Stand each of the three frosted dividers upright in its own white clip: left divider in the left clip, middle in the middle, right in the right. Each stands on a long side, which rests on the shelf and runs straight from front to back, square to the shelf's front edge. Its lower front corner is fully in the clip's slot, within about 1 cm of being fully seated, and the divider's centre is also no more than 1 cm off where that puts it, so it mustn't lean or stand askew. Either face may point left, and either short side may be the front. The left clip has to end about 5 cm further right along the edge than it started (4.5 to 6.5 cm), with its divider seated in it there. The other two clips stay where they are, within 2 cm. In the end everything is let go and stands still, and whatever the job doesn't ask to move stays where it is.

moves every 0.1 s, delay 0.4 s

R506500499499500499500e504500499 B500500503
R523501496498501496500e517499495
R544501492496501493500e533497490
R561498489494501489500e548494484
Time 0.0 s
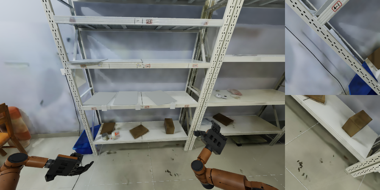C526 R627664402484567573402494484150e630639293 L365697367464538585593507537151e358644271 E500524

R572492485493500486500e559487480
R575484482491499484500e567478476
R573475481490497481500e570467475
R564467482489494479500e569456476
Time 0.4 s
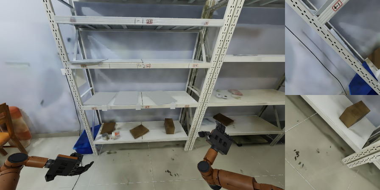C526 R644664400492572569401504485150e643636289 L365697366464538585593507537151e358643271 E500524

R551462484488493478500e564446480
R536460487487491479500e556439485
R520462490487489480500e547436490
R507467492487489481500e536437497
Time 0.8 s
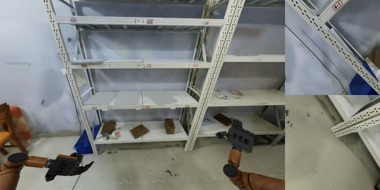C526 R676654393512581557407529478150e671622281 L365697367464538585593507537151e359643271 E500525

R497475494487489483500e526442502
R491482495490490486500e517452506
R490488496492492490500e510465506
R493494498495495494500e505480504
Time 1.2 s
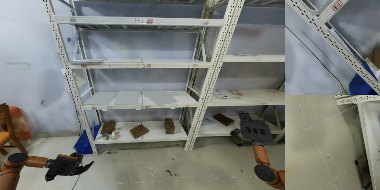C526 R686638388531584545425551457150e692598277 L365697367464538585593507536151e359643271 E500525

R498498500e501493502
hold
hold
hold
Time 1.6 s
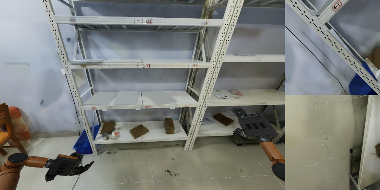C526 R682633387540583539440556443150e698582279 L365697367464538585593507537151e358643271 E500525

hold
B504502506
B509504511
B513507517
B516509520
B518510523
B518510524
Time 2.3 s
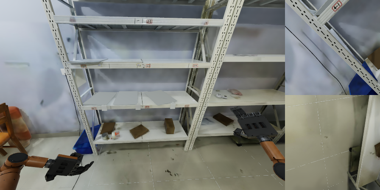C526 R682633387540583539441556442150e698580281 L365697366463538585593507537151e358643270 E500525

B518510525
B518510525
B518510525
B519510525
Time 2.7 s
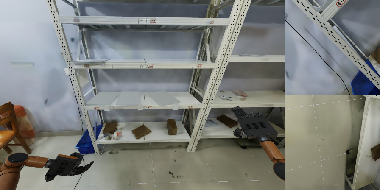C526 R681632390540583539441556442150e698580283 L364696367463538585593507537151e358643271 E500525

B519510525
B519510525
B519510525
B518511525
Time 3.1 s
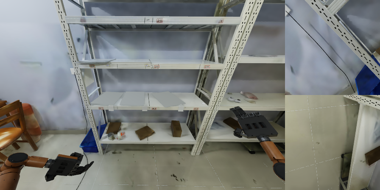C526 R682631390540583539441556442150e699579282 L365695367463538585593507537151e360642271 E500525

B518511525
B518511525
B519510525
B519510525
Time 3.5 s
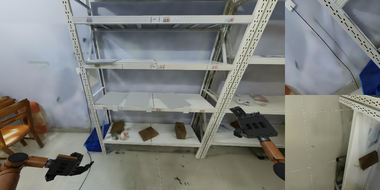C526 R679633389540583540441556442150e696580282 L362697365463538585592507538151e357643269 E500525

B519510525
B519510525
B519510525
B519510525
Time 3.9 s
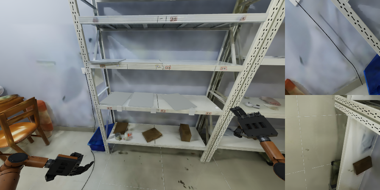C526 R677633391540583539441556442150e694581283 L360697368463538585593507537151e354644272 E500525

B518510525
B518510525
B518510525
B519510525
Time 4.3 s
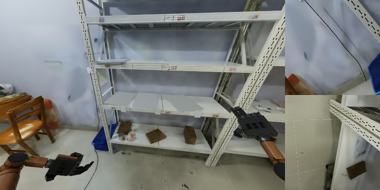C527 R683631388540583539441556442150e700578280 L365694365463538585593507537151e360641269 E500525

B519510526
B519510526
B519510525
B519510525
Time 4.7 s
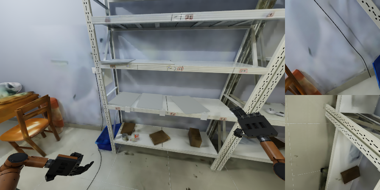C526 R680635386540583540441556442150e698583278 L363699362463538585592507538151e358646266 E500525

B519510525
B519510525
B518510525
B518510525
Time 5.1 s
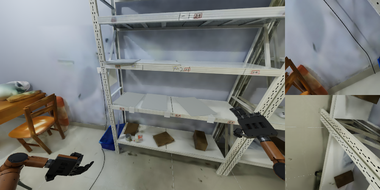C526 R682631390540583539441556442150e699578283 L365694369463538585593507537151e359641273 E500525

B518510525
B519510525
B519510525
B519509526
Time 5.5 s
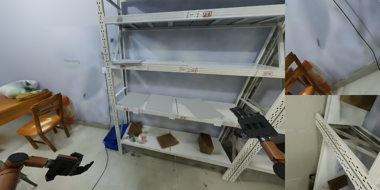C526 R680632389540583539441556442150e696580281 L362696367463538585593507537151e356643271 E500525

B519509526
B519509525
B519510525
B519510525
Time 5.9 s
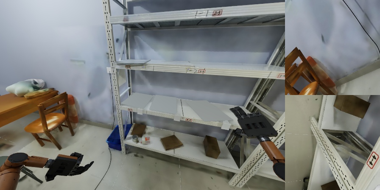C526 R679629388540583540442556441150e697577280 L362693363463538585592507538151e357640267 E500525

B519510525
B519510525
B519510525
B514507520
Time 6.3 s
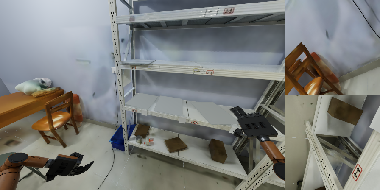C527 R680633392539583540442556441150e699581284 L364697363462538584592507539151e360644267 E500525

B510505514
B506502509
B504501506
hold
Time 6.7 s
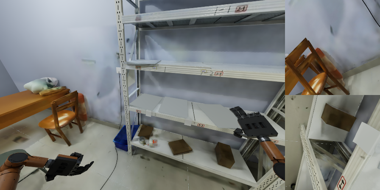C526 R682631389540583539441556442150e700579281 L365695367463538585593507537151e360642271 E500525

hold
hold
hold
hold
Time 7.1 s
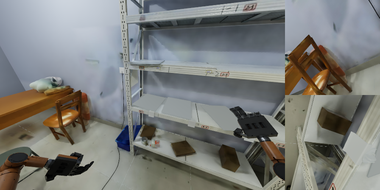C526 R683634388540583539441556442150e700582280 L366698365463538585593507537151e360645269 E500525

E320518
E320518
E365507
E436501
E485500
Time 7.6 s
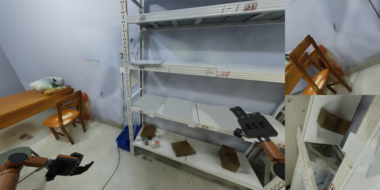C526 R683634388540583539441556442150e700582280 L366698365463538585593507537151e360645269 E487526

hold
hold
R502503502e500502500
R507514508e498509499
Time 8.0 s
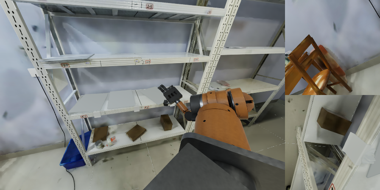C530 R563633464510583555485556419150e638581385 L315697264421538549555507583151e365644182 E464528

R513526514500501500500e495517498
R516534518e492523498
R517538520e489527499
R517538520e487528499
R514535519e485527499
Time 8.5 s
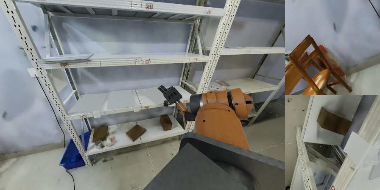C530 R565639468510583555485556419150e636585385 L315697264421538548555507584151e365644182 E464528

R510530516e485524500
R506522512e487518500
R503512507e492510500
R501504503e498503500
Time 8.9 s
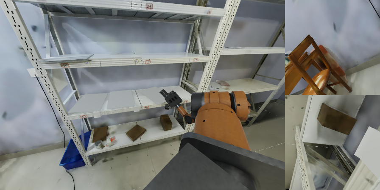C530 R572656477510583555484556419150e632595385 L315697264421538548555507584151e365644182 E464528

hold
hold
hold
hold
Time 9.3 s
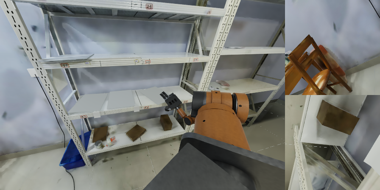C530 R574662480511583555484556419150e628601385 L315697264421538548555507584151e365644182 E464528

R500502500500500500471
R500504500500500500471
R500507500
R500508500
R500508499
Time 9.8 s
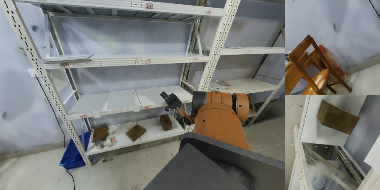C530 R574662480511583555484556419122e628602384 L315697264421538548555507584151e365644182 E464528

R499509499
R495506500
R491503500
R488501500
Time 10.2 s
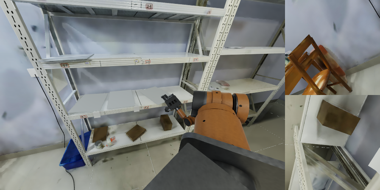C530 R574665480511583555484556419123e626604384 L315697264421538549555507584151e365644182 E464528

R487501500
R487501500
R486500500
R486500500
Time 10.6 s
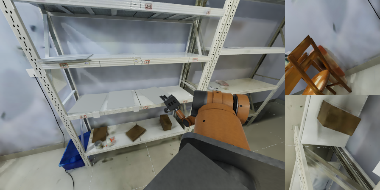C530 R571667480511583555484556419122e624606384 L315697264421538548555507584151e365644182 E464528

R487500499
R487500498
R487501498
R487501498
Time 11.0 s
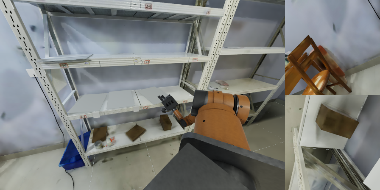C530 R565667480511583555484556419122e622608384 L315697264421538548555507584151e365644182 E464528

R487500498
R486500498
R486501497
R487501497
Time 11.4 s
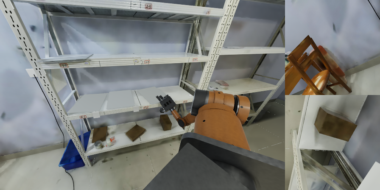C530 R559667480511583555484556419122e620609385 L315697264421538548555507584151e365644182 E464528

R488500498
R492500499
R493501499
R491501498
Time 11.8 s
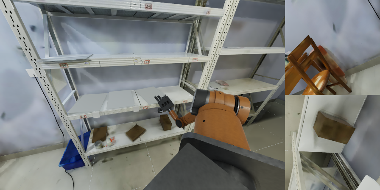C530 R553667478511583555484556419122e618611385 L315697264421538548555507584151e365644182 E464528

R492500498
R493500499
R493500499
R493500498
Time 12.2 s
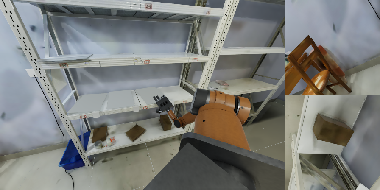C530 R550667478511583555484556419122e616612385 L315697264421538548555507584151e365644182 E464528

R494501499
R494501499
R495500499
R495500499
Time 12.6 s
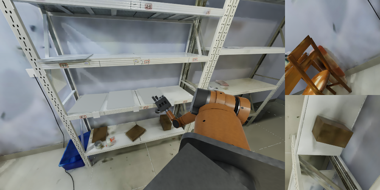C530 R547667477511583555484556419122e615613385 L315697264421538548555507584151e365644182 E464528

R496500499
R496500499
R496501499
R497501499
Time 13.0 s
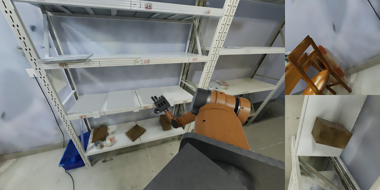C530 R545667477511583555484556419122e614614385 L315697264421538548555507584151e365644182 E464528

hold
R498500500
R497500500
R497500499
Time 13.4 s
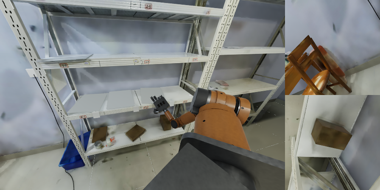C530 R543667477511583555484556419122e613614385 L315697264421538548555507584151e365644182 E464528

R498500499
R498501499
R497501499
R497500500
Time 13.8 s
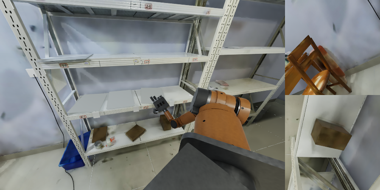C530 R543667476511583555484556419122e613614385 L315697264421538548555507584151e365644182 E464528

R498500500
R498500499
R497500499
hold
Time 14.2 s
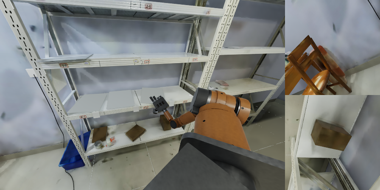C530 R541667476511583555484556419122e612615385 L315697264421538548555507584151e365644182 E464528

hold
hold
hold
hold
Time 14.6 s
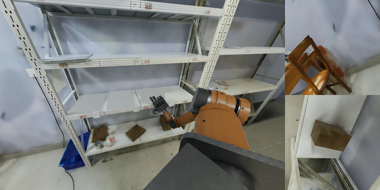C530 R541667476511583555484556419122e612615385 L315697264421538548555507584151e365644182 E464528

R502500497
R503500494
R504500491
R505500489
R506501488
R506501488
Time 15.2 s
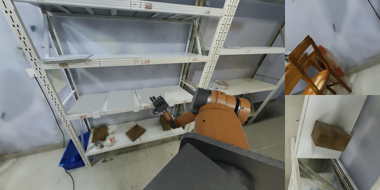C530 R541667474511583555484556419122e613615385 L315697264421538548554507584151e366644182 E464528

R506500488
R506500488
R506500488
R506500488
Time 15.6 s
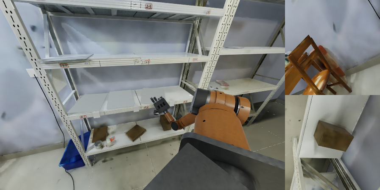C530 R544667469511583555484556419123e616614383 L315697264421538548554507584151e365644182 E464528

R505501489
R505501489
R506500488
R506500488
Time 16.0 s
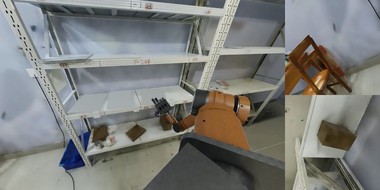C530 R547667464511583555484556419122e619613381 L315697264421538548555507584151e365644182 E464528

R506500488
R506500488
R505501488
R505501489
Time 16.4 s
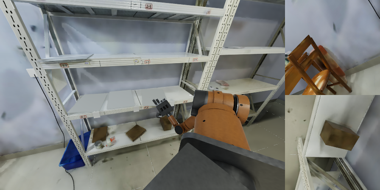C530 R549667459511583555484556419122e621613380 L315697264421538548555507584151e365644182 E464528

R503500494
R503500494
R504500491
R504500492
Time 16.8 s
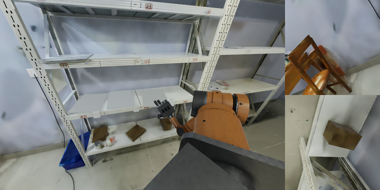C530 R552667454511583555484556419123e624612378 L315697264421538548555507584151e366644182 E464528

R503499494
R503498494
R503498494
R502493497
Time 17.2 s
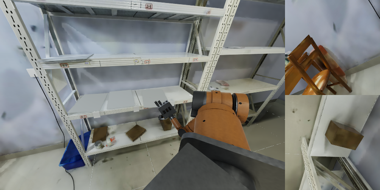C530 R553667451511583555484556419122e625612377 L315697264421538548554507584151e365644182 E464528

R500487500
R500491500
R500491500
R500487501
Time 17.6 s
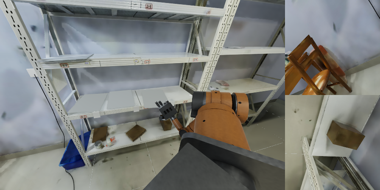C530 R554666449511583555485556419122e627611377 L315697264421538548554507584151e365644182 E464528

R501491501
R501497500
hold
hold
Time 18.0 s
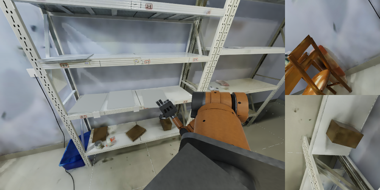C530 R554660449511583555485556419122e629608378 L315697264421538548554507584151e366644182 E464528

hold
R486502507e493509499
R462506520e478525498
R459506522e474527499
R480501510e487513500
R496499502
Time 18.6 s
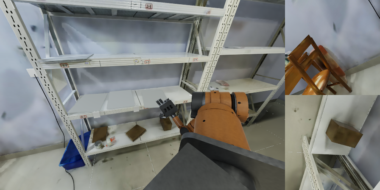C530 R552661450511583555485556419122e627609378 L315697264421538549555507583151e366644182 E464528

hold
hold
hold
R500502500
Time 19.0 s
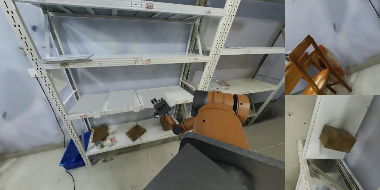C530 R541662456511583555485556419122e621615377 L315697263421538548554507584151e366644182 E464528

R500504500
R500506499
R500508499
R500509500
R500508500
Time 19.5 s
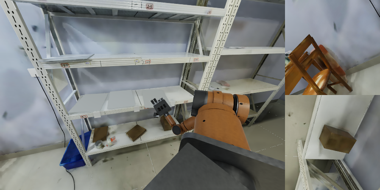C530 R541663456511583555484556419122e621616377 L315697264421538548554507584151e366644182 E464528

R502505497
R505503495
R508502493
R509501493
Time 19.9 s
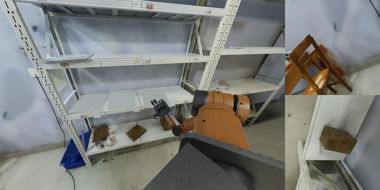C530 R542666456511583555484556419122e620617376 L315697264421538548555507584151e366644182 E464528

R506501496
R505501496
R507500494
R506500495
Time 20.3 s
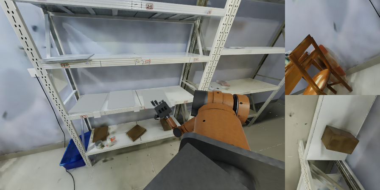C530 R544667453511583555484556419123e621617375 L315697264421538548554507584151e366644182 E464528

R506498496
R507496495
R504491497
R501487500
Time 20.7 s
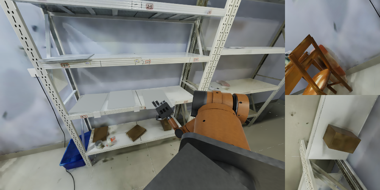C530 R547667451511583555484556419122e623616374 L315697264421538548554507584151e366644182 E464528

R500492500
R500492500
R500488500
R500492500
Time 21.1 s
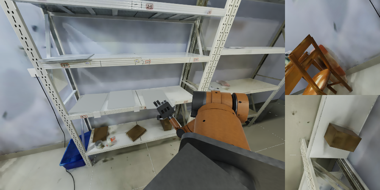C530 R548663450511583555485556419122e626613374 L315697264421538548554507584151e366644182 E464528

R500498500
hold
hold
hold
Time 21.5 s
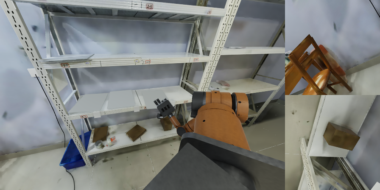C530 R548660450511583555485556419122e627612375 L315697264421538548554507584151e366644182 E464528

R501500502e499501500
R502500505504502499500e494507499
R503501509508504497500e487515497
R502503511510505496500e482520495
R501503512512507495500e475523495
R498503510513508494500e470525495
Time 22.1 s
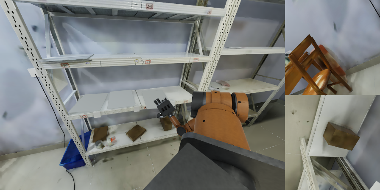C530 R549660451512581557484559421122e626613375 L315697264421538548555507584151e366644182 E464528

R493502506513507493500e466525494
R489502502513506492500e463523493
R485501498513506493500e460522493
R481500495512505493500e458518494
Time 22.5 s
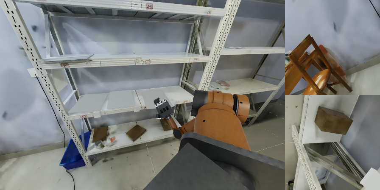C530 R549661457527565571482576437122e614623372 L315697264421538548554507584151e366644182 E464528

R479499492511504493500e461514494
R478498491509503494500e464511494
R479497491507502495500e470507495
R484497492506501496500e477504496
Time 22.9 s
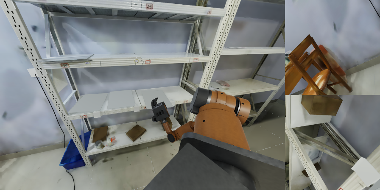C530 R544661456538548579486587453122e600631369 L315697264421538548554507584151e366644182 E464528

R490499495503500498500e486502498
R496500498e496501499
hold
hold
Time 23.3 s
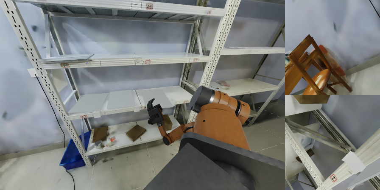C530 R536660452544535583492593465122e588635367 L315697264421538548554507584151e366644182 E464528

hold
hold
R500500501502501499500
R500500501504502498500
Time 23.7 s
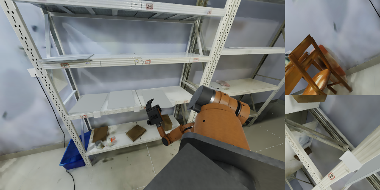C530 R535660451545534583492594466122e584636366 L315697264421538548554507584151e366644182 E464528

R499500501506503497500
R499501502508503496500
R498501502508504495500
R497500500505503497500
R499503501506502498500 L499502500
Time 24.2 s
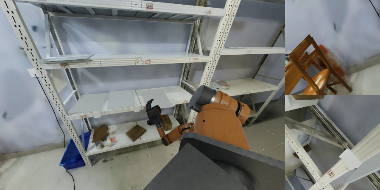C530 R535660452547528583494596471122e577636365 L315697264421538548555507584151e365644182 E464528

R500501502509503496500
R499504502509503495500
R499504501507503496500 L500498500
R500503501503501499500 L501496500
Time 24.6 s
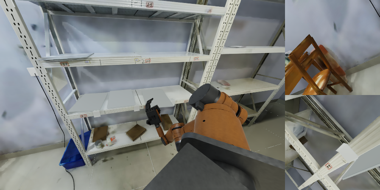C529 R535657452552518584498598480122e564636365 L316694262421538548554507584151e367645180 E464528

R500502500 L501493500
L501491499
L501492499
L500495500
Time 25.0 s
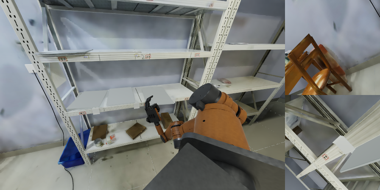C529 R534647453556508583502599490122e562631368 L314685263421537548554507584151e364641181 E464528

L500498500
hold
hold
hold
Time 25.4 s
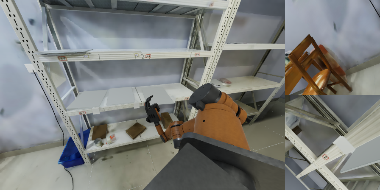C529 R534646453556508583502599490122e561630368 L314683263421538548554507584151e364641181 E464528

hold
hold
R500501501e503501501
R500503502499500500500e509502502
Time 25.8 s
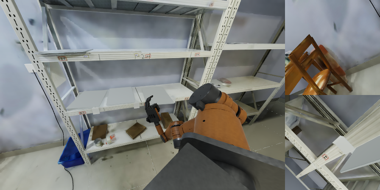C529 R533646453556507583502599490122e562631368 L315682263421538548554507584151e363641181 E464528

R501504503498500501500e517503503
R502501504498501501500e524504503
R503496505e531504501
R503490504e531503499
R501485502e531501499
R501482500502499500500e526499501
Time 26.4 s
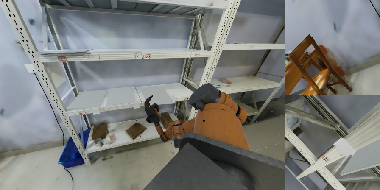C529 R533647454556509582502599488122e568631369 L315682263421538548554507584151e363641181 E464528

R499484498e519498502
R500489499501500499500e512499501
R499496499e504500500
hold
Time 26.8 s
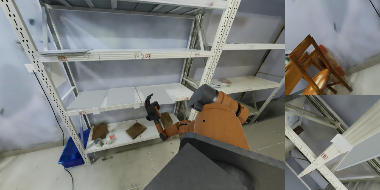C529 R534641455556509582501599489122e579632370 L315682263421538548554507584151e363641181 E464528

hold
hold
hold
R500500500500500500460
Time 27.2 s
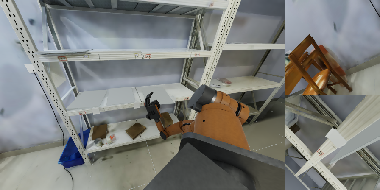C529 R534638454556508583502599490122e583631371 L315682263421538548554507584151e363641181 E464528

R500500500500500500460
R500500500500500500460
R500500500500500500460
R500500500500500500463
R500500500500500500461
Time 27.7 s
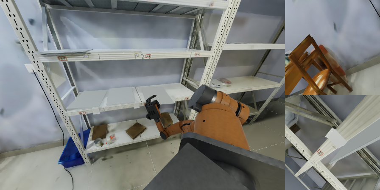C529 R534638454556508583502599490060e584631371 L315682263421538548554507584151e363641181 E464528

hold
hold
hold
hold
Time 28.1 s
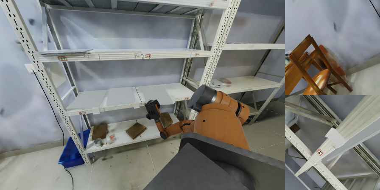C529 R534638454556507583502599490000e584631371 L315682263421538548554507584151e363641181 E464528

hold
R500498502500501502500e497501501
R499490508499502507500e495501501
R499480517497504514500e493501502
R501469524495507520500e490501503
R505459527495507525500e488501503
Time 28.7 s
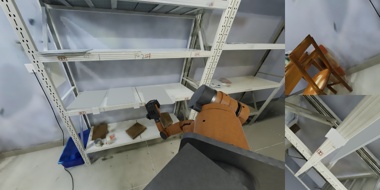C529 R534637455556508582501599490000e583631371 L315682263421538548554507584151e363641181 E464528

R512451530496507529500e485501503
R523445530497508532500e482501503
R534442528498507534500e481501502
R546443524500507533500e480501501
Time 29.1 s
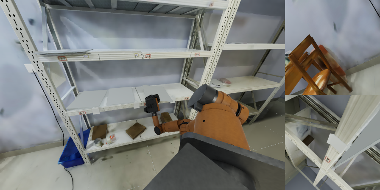C529 R534624464557531576472594483000e579632372 L315682263421538548554507584151e363641181 E464528

R557448517502507532500e479501501
R565457509503507530500e480500500
R568466502504507527500e480500500
R564476496504507523500e482499499
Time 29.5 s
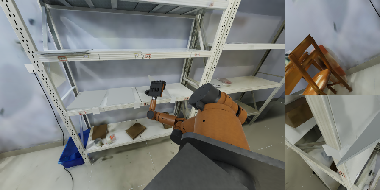C529 R548599478542560568428568484000e571632373 L315682263421538548554507584151e363641181 E464528

R555486492503506518500e485499499
R542493492503505512500e489499499
R525497494502503507500e493500499
R508499498e497500500
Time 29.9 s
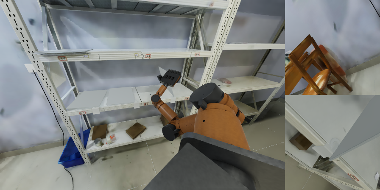C529 R579583480520571567405530496000e563632372 L315682263421538548554507584151e363641181 E464528

R501500500
hold
hold
hold
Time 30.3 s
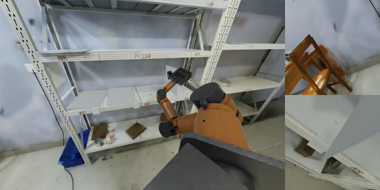C529 R588581479515572568402521500000e559631372 L315682263421538548554507584151e363641181 E464528

R502505508499495503500e505502499
R504512522500485508500e514506496
R504510521501484508500e516507495
R504504507500494503500e508503498
hold
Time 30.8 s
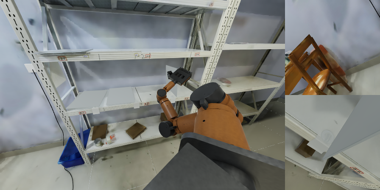C529 R588582480511573568402519496000e561632372 L314682263421538548554507584151e363641181 E464528

hold
hold
hold
R498503499501500500500
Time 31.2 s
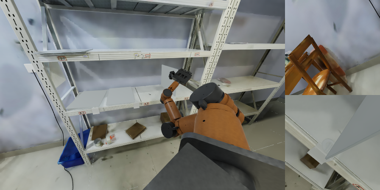C529 R589584486497573569402512483000e564633371 L315682263421538548554507584151e363641181 E464528

R497505497502501501500
R498506497
R499507499
R500507500
R500507500
R500505502
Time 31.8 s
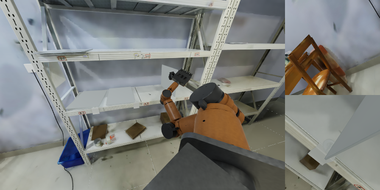C529 R588586485497571570402511484000e565634370 L315682263421538548554507584151e363641181 E464528

R501503504
R502502505
R500500500 B500500500
R500500500
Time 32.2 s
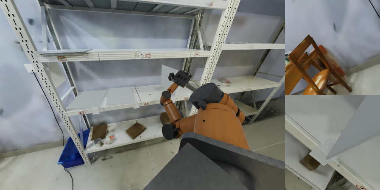C529 R588588485496571570402512483000e565634369 L315682263421538548554507584151e363641181 E464528

R499499496
R499500495
R500502507e503499504
R504505524e506494515
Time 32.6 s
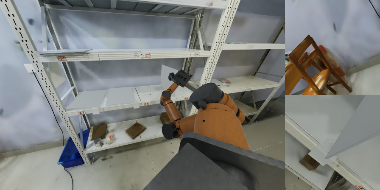C529 R588587485497571570402512484000e565634369 L315682263421538548554507584151e363641181 E464528

R508506528e507493518
R505504512e503497508
R504506513e504497507
R504507512e504498506
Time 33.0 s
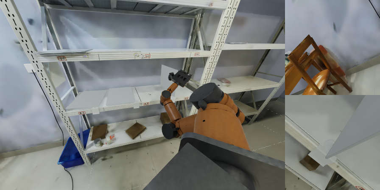C529 R588588489496571571402511483000e566634371 L315682263421538548554507584151e363641181 E464528

R507503505e502499504
R503502502
hold
hold
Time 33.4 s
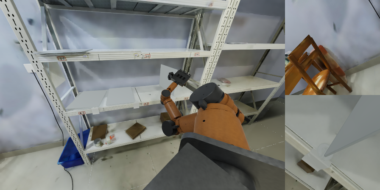C530 R586591494495571570402511481000e566635376 L316685261420538547553507585151e366643180 E464528

R499506499503501499500e504502497
R497514497506502498500e510506492
R497517496505501498500e510506491
R499511498e505504494
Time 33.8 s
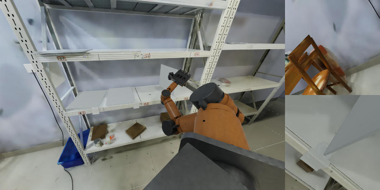C530 R587591495495571570402511482000e567635376 L316685261420538547553507585151e366643180 E464528

R499515498e506504493
R500506499
hold
hold
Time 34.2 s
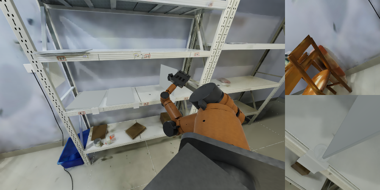C530 R586595494497565576402514484000e569636375 L316685261420538547553507585151e366643180 E464528

R500501500500500500540
R500501500500500500540
R500500500500500500540
R500500500500500500540
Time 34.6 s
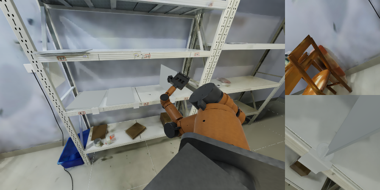C530 R586596494497566575402514484000e570637374 L316685261420538547553507585151e366643180 E464528

R500500500500500500540
R500500500500500500540
R500500500500500500527
R500500500500500500509
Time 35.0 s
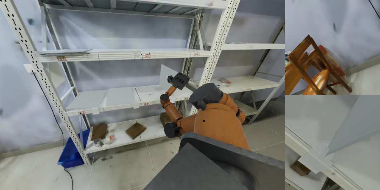C530 R586596494498566575402514484078e570637374 L316685261420538547553507585151e366643180 E464528

hold
hold
hold
hold
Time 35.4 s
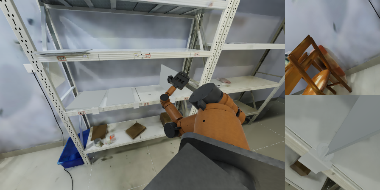C530 R586596494498566575402514484122e570637374 L316685261420538547553507585151e366643180 E464528

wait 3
R501499495500501499500e503502497
R505496481501501498500e512506489
R509494465503501497500e523510478
R510495453503501498500e530511470
R509498447e534509466
R508502447e535506464
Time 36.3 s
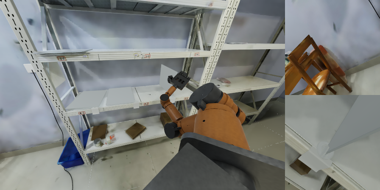C530 R587594488500565576402516486122e575638369 L316685260420538547553507585151e366643180 E464528

R507507453498498501500e533503466
R506509464496498502500e526500473
R504506479498499502500e515499484
R501502493e505500494
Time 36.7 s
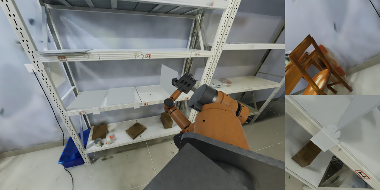C530 R593593468501563578402517487121e586641359 L316685261420538547553507585151e366643180 E464528

hold
hold
hold
hold
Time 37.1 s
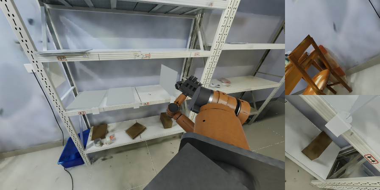C530 R596596457498566575402514485121e595641351 L316685261420538547553507585151e366643181 E464528

R497497502499498498500e508498501
R486489508499492492500e526492507
R471483513498485484500e547482513
R456488514495480476500e562470517
R442504510491476471500e567457520
R437526501487474467500e565447522
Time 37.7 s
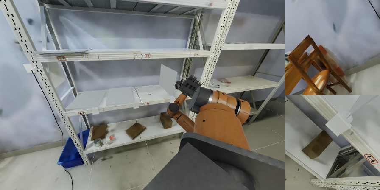C530 R593594459497566575404520479121e602638353 L316685261420538547553507585151e366643180 E464528

R444547491484475466500e555442521
R459560483483480469500e541445520
R476556480485485475500e526455517
R490536486491491484500e514472510
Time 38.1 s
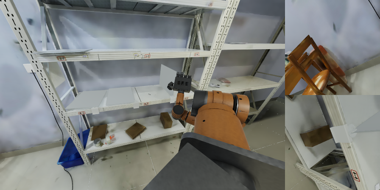C530 R569596462502575566434551445121e625623362 L316685261420538547553507585151e366643180 E464528

R498514494497497494500e504490504
R500502499
hold
hold
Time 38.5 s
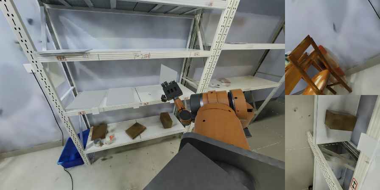C530 R557619454519583553471556422121e639604370 L316685261420538547553507585151e366643180 E464528

hold
B502505502
B504509504
B506514505
B508517507
B509518508
B509519508
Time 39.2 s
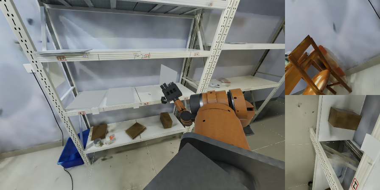C530 R557619454519583553472556422121e639603370 L316685261420538547553507585151e366643180 E464528

B509519508
B509519509
B509519508
B509519508
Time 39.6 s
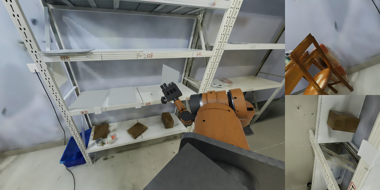C529 R556620454520583553471556422121e639604371 L315686262420538547553507585151e365645181 E464528

B509519509
B509519509
B509519509
B509519509
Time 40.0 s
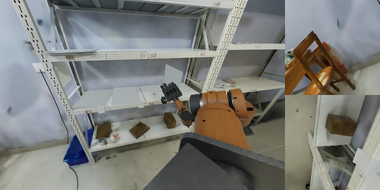C529 R556620458519583553472556422121e639604375 L316686265420538547553507585151e366644184 E464528

B509519508
B509519508
B509519508
B508519508
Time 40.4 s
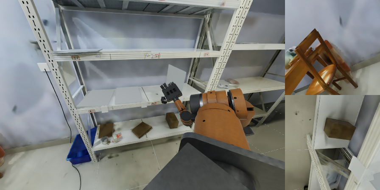C530 R558618454520583553472556422121e641601370 L317684261420538547553507585151e367642180 E464528

B508520509
B508520509
B508520509
B508520509
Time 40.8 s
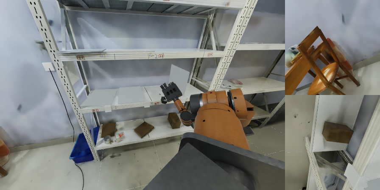C529 R558616454520583552471556423121e640600370 L315682263420538548554507584151e365641182 E464528

B508520509
B508520508
B508520508
B508520508
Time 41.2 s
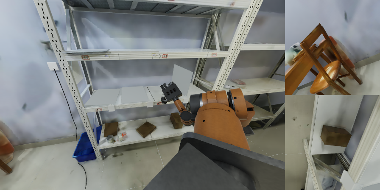C530 R559617450521583552470556423121e640601365 L314683263421538548554507584151e363642181 E464528

B508520509
B507519509
B507519509
B507519509
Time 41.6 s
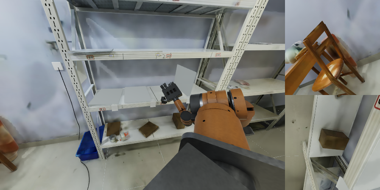C530 R557614450519583553472556422121e640598366 L316680257420538547553507585151e367639176 E464528

B508520509
B508520508
B508520508
B508520508
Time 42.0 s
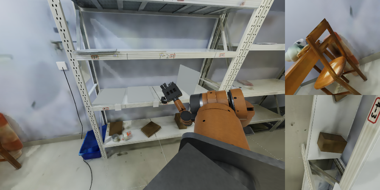C530 R557618452521583552470556423121e638601368 L313683264421538548554507584151e361642183 E464528

B508520508
B508520509
B508520509
B507520509
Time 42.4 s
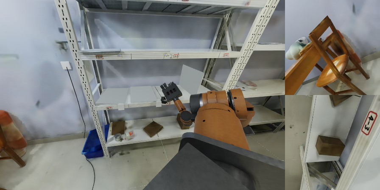C530 R557617453520583552471556423121e639601369 L315683262420538548554507584151e364641181 E464528

B507520509
B507520508
B508520508
B508520508
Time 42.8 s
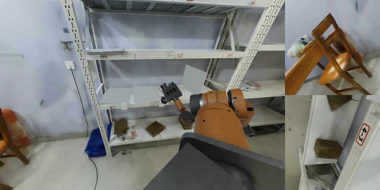C529 R554612453520583552471556422121e636595369 L312678261420538547553507584151e362636181 E464528

B508520508
B508520509
B508520509
B508520509
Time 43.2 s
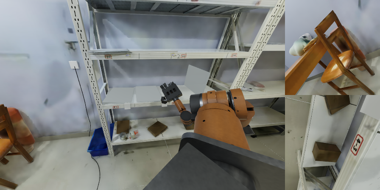C530 R561619455519583553472556422121e645602373 L322684261420538546552507585151e373643180 E464528

B508520509
B508520509
B508520508
B508520508
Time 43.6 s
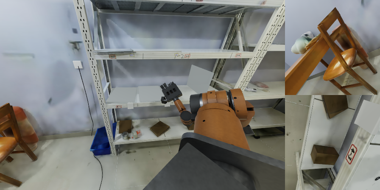C529 R558613453520583552470556423121e639596369 L314679264421538548554507584151e363637183 E464528

B507520508
B505515506
B503511505
B501506504
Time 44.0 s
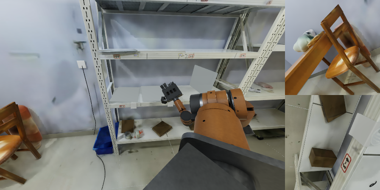C530 R557617452520583552471556422121e639601368 L315683261420538547553507584151e364641180 E464528

hold
hold
hold
hold
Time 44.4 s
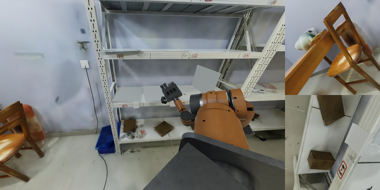C529 R561617453520583552471556423121e643601369 L318683263421538548554507584151e367641182 E464528

hold
R498506502e498503501
R494520506499500500500e492509505
R489536511e485515509
R485545515499500500500e478519512
R482546518e474520514
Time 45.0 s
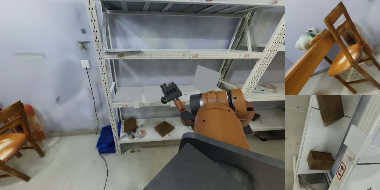C529 R561618454520583552471556423121e642602370 L318683264421538548554507584151e368641182 E464528

R481542519e473519515
R483534518501499500500e474515514
R486524515e480511511
R492513510e487507507
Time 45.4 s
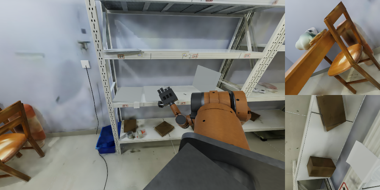C529 R554639461520584551471555422121e633609374 L318683264421538548554507584151e368641182 E464528

R497504504e494503503
hold
hold
hold
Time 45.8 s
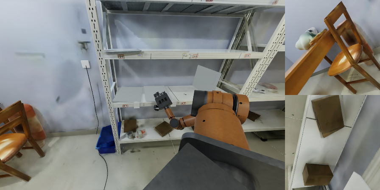C529 R549648466519583552471555422121e625614378 L318683263421538548554507584151e368641182 E464528

hold
R500503500
R500505500
R500507500
R500509500
R500509499
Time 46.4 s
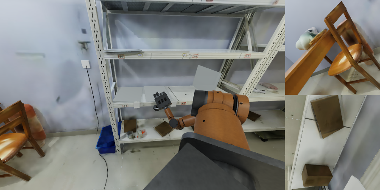C529 R549648466519583552471555422121e625614378 L318683264421538548554507584151e368641182 E464528

R500509498
R499505494
R498502489
R498501486
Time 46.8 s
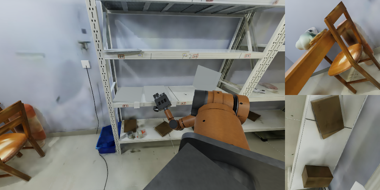C529 R549652466519583552471555422122e624615378 L318683264421538548554507584151e368641182 E464528

R499501486
R499501492
R499501492
R499500488
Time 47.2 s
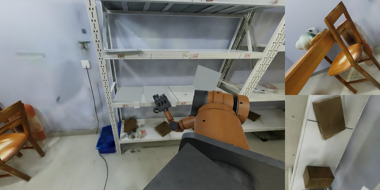C529 R548653462520583552471555422122e623617376 L318683264421538548554507584151e368641182 E464528

R499501492
R499501492
R499500488
R499501492
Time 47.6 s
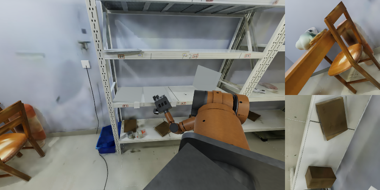C529 R548653457519583552471555422122e624617374 L318683264421538548554507584151e368641182 E464528

R499501492
R499501488
R499501492
R499501492
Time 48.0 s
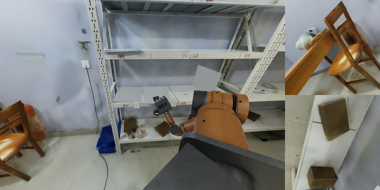C529 R548653454519583552471555422122e624618372 L318683264421538548554507584151e368641182 E464528

R498500488
R499500492
R499501492
R499501488
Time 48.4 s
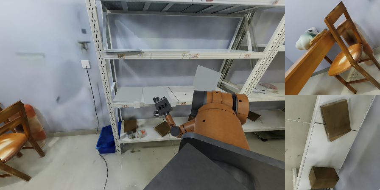C529 R548653450519583552471555422122e625619371 L318683264421538548554507584151e368641182 E464528

R499501492
R499501493
R499500490
R499501491
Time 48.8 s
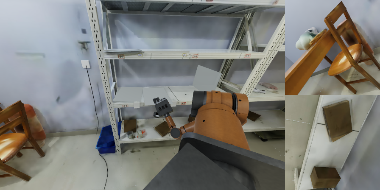C529 R547653445519583552471555422122e625620369 L318683264421538548554507584151e368641182 E464528

R499500493
R499499492
R499499492
R500499496
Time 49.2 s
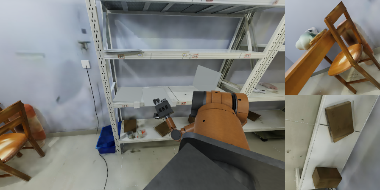C529 R547653442519583552471555422122e625620367 L318683264421538548554507584151e368641182 E464528

R500494499
R500488500
R500491500
R500491500
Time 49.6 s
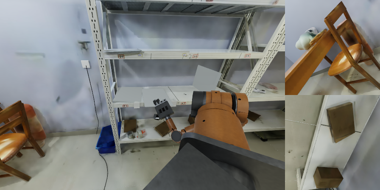C529 R547653440519583552471555422122e625620366 L318683264421538548554507584151e368641182 E464528

R500488500
R500491500
R500497500
hold
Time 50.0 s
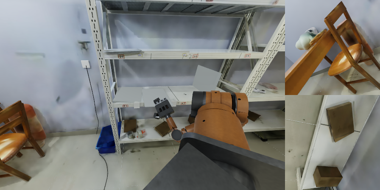C529 R547647439519583552471555422121e627619367 L318683264421538548554507584151e368641182 E464528

hold
hold
R501499501502501499500e498502500
R502497505504502498500e495504500
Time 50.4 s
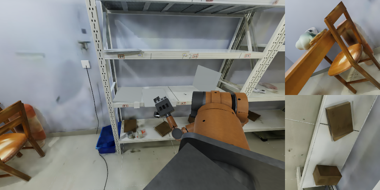C529 R547646440520583552471556422121e626619367 L318683264421538548554507584151e368641182 E464528

R502495510507503498500e492507500
R504493514510505497500e488510500
R505492516512506495500e484511500
R505491517514507494500e481513501
R504490516514508493500e477514501
R502491514514508492500e474514501
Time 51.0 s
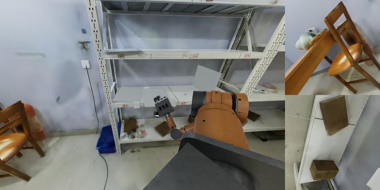C529 R548644444525576559469565430121e623622367 L318683264421538548554507584151e368641182 E464528

R500493511515508491500e471514501
R497494508514508491500e468514501
R493497505513508491500e466512501
R489499502512507490500e465511502
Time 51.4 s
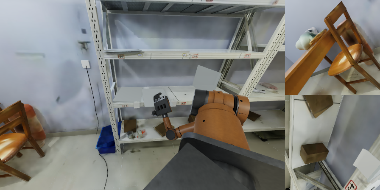C529 R550639451540558571470582450122e613627367 L318683264421538548554507584151e368641182 E464528

R486501499510506490500e467508501
R484503497508505490500e467507501
R481505495506504490500e469505501
R479506493506502491500e470503501
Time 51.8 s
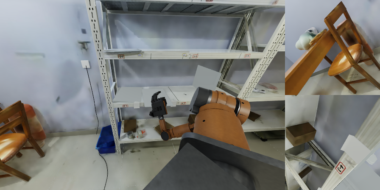C529 R547637453556534576479594473122e599633367 L318683263421538548554507584151e368641182 E464528

R479506493505501493500e472502501
R482506493503501494500e477501500
R484505493502500495500e483500500
R488504495501500496500e488499500
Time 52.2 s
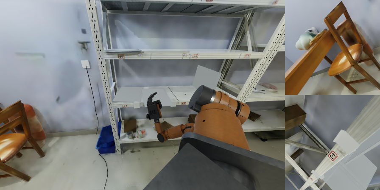C529 R539639450564516575492599486122e586635367 L318683263421538548554507584151e368641182 E464528

R493502497e493500500
R497500499e498500500
hold
hold
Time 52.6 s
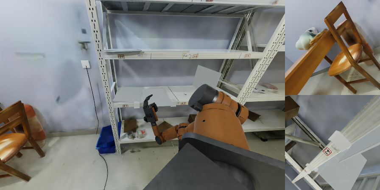C529 R532642447565508575500599490122e578635367 L318683263421538548554507584151e368641182 E464528

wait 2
R501496504e504499503
R502489510500499500500e513497507
R502489510500498499500e515496508
R501496504e507498504
hold
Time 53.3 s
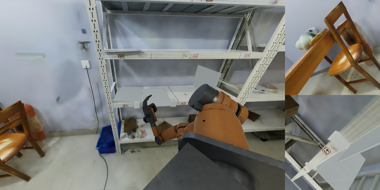C529 R532641448566508575500599490122e578635367 L318683263421538548554507584151e368641182 E464528

hold
hold
hold
R500500500500500500460
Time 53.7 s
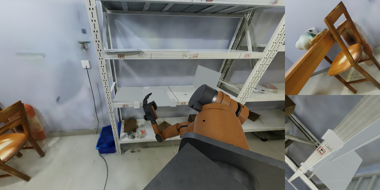C529 R533638450564507576501599490122e581634369 L318683263421538548554507584151e368641182 E464528

R500500501500500500460
R500500501500500500460
R500500500500500500460
R500500500500500500463
R500500500500500500461
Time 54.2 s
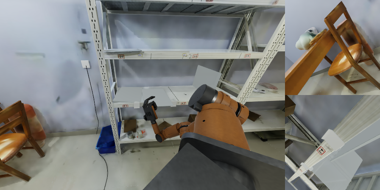C529 R532638450564507576501599489081e581634369 L318683263421538548554507584151e368641182 E464528

hold
hold
hold
hold
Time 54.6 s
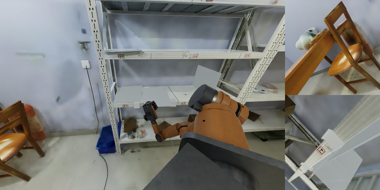C529 R533638450564507576501599490000e581634369 L318683263421538548554507584151e368641182 E464528

hold
R499500503e494499501
R496501509500503500500e480498504
R492501513501506500500e465495506
R489500513500506500500e459493506
R500500500500500500500 B500500500
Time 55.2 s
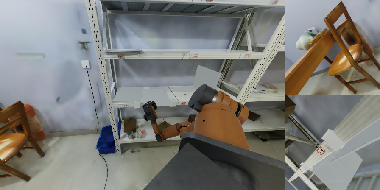C529 R532638451564507576501599489000e580634370 L318683263421538548554507584151e368642182 E464528

R500500500500500500500
R502495496
R502499499
hold
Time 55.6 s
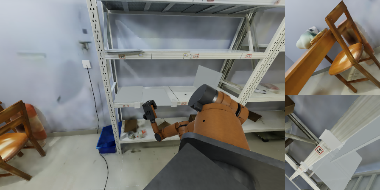C530 R528635450567506574502599490000e575630368 L314680262421538548554507584151e363638180 E464528

hold
hold
R500501499
R500502499
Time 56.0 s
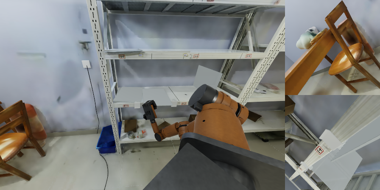C530 R528634449566506575501600490000e575630368 L314680261421538548554507584151e363638180 E464528

hold
R500502499
R500503499
R500502499
R500502499
R500502499
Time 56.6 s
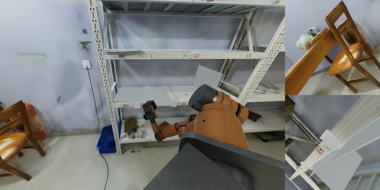C530 R528634449566506575501600490000e575630368 L314680261421538548554507584151e363638180 E464528

R499501499500502500500
R498501500
R497501500500502500500
R498501500500503500500
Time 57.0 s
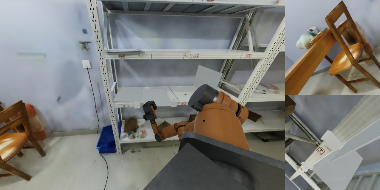C530 R528635449566506574501600490000e573630367 L314680261421538548554507584151e363638180 E464528

R498501500
R497500499500502500500
R498500499
hold
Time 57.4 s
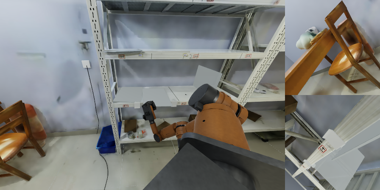C530 R528635449570506572501600491000e570630367 L314680261421538548554507584151e363638180 E464528

hold
hold
hold
R499501500
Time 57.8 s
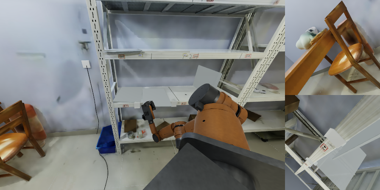C530 R527635448571506570501600491000e567630367 L314680261421538548554507584151e363638180 E464528

R498501500500501500500
hold
R498500500
R498500501500501500500
R498501501
R498501500
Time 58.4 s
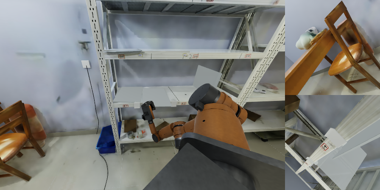C530 R526635448571506570501600491000e566629367 L314680261421538548554507584151e363638180 E464528

hold
hold
hold
hold
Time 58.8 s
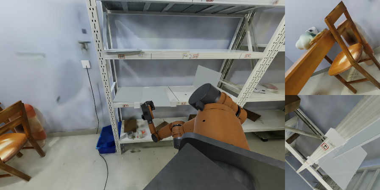C530 R526635449572506569501600491000e564629367 L314680261421538548554507584151e363638180 E464528

R499500500499503500500
R499500499499505500500
hold
Re493498500
Re495499500
R498500499
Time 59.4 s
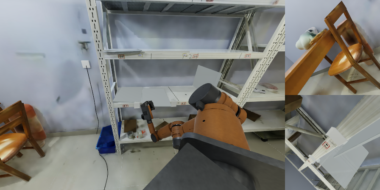C530 R525635448575506566501600490000e562629367 L314680261421538548554507584151e363638180 E464528

hold
hold
hold
R501499500500499501500
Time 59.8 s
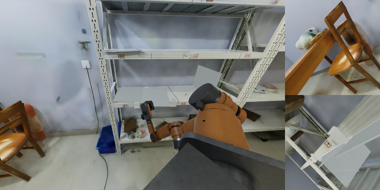C530 R525635448575506566501599490000e560628366 L314680261421538548554507584151e363638180 E464528

R502497499500498502500
R504495499500497502500
R505494499500496502500
R505493498501496503500
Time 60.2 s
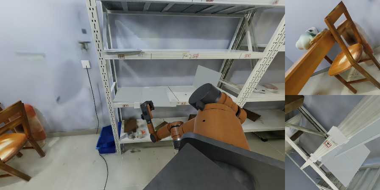C530 R525635448574507566500599490000e562628366 L314680261421538548554507584151e363638180 E464528

R504492498501497503500
R504491499501498504500
R504491499501498505500
R503491499501498505500
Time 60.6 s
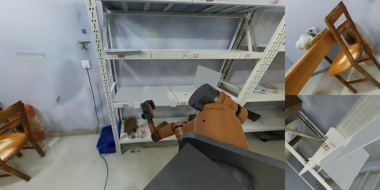C530 R527632448570510570496599490000e569629368 L314680261421538548554507584151e363638180 E464528

R504491499501499505500
R504491498501499504500
R503491498501498504500
R502495500501499503500
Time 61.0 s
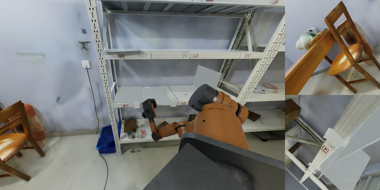C530 R528628447567514573490599491000e574629369 L314680261421538548554507584151e363638180 E464528

hold
hold
hold
hold
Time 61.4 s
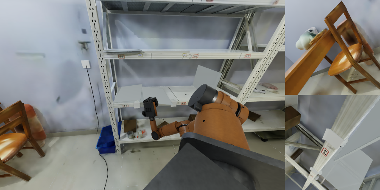C530 R529625447565517574484598492000e576629369 L314680261421538548554507584151e363638180 E464528

R499503499500500498500
R498505499500500497500
R497507500500500496500
R497509500500500495500
R496509499500500495500
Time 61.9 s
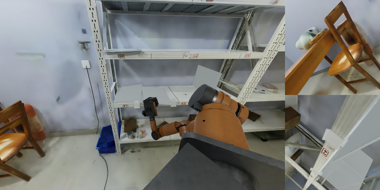C530 R529625447565516574485599492000e575629369 L314680261421538548554507584151e363638180 E464528

R496508499500500495500
R498505500
R500503503
R500503505500501499500
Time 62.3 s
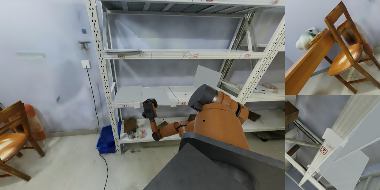C530 R528629447566510574493599492000e574629369 L314680261421538548554507584151e363638180 E464528

R501501505
R501500505
R501500505
R501500504
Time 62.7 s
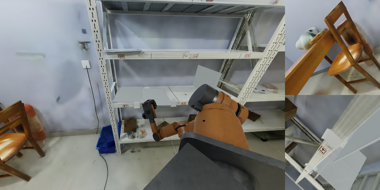C530 R528631448567509574495600492000e573629369 L314680261421538548554507584151e363638180 E464528

R502500504
R502500504
R501500504
R501499503
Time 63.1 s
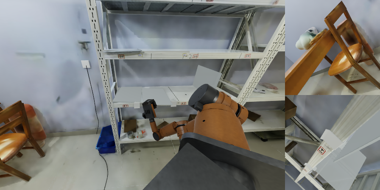C530 R528631450567509574495600492000e571629369 L314680261421538548554507584151e363638180 E464528

R501499503500501500500
R501500503
R500500502
R500500502
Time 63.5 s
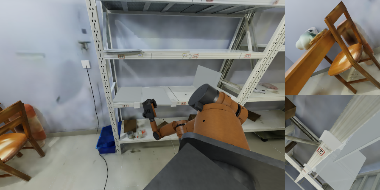C530 R528631451567509574495600492000e571628370 L314680261421538548554507584151e363638180 E464528

R501500502
hold
R500500502
R501500502
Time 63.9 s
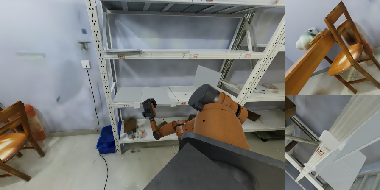C530 R529631452568509573495600492000e570628370 L314680261421538548554507584151e363638180 E464528

R501500502
R501500503
R501500502
R500500502
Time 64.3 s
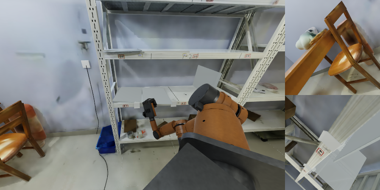C530 R529631453568509573495600492000e570628371 L314680261421538548554507584151e363638180 E464528

R500500502
hold
hold
hold
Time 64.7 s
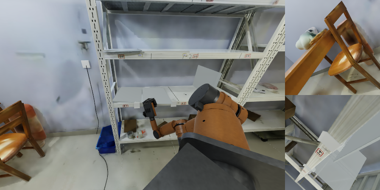C530 R529631454568509573495600492000e570628371 L314680261421538548554507584151e363638180 E464528

hold
R501498501500501501500e497500500
R502493503500502505500e498499502
R503486506499503510500e498499503
R506480509499504514500e500499504
R509474510499504518500e500498505
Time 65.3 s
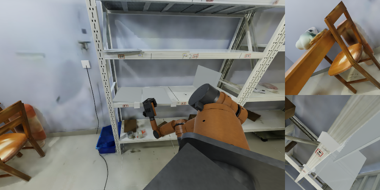C530 R529631455568509573495600492000e569628371 L314680261421538548554507584151e363638180 E464528

R514468512499505522500e501498506
R519462512500505524500e500498507
R525458511501506526500e500497507
R531456511502506527500e499497507
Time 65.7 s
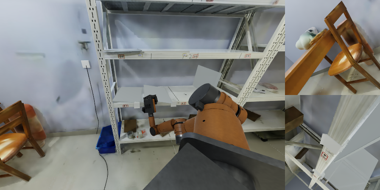C530 R532622458569526568473596491000e569627373 L314680261421538548554507584151e363638180 E464528

R536455508503506527500e500498507
R542457505504506527500e500498507
R546460502505505526500e500498506
R547464498506505524500e500499505
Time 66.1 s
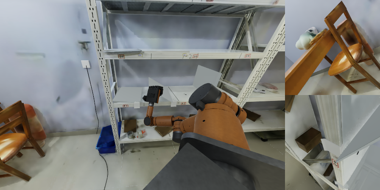C530 R544601464557554562434575495000e569626376 L314680261421538548554507584151e363638180 E464528

R546470495506505522500e499498505
R543476493505504518500e500499504
R536481493505504514500e500499503
R527487494504503511500e498499503
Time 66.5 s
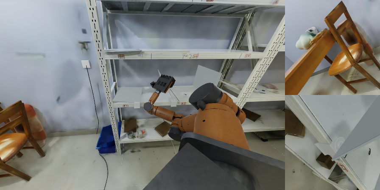C530 R562586465540568562412547504000e569625378 L314680261421538548554507584151e363638180 E464528

R515493496502501506500e499499502
R505498499e500500501
hold
hold
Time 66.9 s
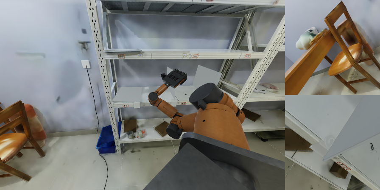C530 R579577463526572564404524512000e568625380 L314680261421538548554507584151e363638180 E464528

hold
hold
R508507507501496503500e509504496
R521519519502488509500e528511487
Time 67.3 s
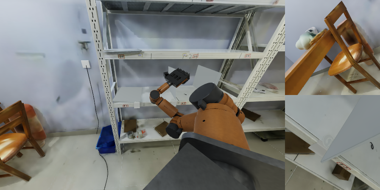C530 R579577463526572564404523512000e570625379 L314680261421538548554507584151e363638180 E464528

R523519518502487510500e532511485
R512508506501495504500e515505492
R503501500
hold
hold
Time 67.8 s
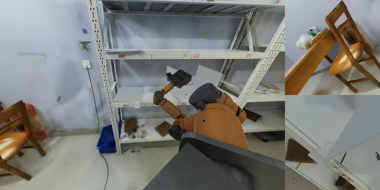C530 R586582469508572569401513499000e575627377 L314680262421538548554507584151e363638180 E464528

hold
R498502498
R497503497502501500500
R497505497
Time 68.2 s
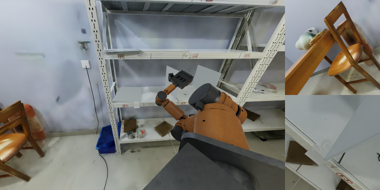C530 R586583469508572569401513498000e578628375 L314680261421538548554507584151e363638180 E464528

R498507498
R499507499
R500507500
R501505502
R501502504
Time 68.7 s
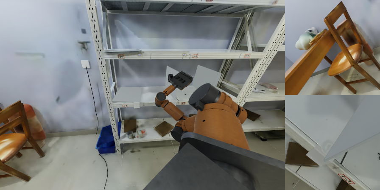C530 R585585468508571570401512499000e578629374 L314680261421538548554507584151e363638180 E464528

R502501505
R502501505
R501501503
R502500503
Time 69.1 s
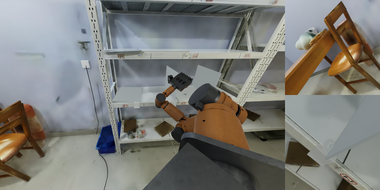C530 R585587469509571570401513499000e578629374 L314680261421538548554507584151e363638180 E464528

R502500504
R501501503
R501501503
R502500503
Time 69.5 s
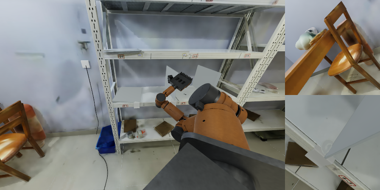C530 R586587471509571570401513499000e579629374 L314680261421538548554507584151e363638180 E464528

R502500503
R501500503
R501500502
R501501502
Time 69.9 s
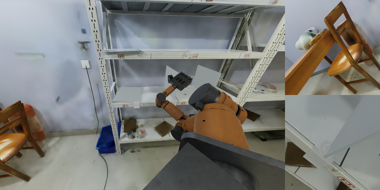C530 R586587472509571570401513499000e579628375 L314680261421538548554507584151e363638180 E464528

R501501502
R501500502
R501500502
hold
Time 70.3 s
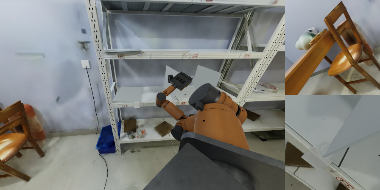C530 R587587473509571570401513499000e579628376 L314680261421538548554507584151e363638180 E464528

R500500502
R501500502
R501500502
R501501502
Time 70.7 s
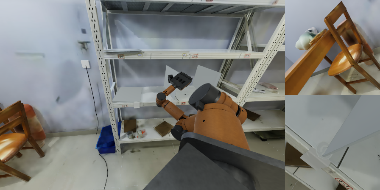C530 R587587474509571570401513499000e579628376 L314680261421538548554507584151e363638180 E464528

R501501502
hold
hold
hold
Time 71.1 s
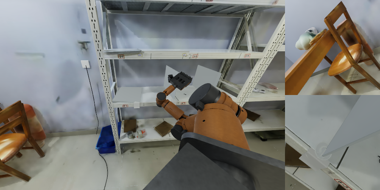C530 R587587475509571570401513499000e579628376 L314680261421538548554507584151e363638180 E464528

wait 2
R499505499502501499500e500501498
R497513496506502497500e503504493
R497514495506502496500e504504492
R499507497e502502496
R500502499
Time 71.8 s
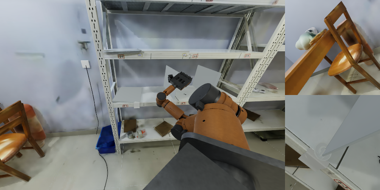C530 R587588475509570571401513500000e579628376 L314680261421538548554507584151e363638180 E464528

hold
hold
hold
R500501500499500500540
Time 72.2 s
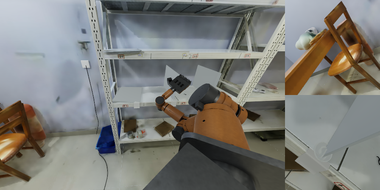C530 R587591473513565575401516503000e580629374 L314680261421538548554507584151e363638180 E464528

R500501500499500500540
R500500500500500500540
R500500500500500500540
R500500500500500500540
R500500500500500500540
R500500500500500500527
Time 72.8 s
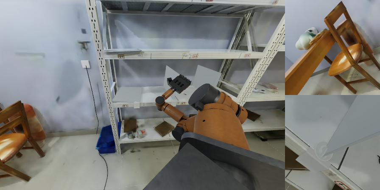C530 R587591473513566574401516503060e580629374 L314680261421538548554507584151e363638180 E464528

R500500500500500500509
hold
hold
hold
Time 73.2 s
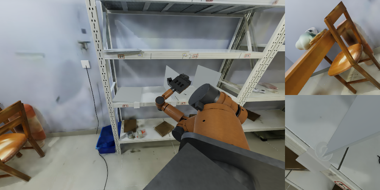C530 R587591473513566574401516503121e580629374 L314680261421538548554507584151e363638180 E464528

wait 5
R498500493e501502496
R496499475501499499500e505507485
R495498455e510512472
R498500443e513513464
R503502442e514511462
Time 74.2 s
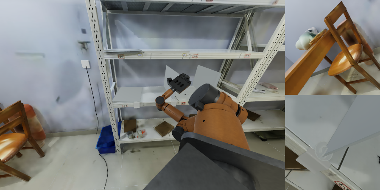C530 R586591470513565575401516503122e582630370 L314680261421538548554507584151e363638180 E464528

R507504450499500501500e514508466
R506504468e508504479
R502501488e503501492
hold
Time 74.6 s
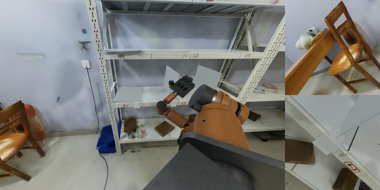C530 R587591449513565575401517502122e585634361 L314680261421538548554507584151e363638180 E464528

hold
hold
hold
R492503503498498500500e497500502
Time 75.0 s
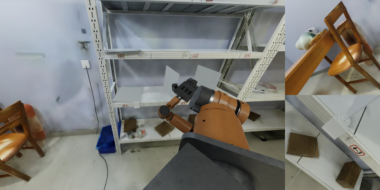C530 R589591441513566574401516502122e588635354 L314680261421538548554507584151e363638180 E464528

R470510511493493498500e491500505
R442518518487487494500e484499508
R418524518483482490500e478498510
R401525513482478486500e474496511
R391524505483475481500e472495512
R390522495485475478500e471493512
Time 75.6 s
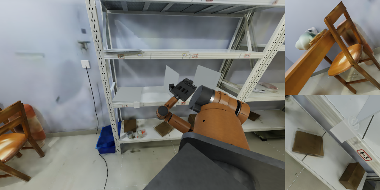C530 R575596445509573567403521490122e584635356 L314680261421538548554507584151e363638180 E464528

R396519486488477477500e469492511
R408515480492479477500e471492509
R426511479496483480500e477493506
R446508483498487484500e482494505
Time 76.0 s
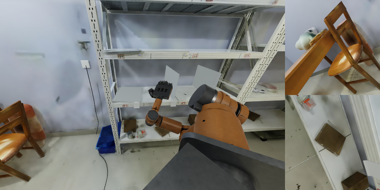C530 R529608445512586549423540449122e573633360 L314680261421538548554507584151e363638180 E464528

R469504489499493491500e490496503
R489501496500498497500e496499501
hold
hold
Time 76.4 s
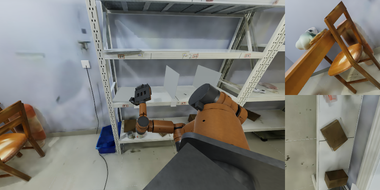C530 R496613436527584548456555429122e563630363 L314680261421538548554507584151e363638180 E464528

hold
hold
B502498506
B505496512
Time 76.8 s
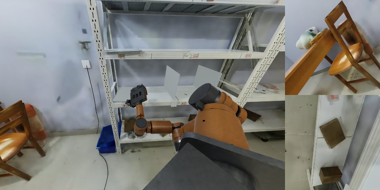C530 R493614435529583548458556428122e560629364 L314680261421538548554507584151e364638180 E464528

B507494517
B509493518
B510492522
B511492523
B511491524
B511491524
B511491524
B511491524
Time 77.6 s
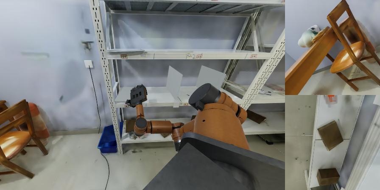C530 R492619437529583548458556429122e559635365 L312685265421538549555507583151e360643183 E464528

B510491524
B510491524
B510491525
B511491525
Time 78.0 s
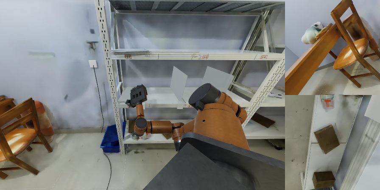C530 R492617436528583549459556428122e560633366 L315683261420538547553507585151e365642180 E464528

B511491525
B511491525
B511492524
B508494519
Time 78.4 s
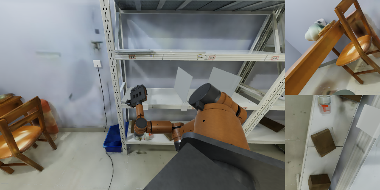C529 R493617438528583548458556428122e561633367 L314683264421538548554507584151e364642183 E464528

B506496513
B504497509
B503498505
hold
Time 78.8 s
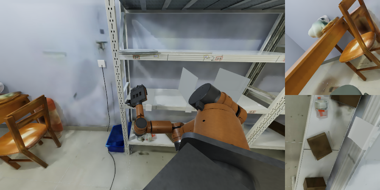C529 R490614438528583548458556428122e558630367 L312680264421538548554507584151e361639183 E464528

hold
hold
hold
R502507503e505501501
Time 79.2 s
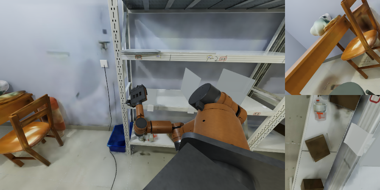C529 R495615437528583548458556428122e564631367 L316681264421538548554507584151e366640182 E464528

R507526510e515501505
R515545518e526501508
R523552522500499499500e531500509
R526546520e530499508
R520530513e519499505
R508510505e506499502
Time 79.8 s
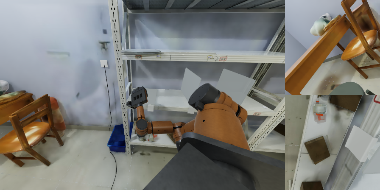C529 R498626442527583548458555428122e568631368 L317681264421538548554507584151e366640182 E464528

R502501501
hold
hold
hold
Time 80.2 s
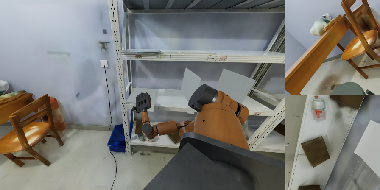C529 R505640448528583548459556428122e577631371 L317681264421538548554507584151e366640182 E464528

R500503500
R500505500
R500507500
R500509500
R500509500
R500509500
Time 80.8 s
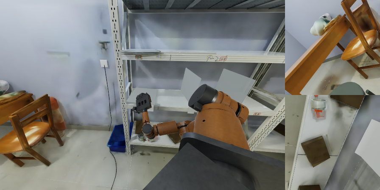C529 R505641448528583548459556428122e577631371 L317681264421538548554507584151e366640182 E464528

R500509500
R500509500
R500507497
R500506494
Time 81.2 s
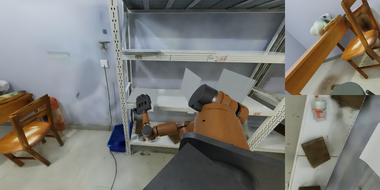C529 R505645448528583548459556428122e577631370 L317681264421538548554507584151e366640182 E464528

R499503490
R499501487
R499501487
R499501487
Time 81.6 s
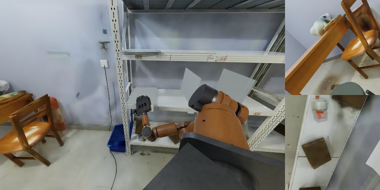C529 R505648447528583548459556428122e576632369 L317681264421538548554507584151e366640182 E464528

R499500486
R499500486
R499501486
R499501486
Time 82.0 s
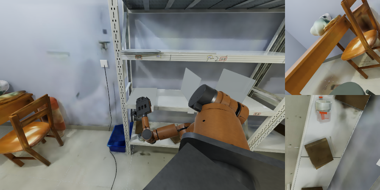C529 R505648441528583548459556428122e576633366 L317681264421538548554507584151e366640182 E464528

R499501486
R499500487
R499500493
R499501493
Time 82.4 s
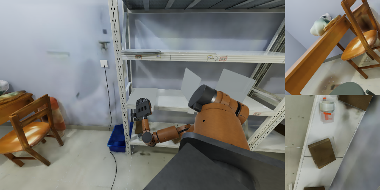C529 R505648435528583548459556428122e576634363 L317681264421538548554507584151e366640182 E464528

R499501490
R499500491
R500497492
R500495492
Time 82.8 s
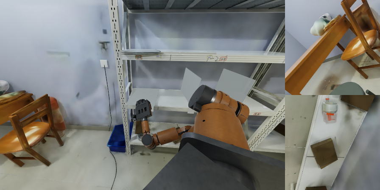C529 R505648431528583548459556428122e576634361 L317681264421538548554507584151e366640182 E464528

R499491496
R499488499
R500491500
R500490500
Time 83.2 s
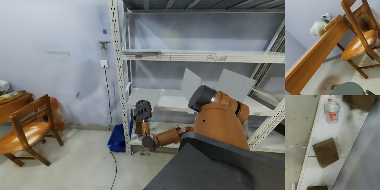C529 R505646427528583548459556428122e576635360 L317681264421538548554507584151e366640182 E464528

R500487500
R500491500
R500497500
hold
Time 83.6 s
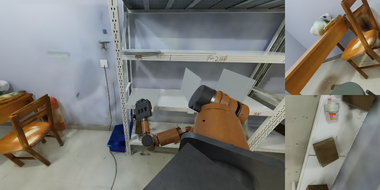C529 R505642427528583548459556428122e576635360 L317681264421538548554507584151e366640182 E464528

hold
hold
R502500513504498496500e508497511
R509500542512492487500e527488533
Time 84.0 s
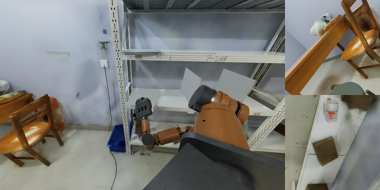C529 R505640427528583548459556428122e578633364 L317681264421538548554507584151e366640182 E464528

R518501560515489479500e541479546
R520501549511493482500e533480535
R510500521505498493500e513491514
R503500503
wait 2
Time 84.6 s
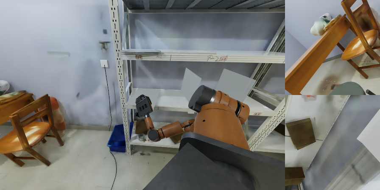C529 R510640447537565566483575436122e586629374 L317681264421538548554507584151e366640183 E464528

hold
R500501503500500500530
R500502506500500500530
R501502508500500500509
R501502510
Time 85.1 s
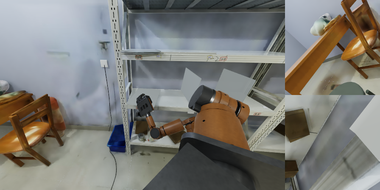C529 R510640448538564567483576437132e589627377 L317681264421538548554507584151e366640182 E464528

R502502510
R503502509
R507502505
R510501501
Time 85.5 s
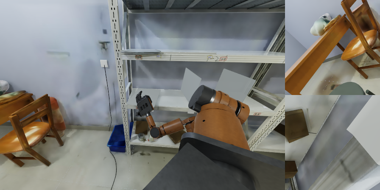C529 R510641451538564567483576437150e589626378 L317681264421538548554507584151e366640182 E464528

R512500499
R512500498
R512500499
R512500499
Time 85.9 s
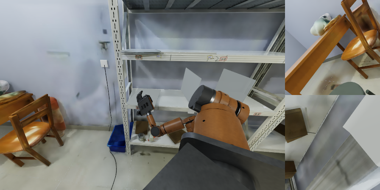C529 R513642453538564567483576437150e590626379 L317681264421538548554507584151e366640182 E464528

R513500499
R512500499
R512500499
R512500498
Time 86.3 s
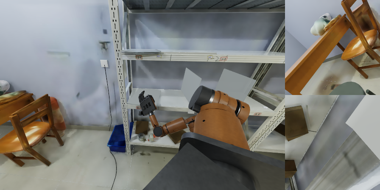C529 R519642453538564567483576437150e596625379 L316681263421538548554507584151e366640182 E464528

R512500498
R512500499
R508501496
R503501493
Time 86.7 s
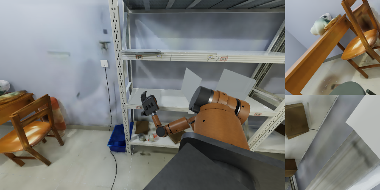C529 R523642452538564567483576437150e600624379 L317681264421538548554507584151e366640182 E464528

R498500490
R496500490
R497501493
R497501493
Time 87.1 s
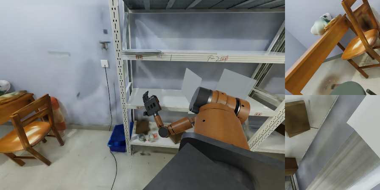C529 R527642451538564567483576437150e603623378 L317681264421538548554507584151e366640182 E464528

R497500492
R497500492
R498501493
R498501494
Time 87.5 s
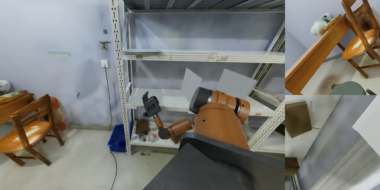C529 R525642447538564567483576437150e602624377 L317681264421538548554507584151e366640182 E464528

R498500495
R498500495
R498501495
R499501496
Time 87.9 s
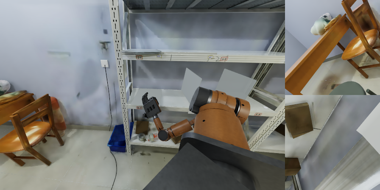C529 R524642444538564567483576437150e601625375 L317681264421538548554507584151e366640182 E464528

R499500496
R499500497
R499500498
R499500497
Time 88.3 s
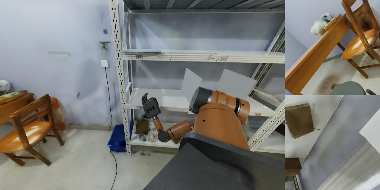C529 R524642442538564567483576437150e601626374 L317681264421538548554507584151e366640182 E464528

R499501497
R499501498
R499500498
R499500498
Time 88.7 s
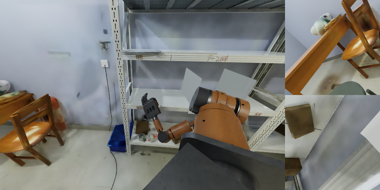C529 R524642441538564567483576437150e601626374 L317681264421538548554507584151e366640182 E464528

R499500498
R499500497
R499500497
R499500498
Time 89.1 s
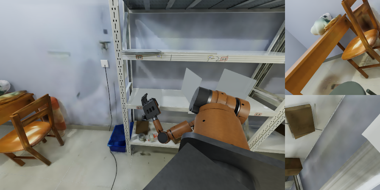C529 R523642440538564567483576437150e600626374 L317681264421538548554507584151e366640182 E464528

R500500498
R500500498
R499501498
hold
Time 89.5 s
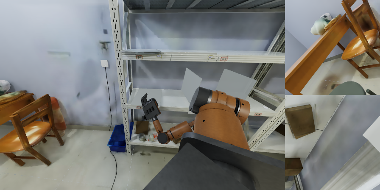C529 R523642439538564567483576437150e600627373 L317681264421538548554507584151e366640182 E464528

hold
hold
hold
R494497504497502504500e491502501
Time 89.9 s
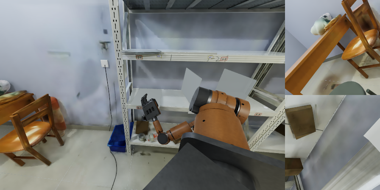C529 R523642438538564567483576437150e598627373 L317681264421538548554507584151e366640183 E464528

R481493512490508514500e469507502
R469491514486511521500e452509501
R472493508489507517500e460506500
R487496502495502507500e484502500
R497499500
hold
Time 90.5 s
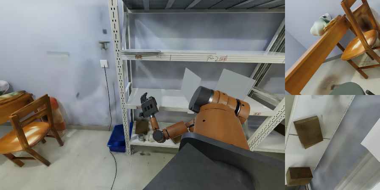C529 R515640442531579553464562430150e591629373 L317681264421538548554507584151e366640182 E464528

hold
hold
R500502500500500500471
R500505500500500500471
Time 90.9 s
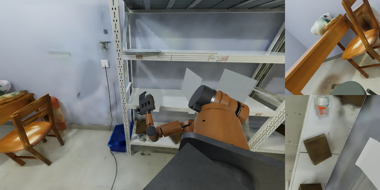C529 R512639442527583549459556428150e584630373 L317681264421538548554507584151e366640182 E464528

R500507500
R500508500
R501509500
R501509500
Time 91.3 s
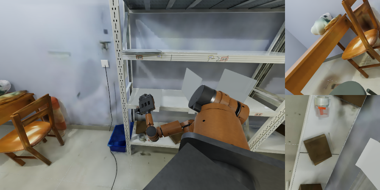C529 R512641442527583549459556428122e584630372 L317681264421538548554507584151e366640182 E464528

R500509500
R500509500
R500508499
R500508499
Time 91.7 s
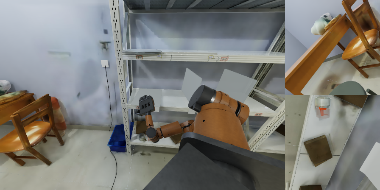C529 R512644443527583549459556428122e583630372 L317681264421538548554507584151e366640182 E464528

R499506494
R499502489
R498501488
R498501487
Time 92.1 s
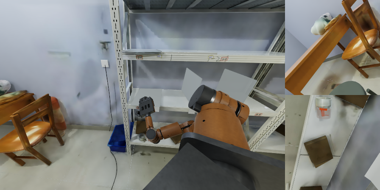C529 R512648442527583549459556428122e583631370 L317681264421538548554507584151e366640182 E464528

R498501487
R498500487
R498500487
R498501487
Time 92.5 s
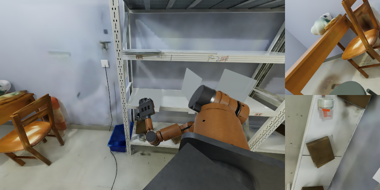C529 R512648437527583549459556428122e582632368 L317681264421538548554507584151e366640182 E464528

R499501493
R499500493
R498500490
R498501492
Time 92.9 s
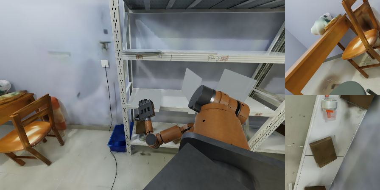C529 R511648432527583549459556428122e581633366 L317681264421538548554507584151e366640182 E464528

R499496495
R500491495
R500489497
R500488500
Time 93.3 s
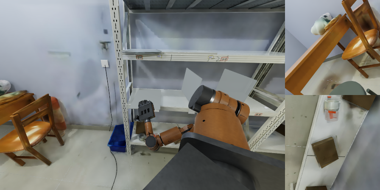C529 R511648428527583549459556428122e581633364 L317681264421538548554507584151e366640182 E464528

R500491501
R499491500
R499488500
R500491500
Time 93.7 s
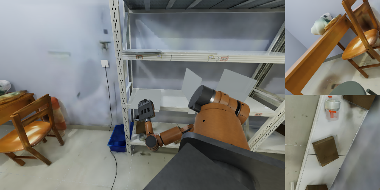C529 R511644427528583549459556428122e581633364 L317681264421538548554507584151e366640182 E464528

R500497500
hold
hold
hold
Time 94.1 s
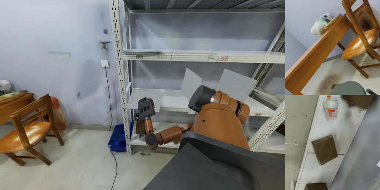C529 R510640427527583549459556428122e581633365 L317681264421538548554507584151e366640182 E464528

R499501501500501499500e497500500
R495504502501501498500e491501499
R491508504503502496500e485501498
R488510505505503494500e478500497
R484509506505503494500e473499496
R483508507506504493500e470498496
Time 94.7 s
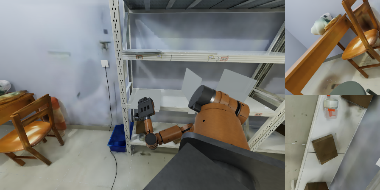C529 R510640428529582549459557429122e578633365 L317681264421538548554507584151e366640183 E464528

R483505507507504492500e468496495
R484502506507504492500e469495495
R485499505507504493500e470494494
R487496505507503493500e473493494
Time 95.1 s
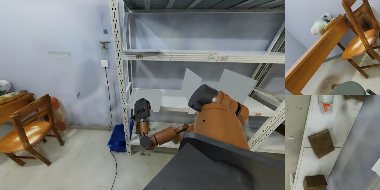C529 R503645430540574554462567436122e568632363 L317681264421538548554507584151e366640182 E464528

R490495504505502494500e479494495
R493495503504502496500e484495496
R496497502503502498500e488496497
R498499500e495498499
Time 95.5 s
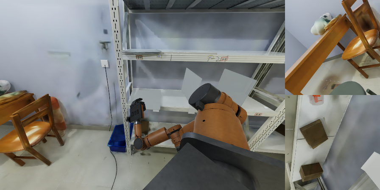C529 R497645433551563559467578447122e556630360 L317681264421538548554507584151e366640182 E464528

hold
hold
hold
hold
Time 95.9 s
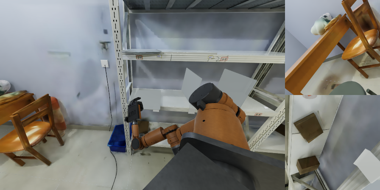C529 R495643434554558561468581451122e550628359 L317681264421538548554507584151e366640182 E464528

R500500501501500498500
R500500501503501497500
R500499502506504494500
R500499503508505491500
R500499501506503493500
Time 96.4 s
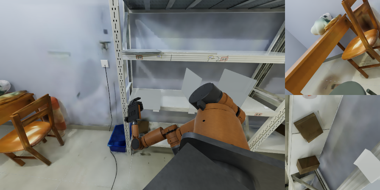C529 R495643434555557561469582451122e548627358 L317681264421538548554507584151e366640182 E464528

R500499500505503493500
R500499502506504493500
R500502503507503493500
R500502502505502494500
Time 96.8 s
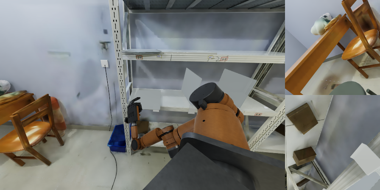C529 R495643435564544563476589462122e540626353 L317681263421538548554507584151e365642183 E464528

R500502502505503495500 L500497500
R500500501506504493500e492513503 L501493499
R501503502506504493500 L500496500
R501503503505503495500 L500495500
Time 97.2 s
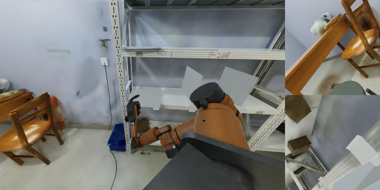C529 R490639436569533564482594470122e531626353 L312679263420537547553507584151e361643183 E464528

R500502502505503494500 L500494499
R500501502506503493500 L500493499
R501501503507503493500e504520513 L501493500
R501502503505503494500e505518514 L501493499
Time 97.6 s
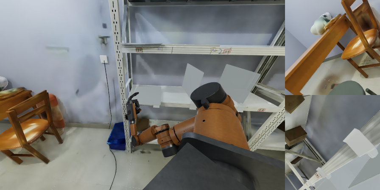C529 R492630432575521563490597480122e531621350 L316670256420538546552507585151e363641178 E464528

R502503503502502498500 L500494499
L500493499
L501492499
Re504504501 L501494500
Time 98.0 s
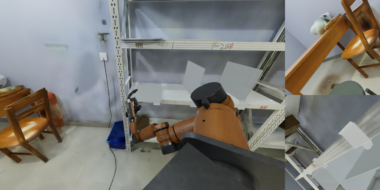C529 R495623437581508558498599489122e531620355 L314664266421537549555507583151e356639188 E464528

Re505505501 L500496500
L500498499
Re502503497
Re504504498
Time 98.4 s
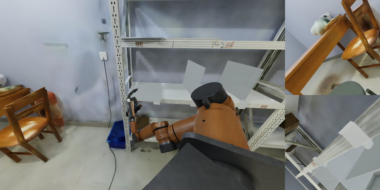C530 R492624435580508560498599490122e529622355 L315664259420538547553507585151e358642184 E464528

Re504505497
Re504504496
R498500498
R499502500
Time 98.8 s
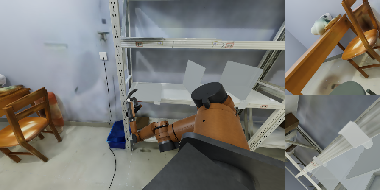C530 R492624435580508560498599489122e530622356 L315663259420538547553507585151e358642184 E464528

R500503500
hold
hold
hold
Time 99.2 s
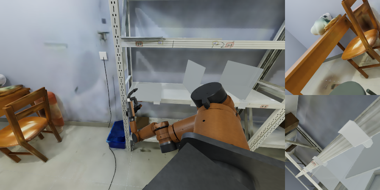C530 R492623435580507560498599490122e530622355 L315663259420538547553507585151e358642184 E464528

hold
hold
R499500501e503502502
R499498501e508504506
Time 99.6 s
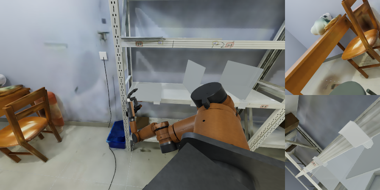C530 R492624435580508560498599490122e530622355 L315663259420538547553507585151e357642184 E464528

R500495502e514507510
R501492503499501501500e518508511
R501489501e519507513
R501488500e520507514
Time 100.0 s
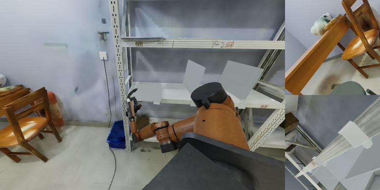C530 R491623435580507560498599490122e532623357 L315663259420538547553507585151e357642184 E464528

R502488499e519505513
R503490498500499500500e517504511
R501494498e512503508
R501498499e504501503
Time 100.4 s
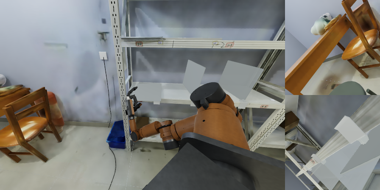C530 R492618435580508559498599489122e539626363 L315663259420538547553507585151e357642184 E464528

hold
hold
hold
hold
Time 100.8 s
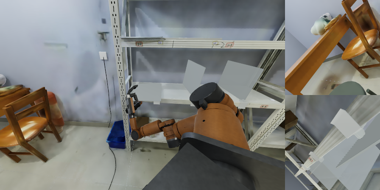C530 R492615435580508560498599489122e544627366 L315663259420538547553507585151e357642184 E464528

R501501501500500500460
R501501501500500500460
R501501501500500500460
R501501501500500500460
R501501501500500500463
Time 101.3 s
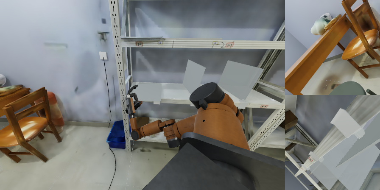C530 R493615435580508560498599489082e544627366 L315663259420538547553507585151e357642184 E464528

R500501500500500500461
hold
hold
hold
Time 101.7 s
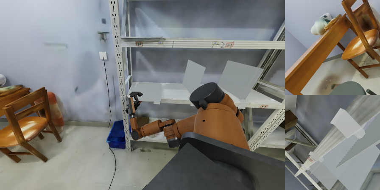C530 R493615435580508560498599489003e544627366 L315663259420538547553507585151e357642184 E464528

hold
hold
R501495501500500503500e501500502
R504481504501500510500e498497507
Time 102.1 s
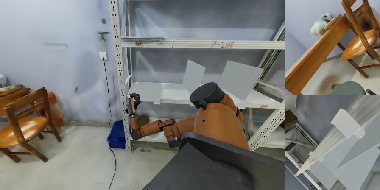C530 R493615435580509560497599489000e544627367 L315663259420538547553507585151e357642184 E464528

R509462507502500520500e495493512
R517446509504500528500e493489516
R529436510506502535500e491486518
R542432509508503539500e489484519
R554434506509505542500e490483519
R563444502510507542500e489482517
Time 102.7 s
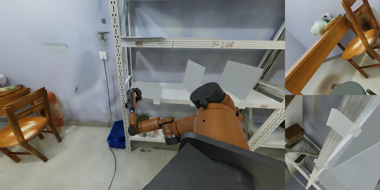C530 R497600438574529560470595491000e542624371 L315663259420538547553507585151e357642184 E464528

R565457498510508538500e491484515
R560472495508508533500e493487512
R547484495507507525500e495490509
R528493497504504514500e498494506
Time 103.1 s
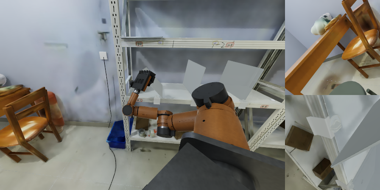C530 R520571441548563561419558504000e537617378 L315663259420538547553507585151e357642184 E464528

R510498499501501505500e499498502
hold
hold
hold
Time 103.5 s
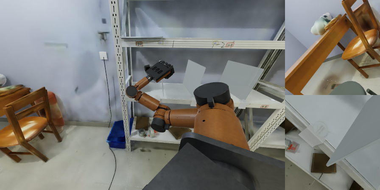C530 R541563440527573563404522516000e535612382 L315663259420538547553507585151e357642184 E464528

hold
R496504505501499503500e497499499
R488511516503495508500e492497497
R483516522503492512500e490497495
R486514516502494509500e491497496
R494506506500498503500e496499498
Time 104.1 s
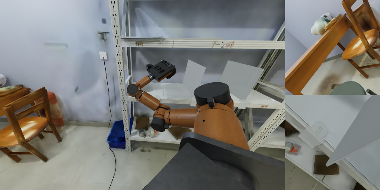C530 R540563441525573564403519516000e534612382 L315663259420538547553507585151e357642184 E464528

R499502501
hold
hold
hold
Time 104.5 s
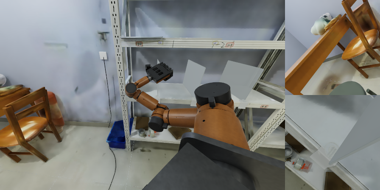C530 R534568448510573567401507508000e531611381 L315663259420538547553507585151e357642184 E464528

R499502499501501500500
R497504497502501500500
R497505498
R498506499501501500500
R499507499
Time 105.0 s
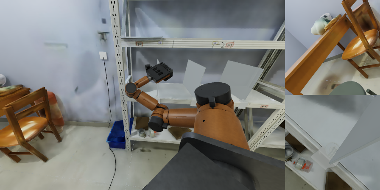C530 R534569448511573568401507509000e531611381 L315663259420538547553507585151e357642184 E464528

R500507500
R501505502
R502503503
R503502504
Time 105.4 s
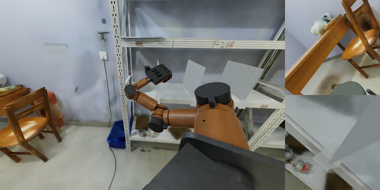C530 R533571447511571569401506510000e531611380 L315663259420538547553507585151e357642184 E464528

R503502505
R502501503
R502501503e498503497
R502501504e499503497
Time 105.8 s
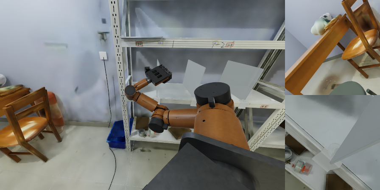C530 R534572448511571569401506510000e531612380 L315663259420538547553507585151e357642184 E464528

R502502503
R502501503
R501501503
R501501502
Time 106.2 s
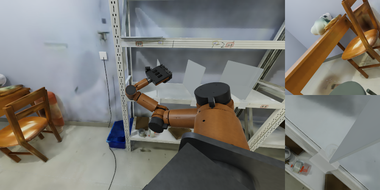C530 R534572450511571569401506510000e532612380 L315663259420538547553507585151e357642184 E464528

R502501502
R502501502
R501501502
R501501502
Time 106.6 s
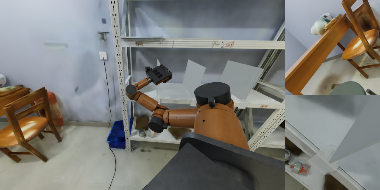C530 R535572451511571569401506510000e532612380 L315663259420538547553507585151e357642184 E464528

R501501502
R501501503
R501501502
R501501501
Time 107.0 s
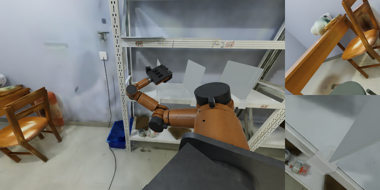C530 R535572452511572569401506510000e532612380 L315663259420538547553507585151e357642184 E464528

R501501502
R501500502
R501500502
R501501502
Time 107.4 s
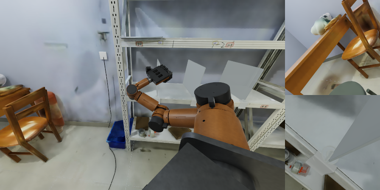C530 R536573453511572569401506510000e532612381 L315663259420538547553507585151e357642184 E464528

hold
hold
hold
hold
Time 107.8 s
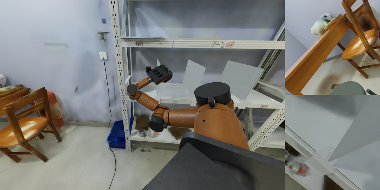C530 R536573453511572569401506510000e533613381 L315663259420538547553507585151e357642184 E464528

hold
R500505499502500499500e503505498
R499513496505499498500e507512494
R498515495504499498500e507512493
R499507498e502505497
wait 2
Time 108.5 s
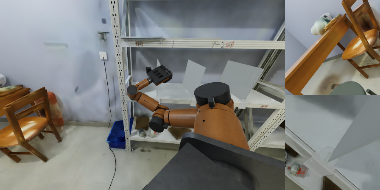C530 R536575453512569572401507509000e534614380 L315663259420538547553507585151e357642184 E464528

hold
hold
R500501500500500500540
R500501500500500500540
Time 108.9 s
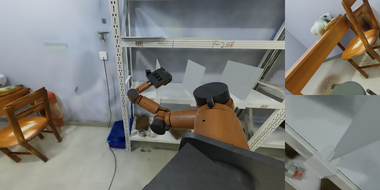C530 R536577452512567573401508509000e535616379 L315663259420538547553507585151e357642184 E464528

R500501499500500500540
R500501499500500500540
R500500500500500501540
R500500500500500500540
R500500500500500500527
R500500500500500500509
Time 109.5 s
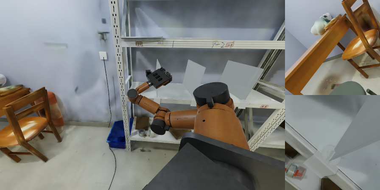C530 R536577452512568573401508509078e535616379 L315663259420538547553507585151e357642184 E464528

hold
hold
hold
hold
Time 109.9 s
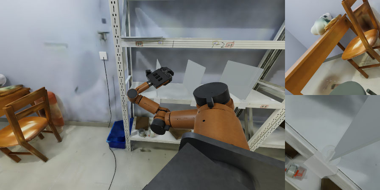C530 R536577452512568573401508509122e535617379 L315663259420538547553507585151e357642184 E464528

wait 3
R496499483e497504493
R489498446501500499500e493512477
R488501421e492517465
R494504438500499502500e494513471
R498503476e497505487
R499501496
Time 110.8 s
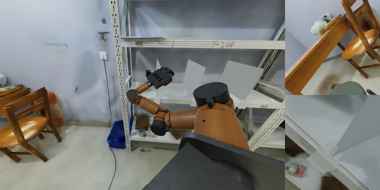C530 R534576441513567573401509510122e534618375 L315663259420538547553507585151e357642184 E464528

hold
hold
hold
hold
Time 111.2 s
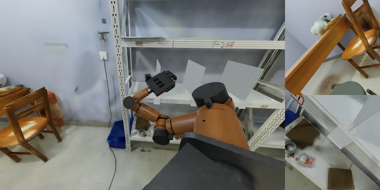C530 R534577425512567573401507509122e533622367 L315663259420538547553507585151e357642184 E464528

hold
hold
hold
hold
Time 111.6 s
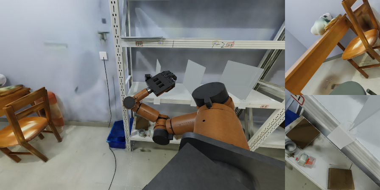C530 R534577425512567573401507509122e533622367 L315663259420538547553507585151e357642184 E464528

hold
hold
hold
hold
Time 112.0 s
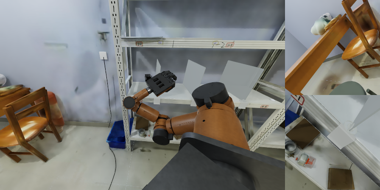C530 R534577425512567573401507509122e533622367 L315663259420538547553507585151e357642184 E464528

hold
hold
hold
hold
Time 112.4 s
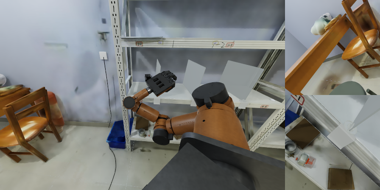C530 R534577425512567573401507509122e533622367 L315663259420538547553507585151e357642184 E464528

done
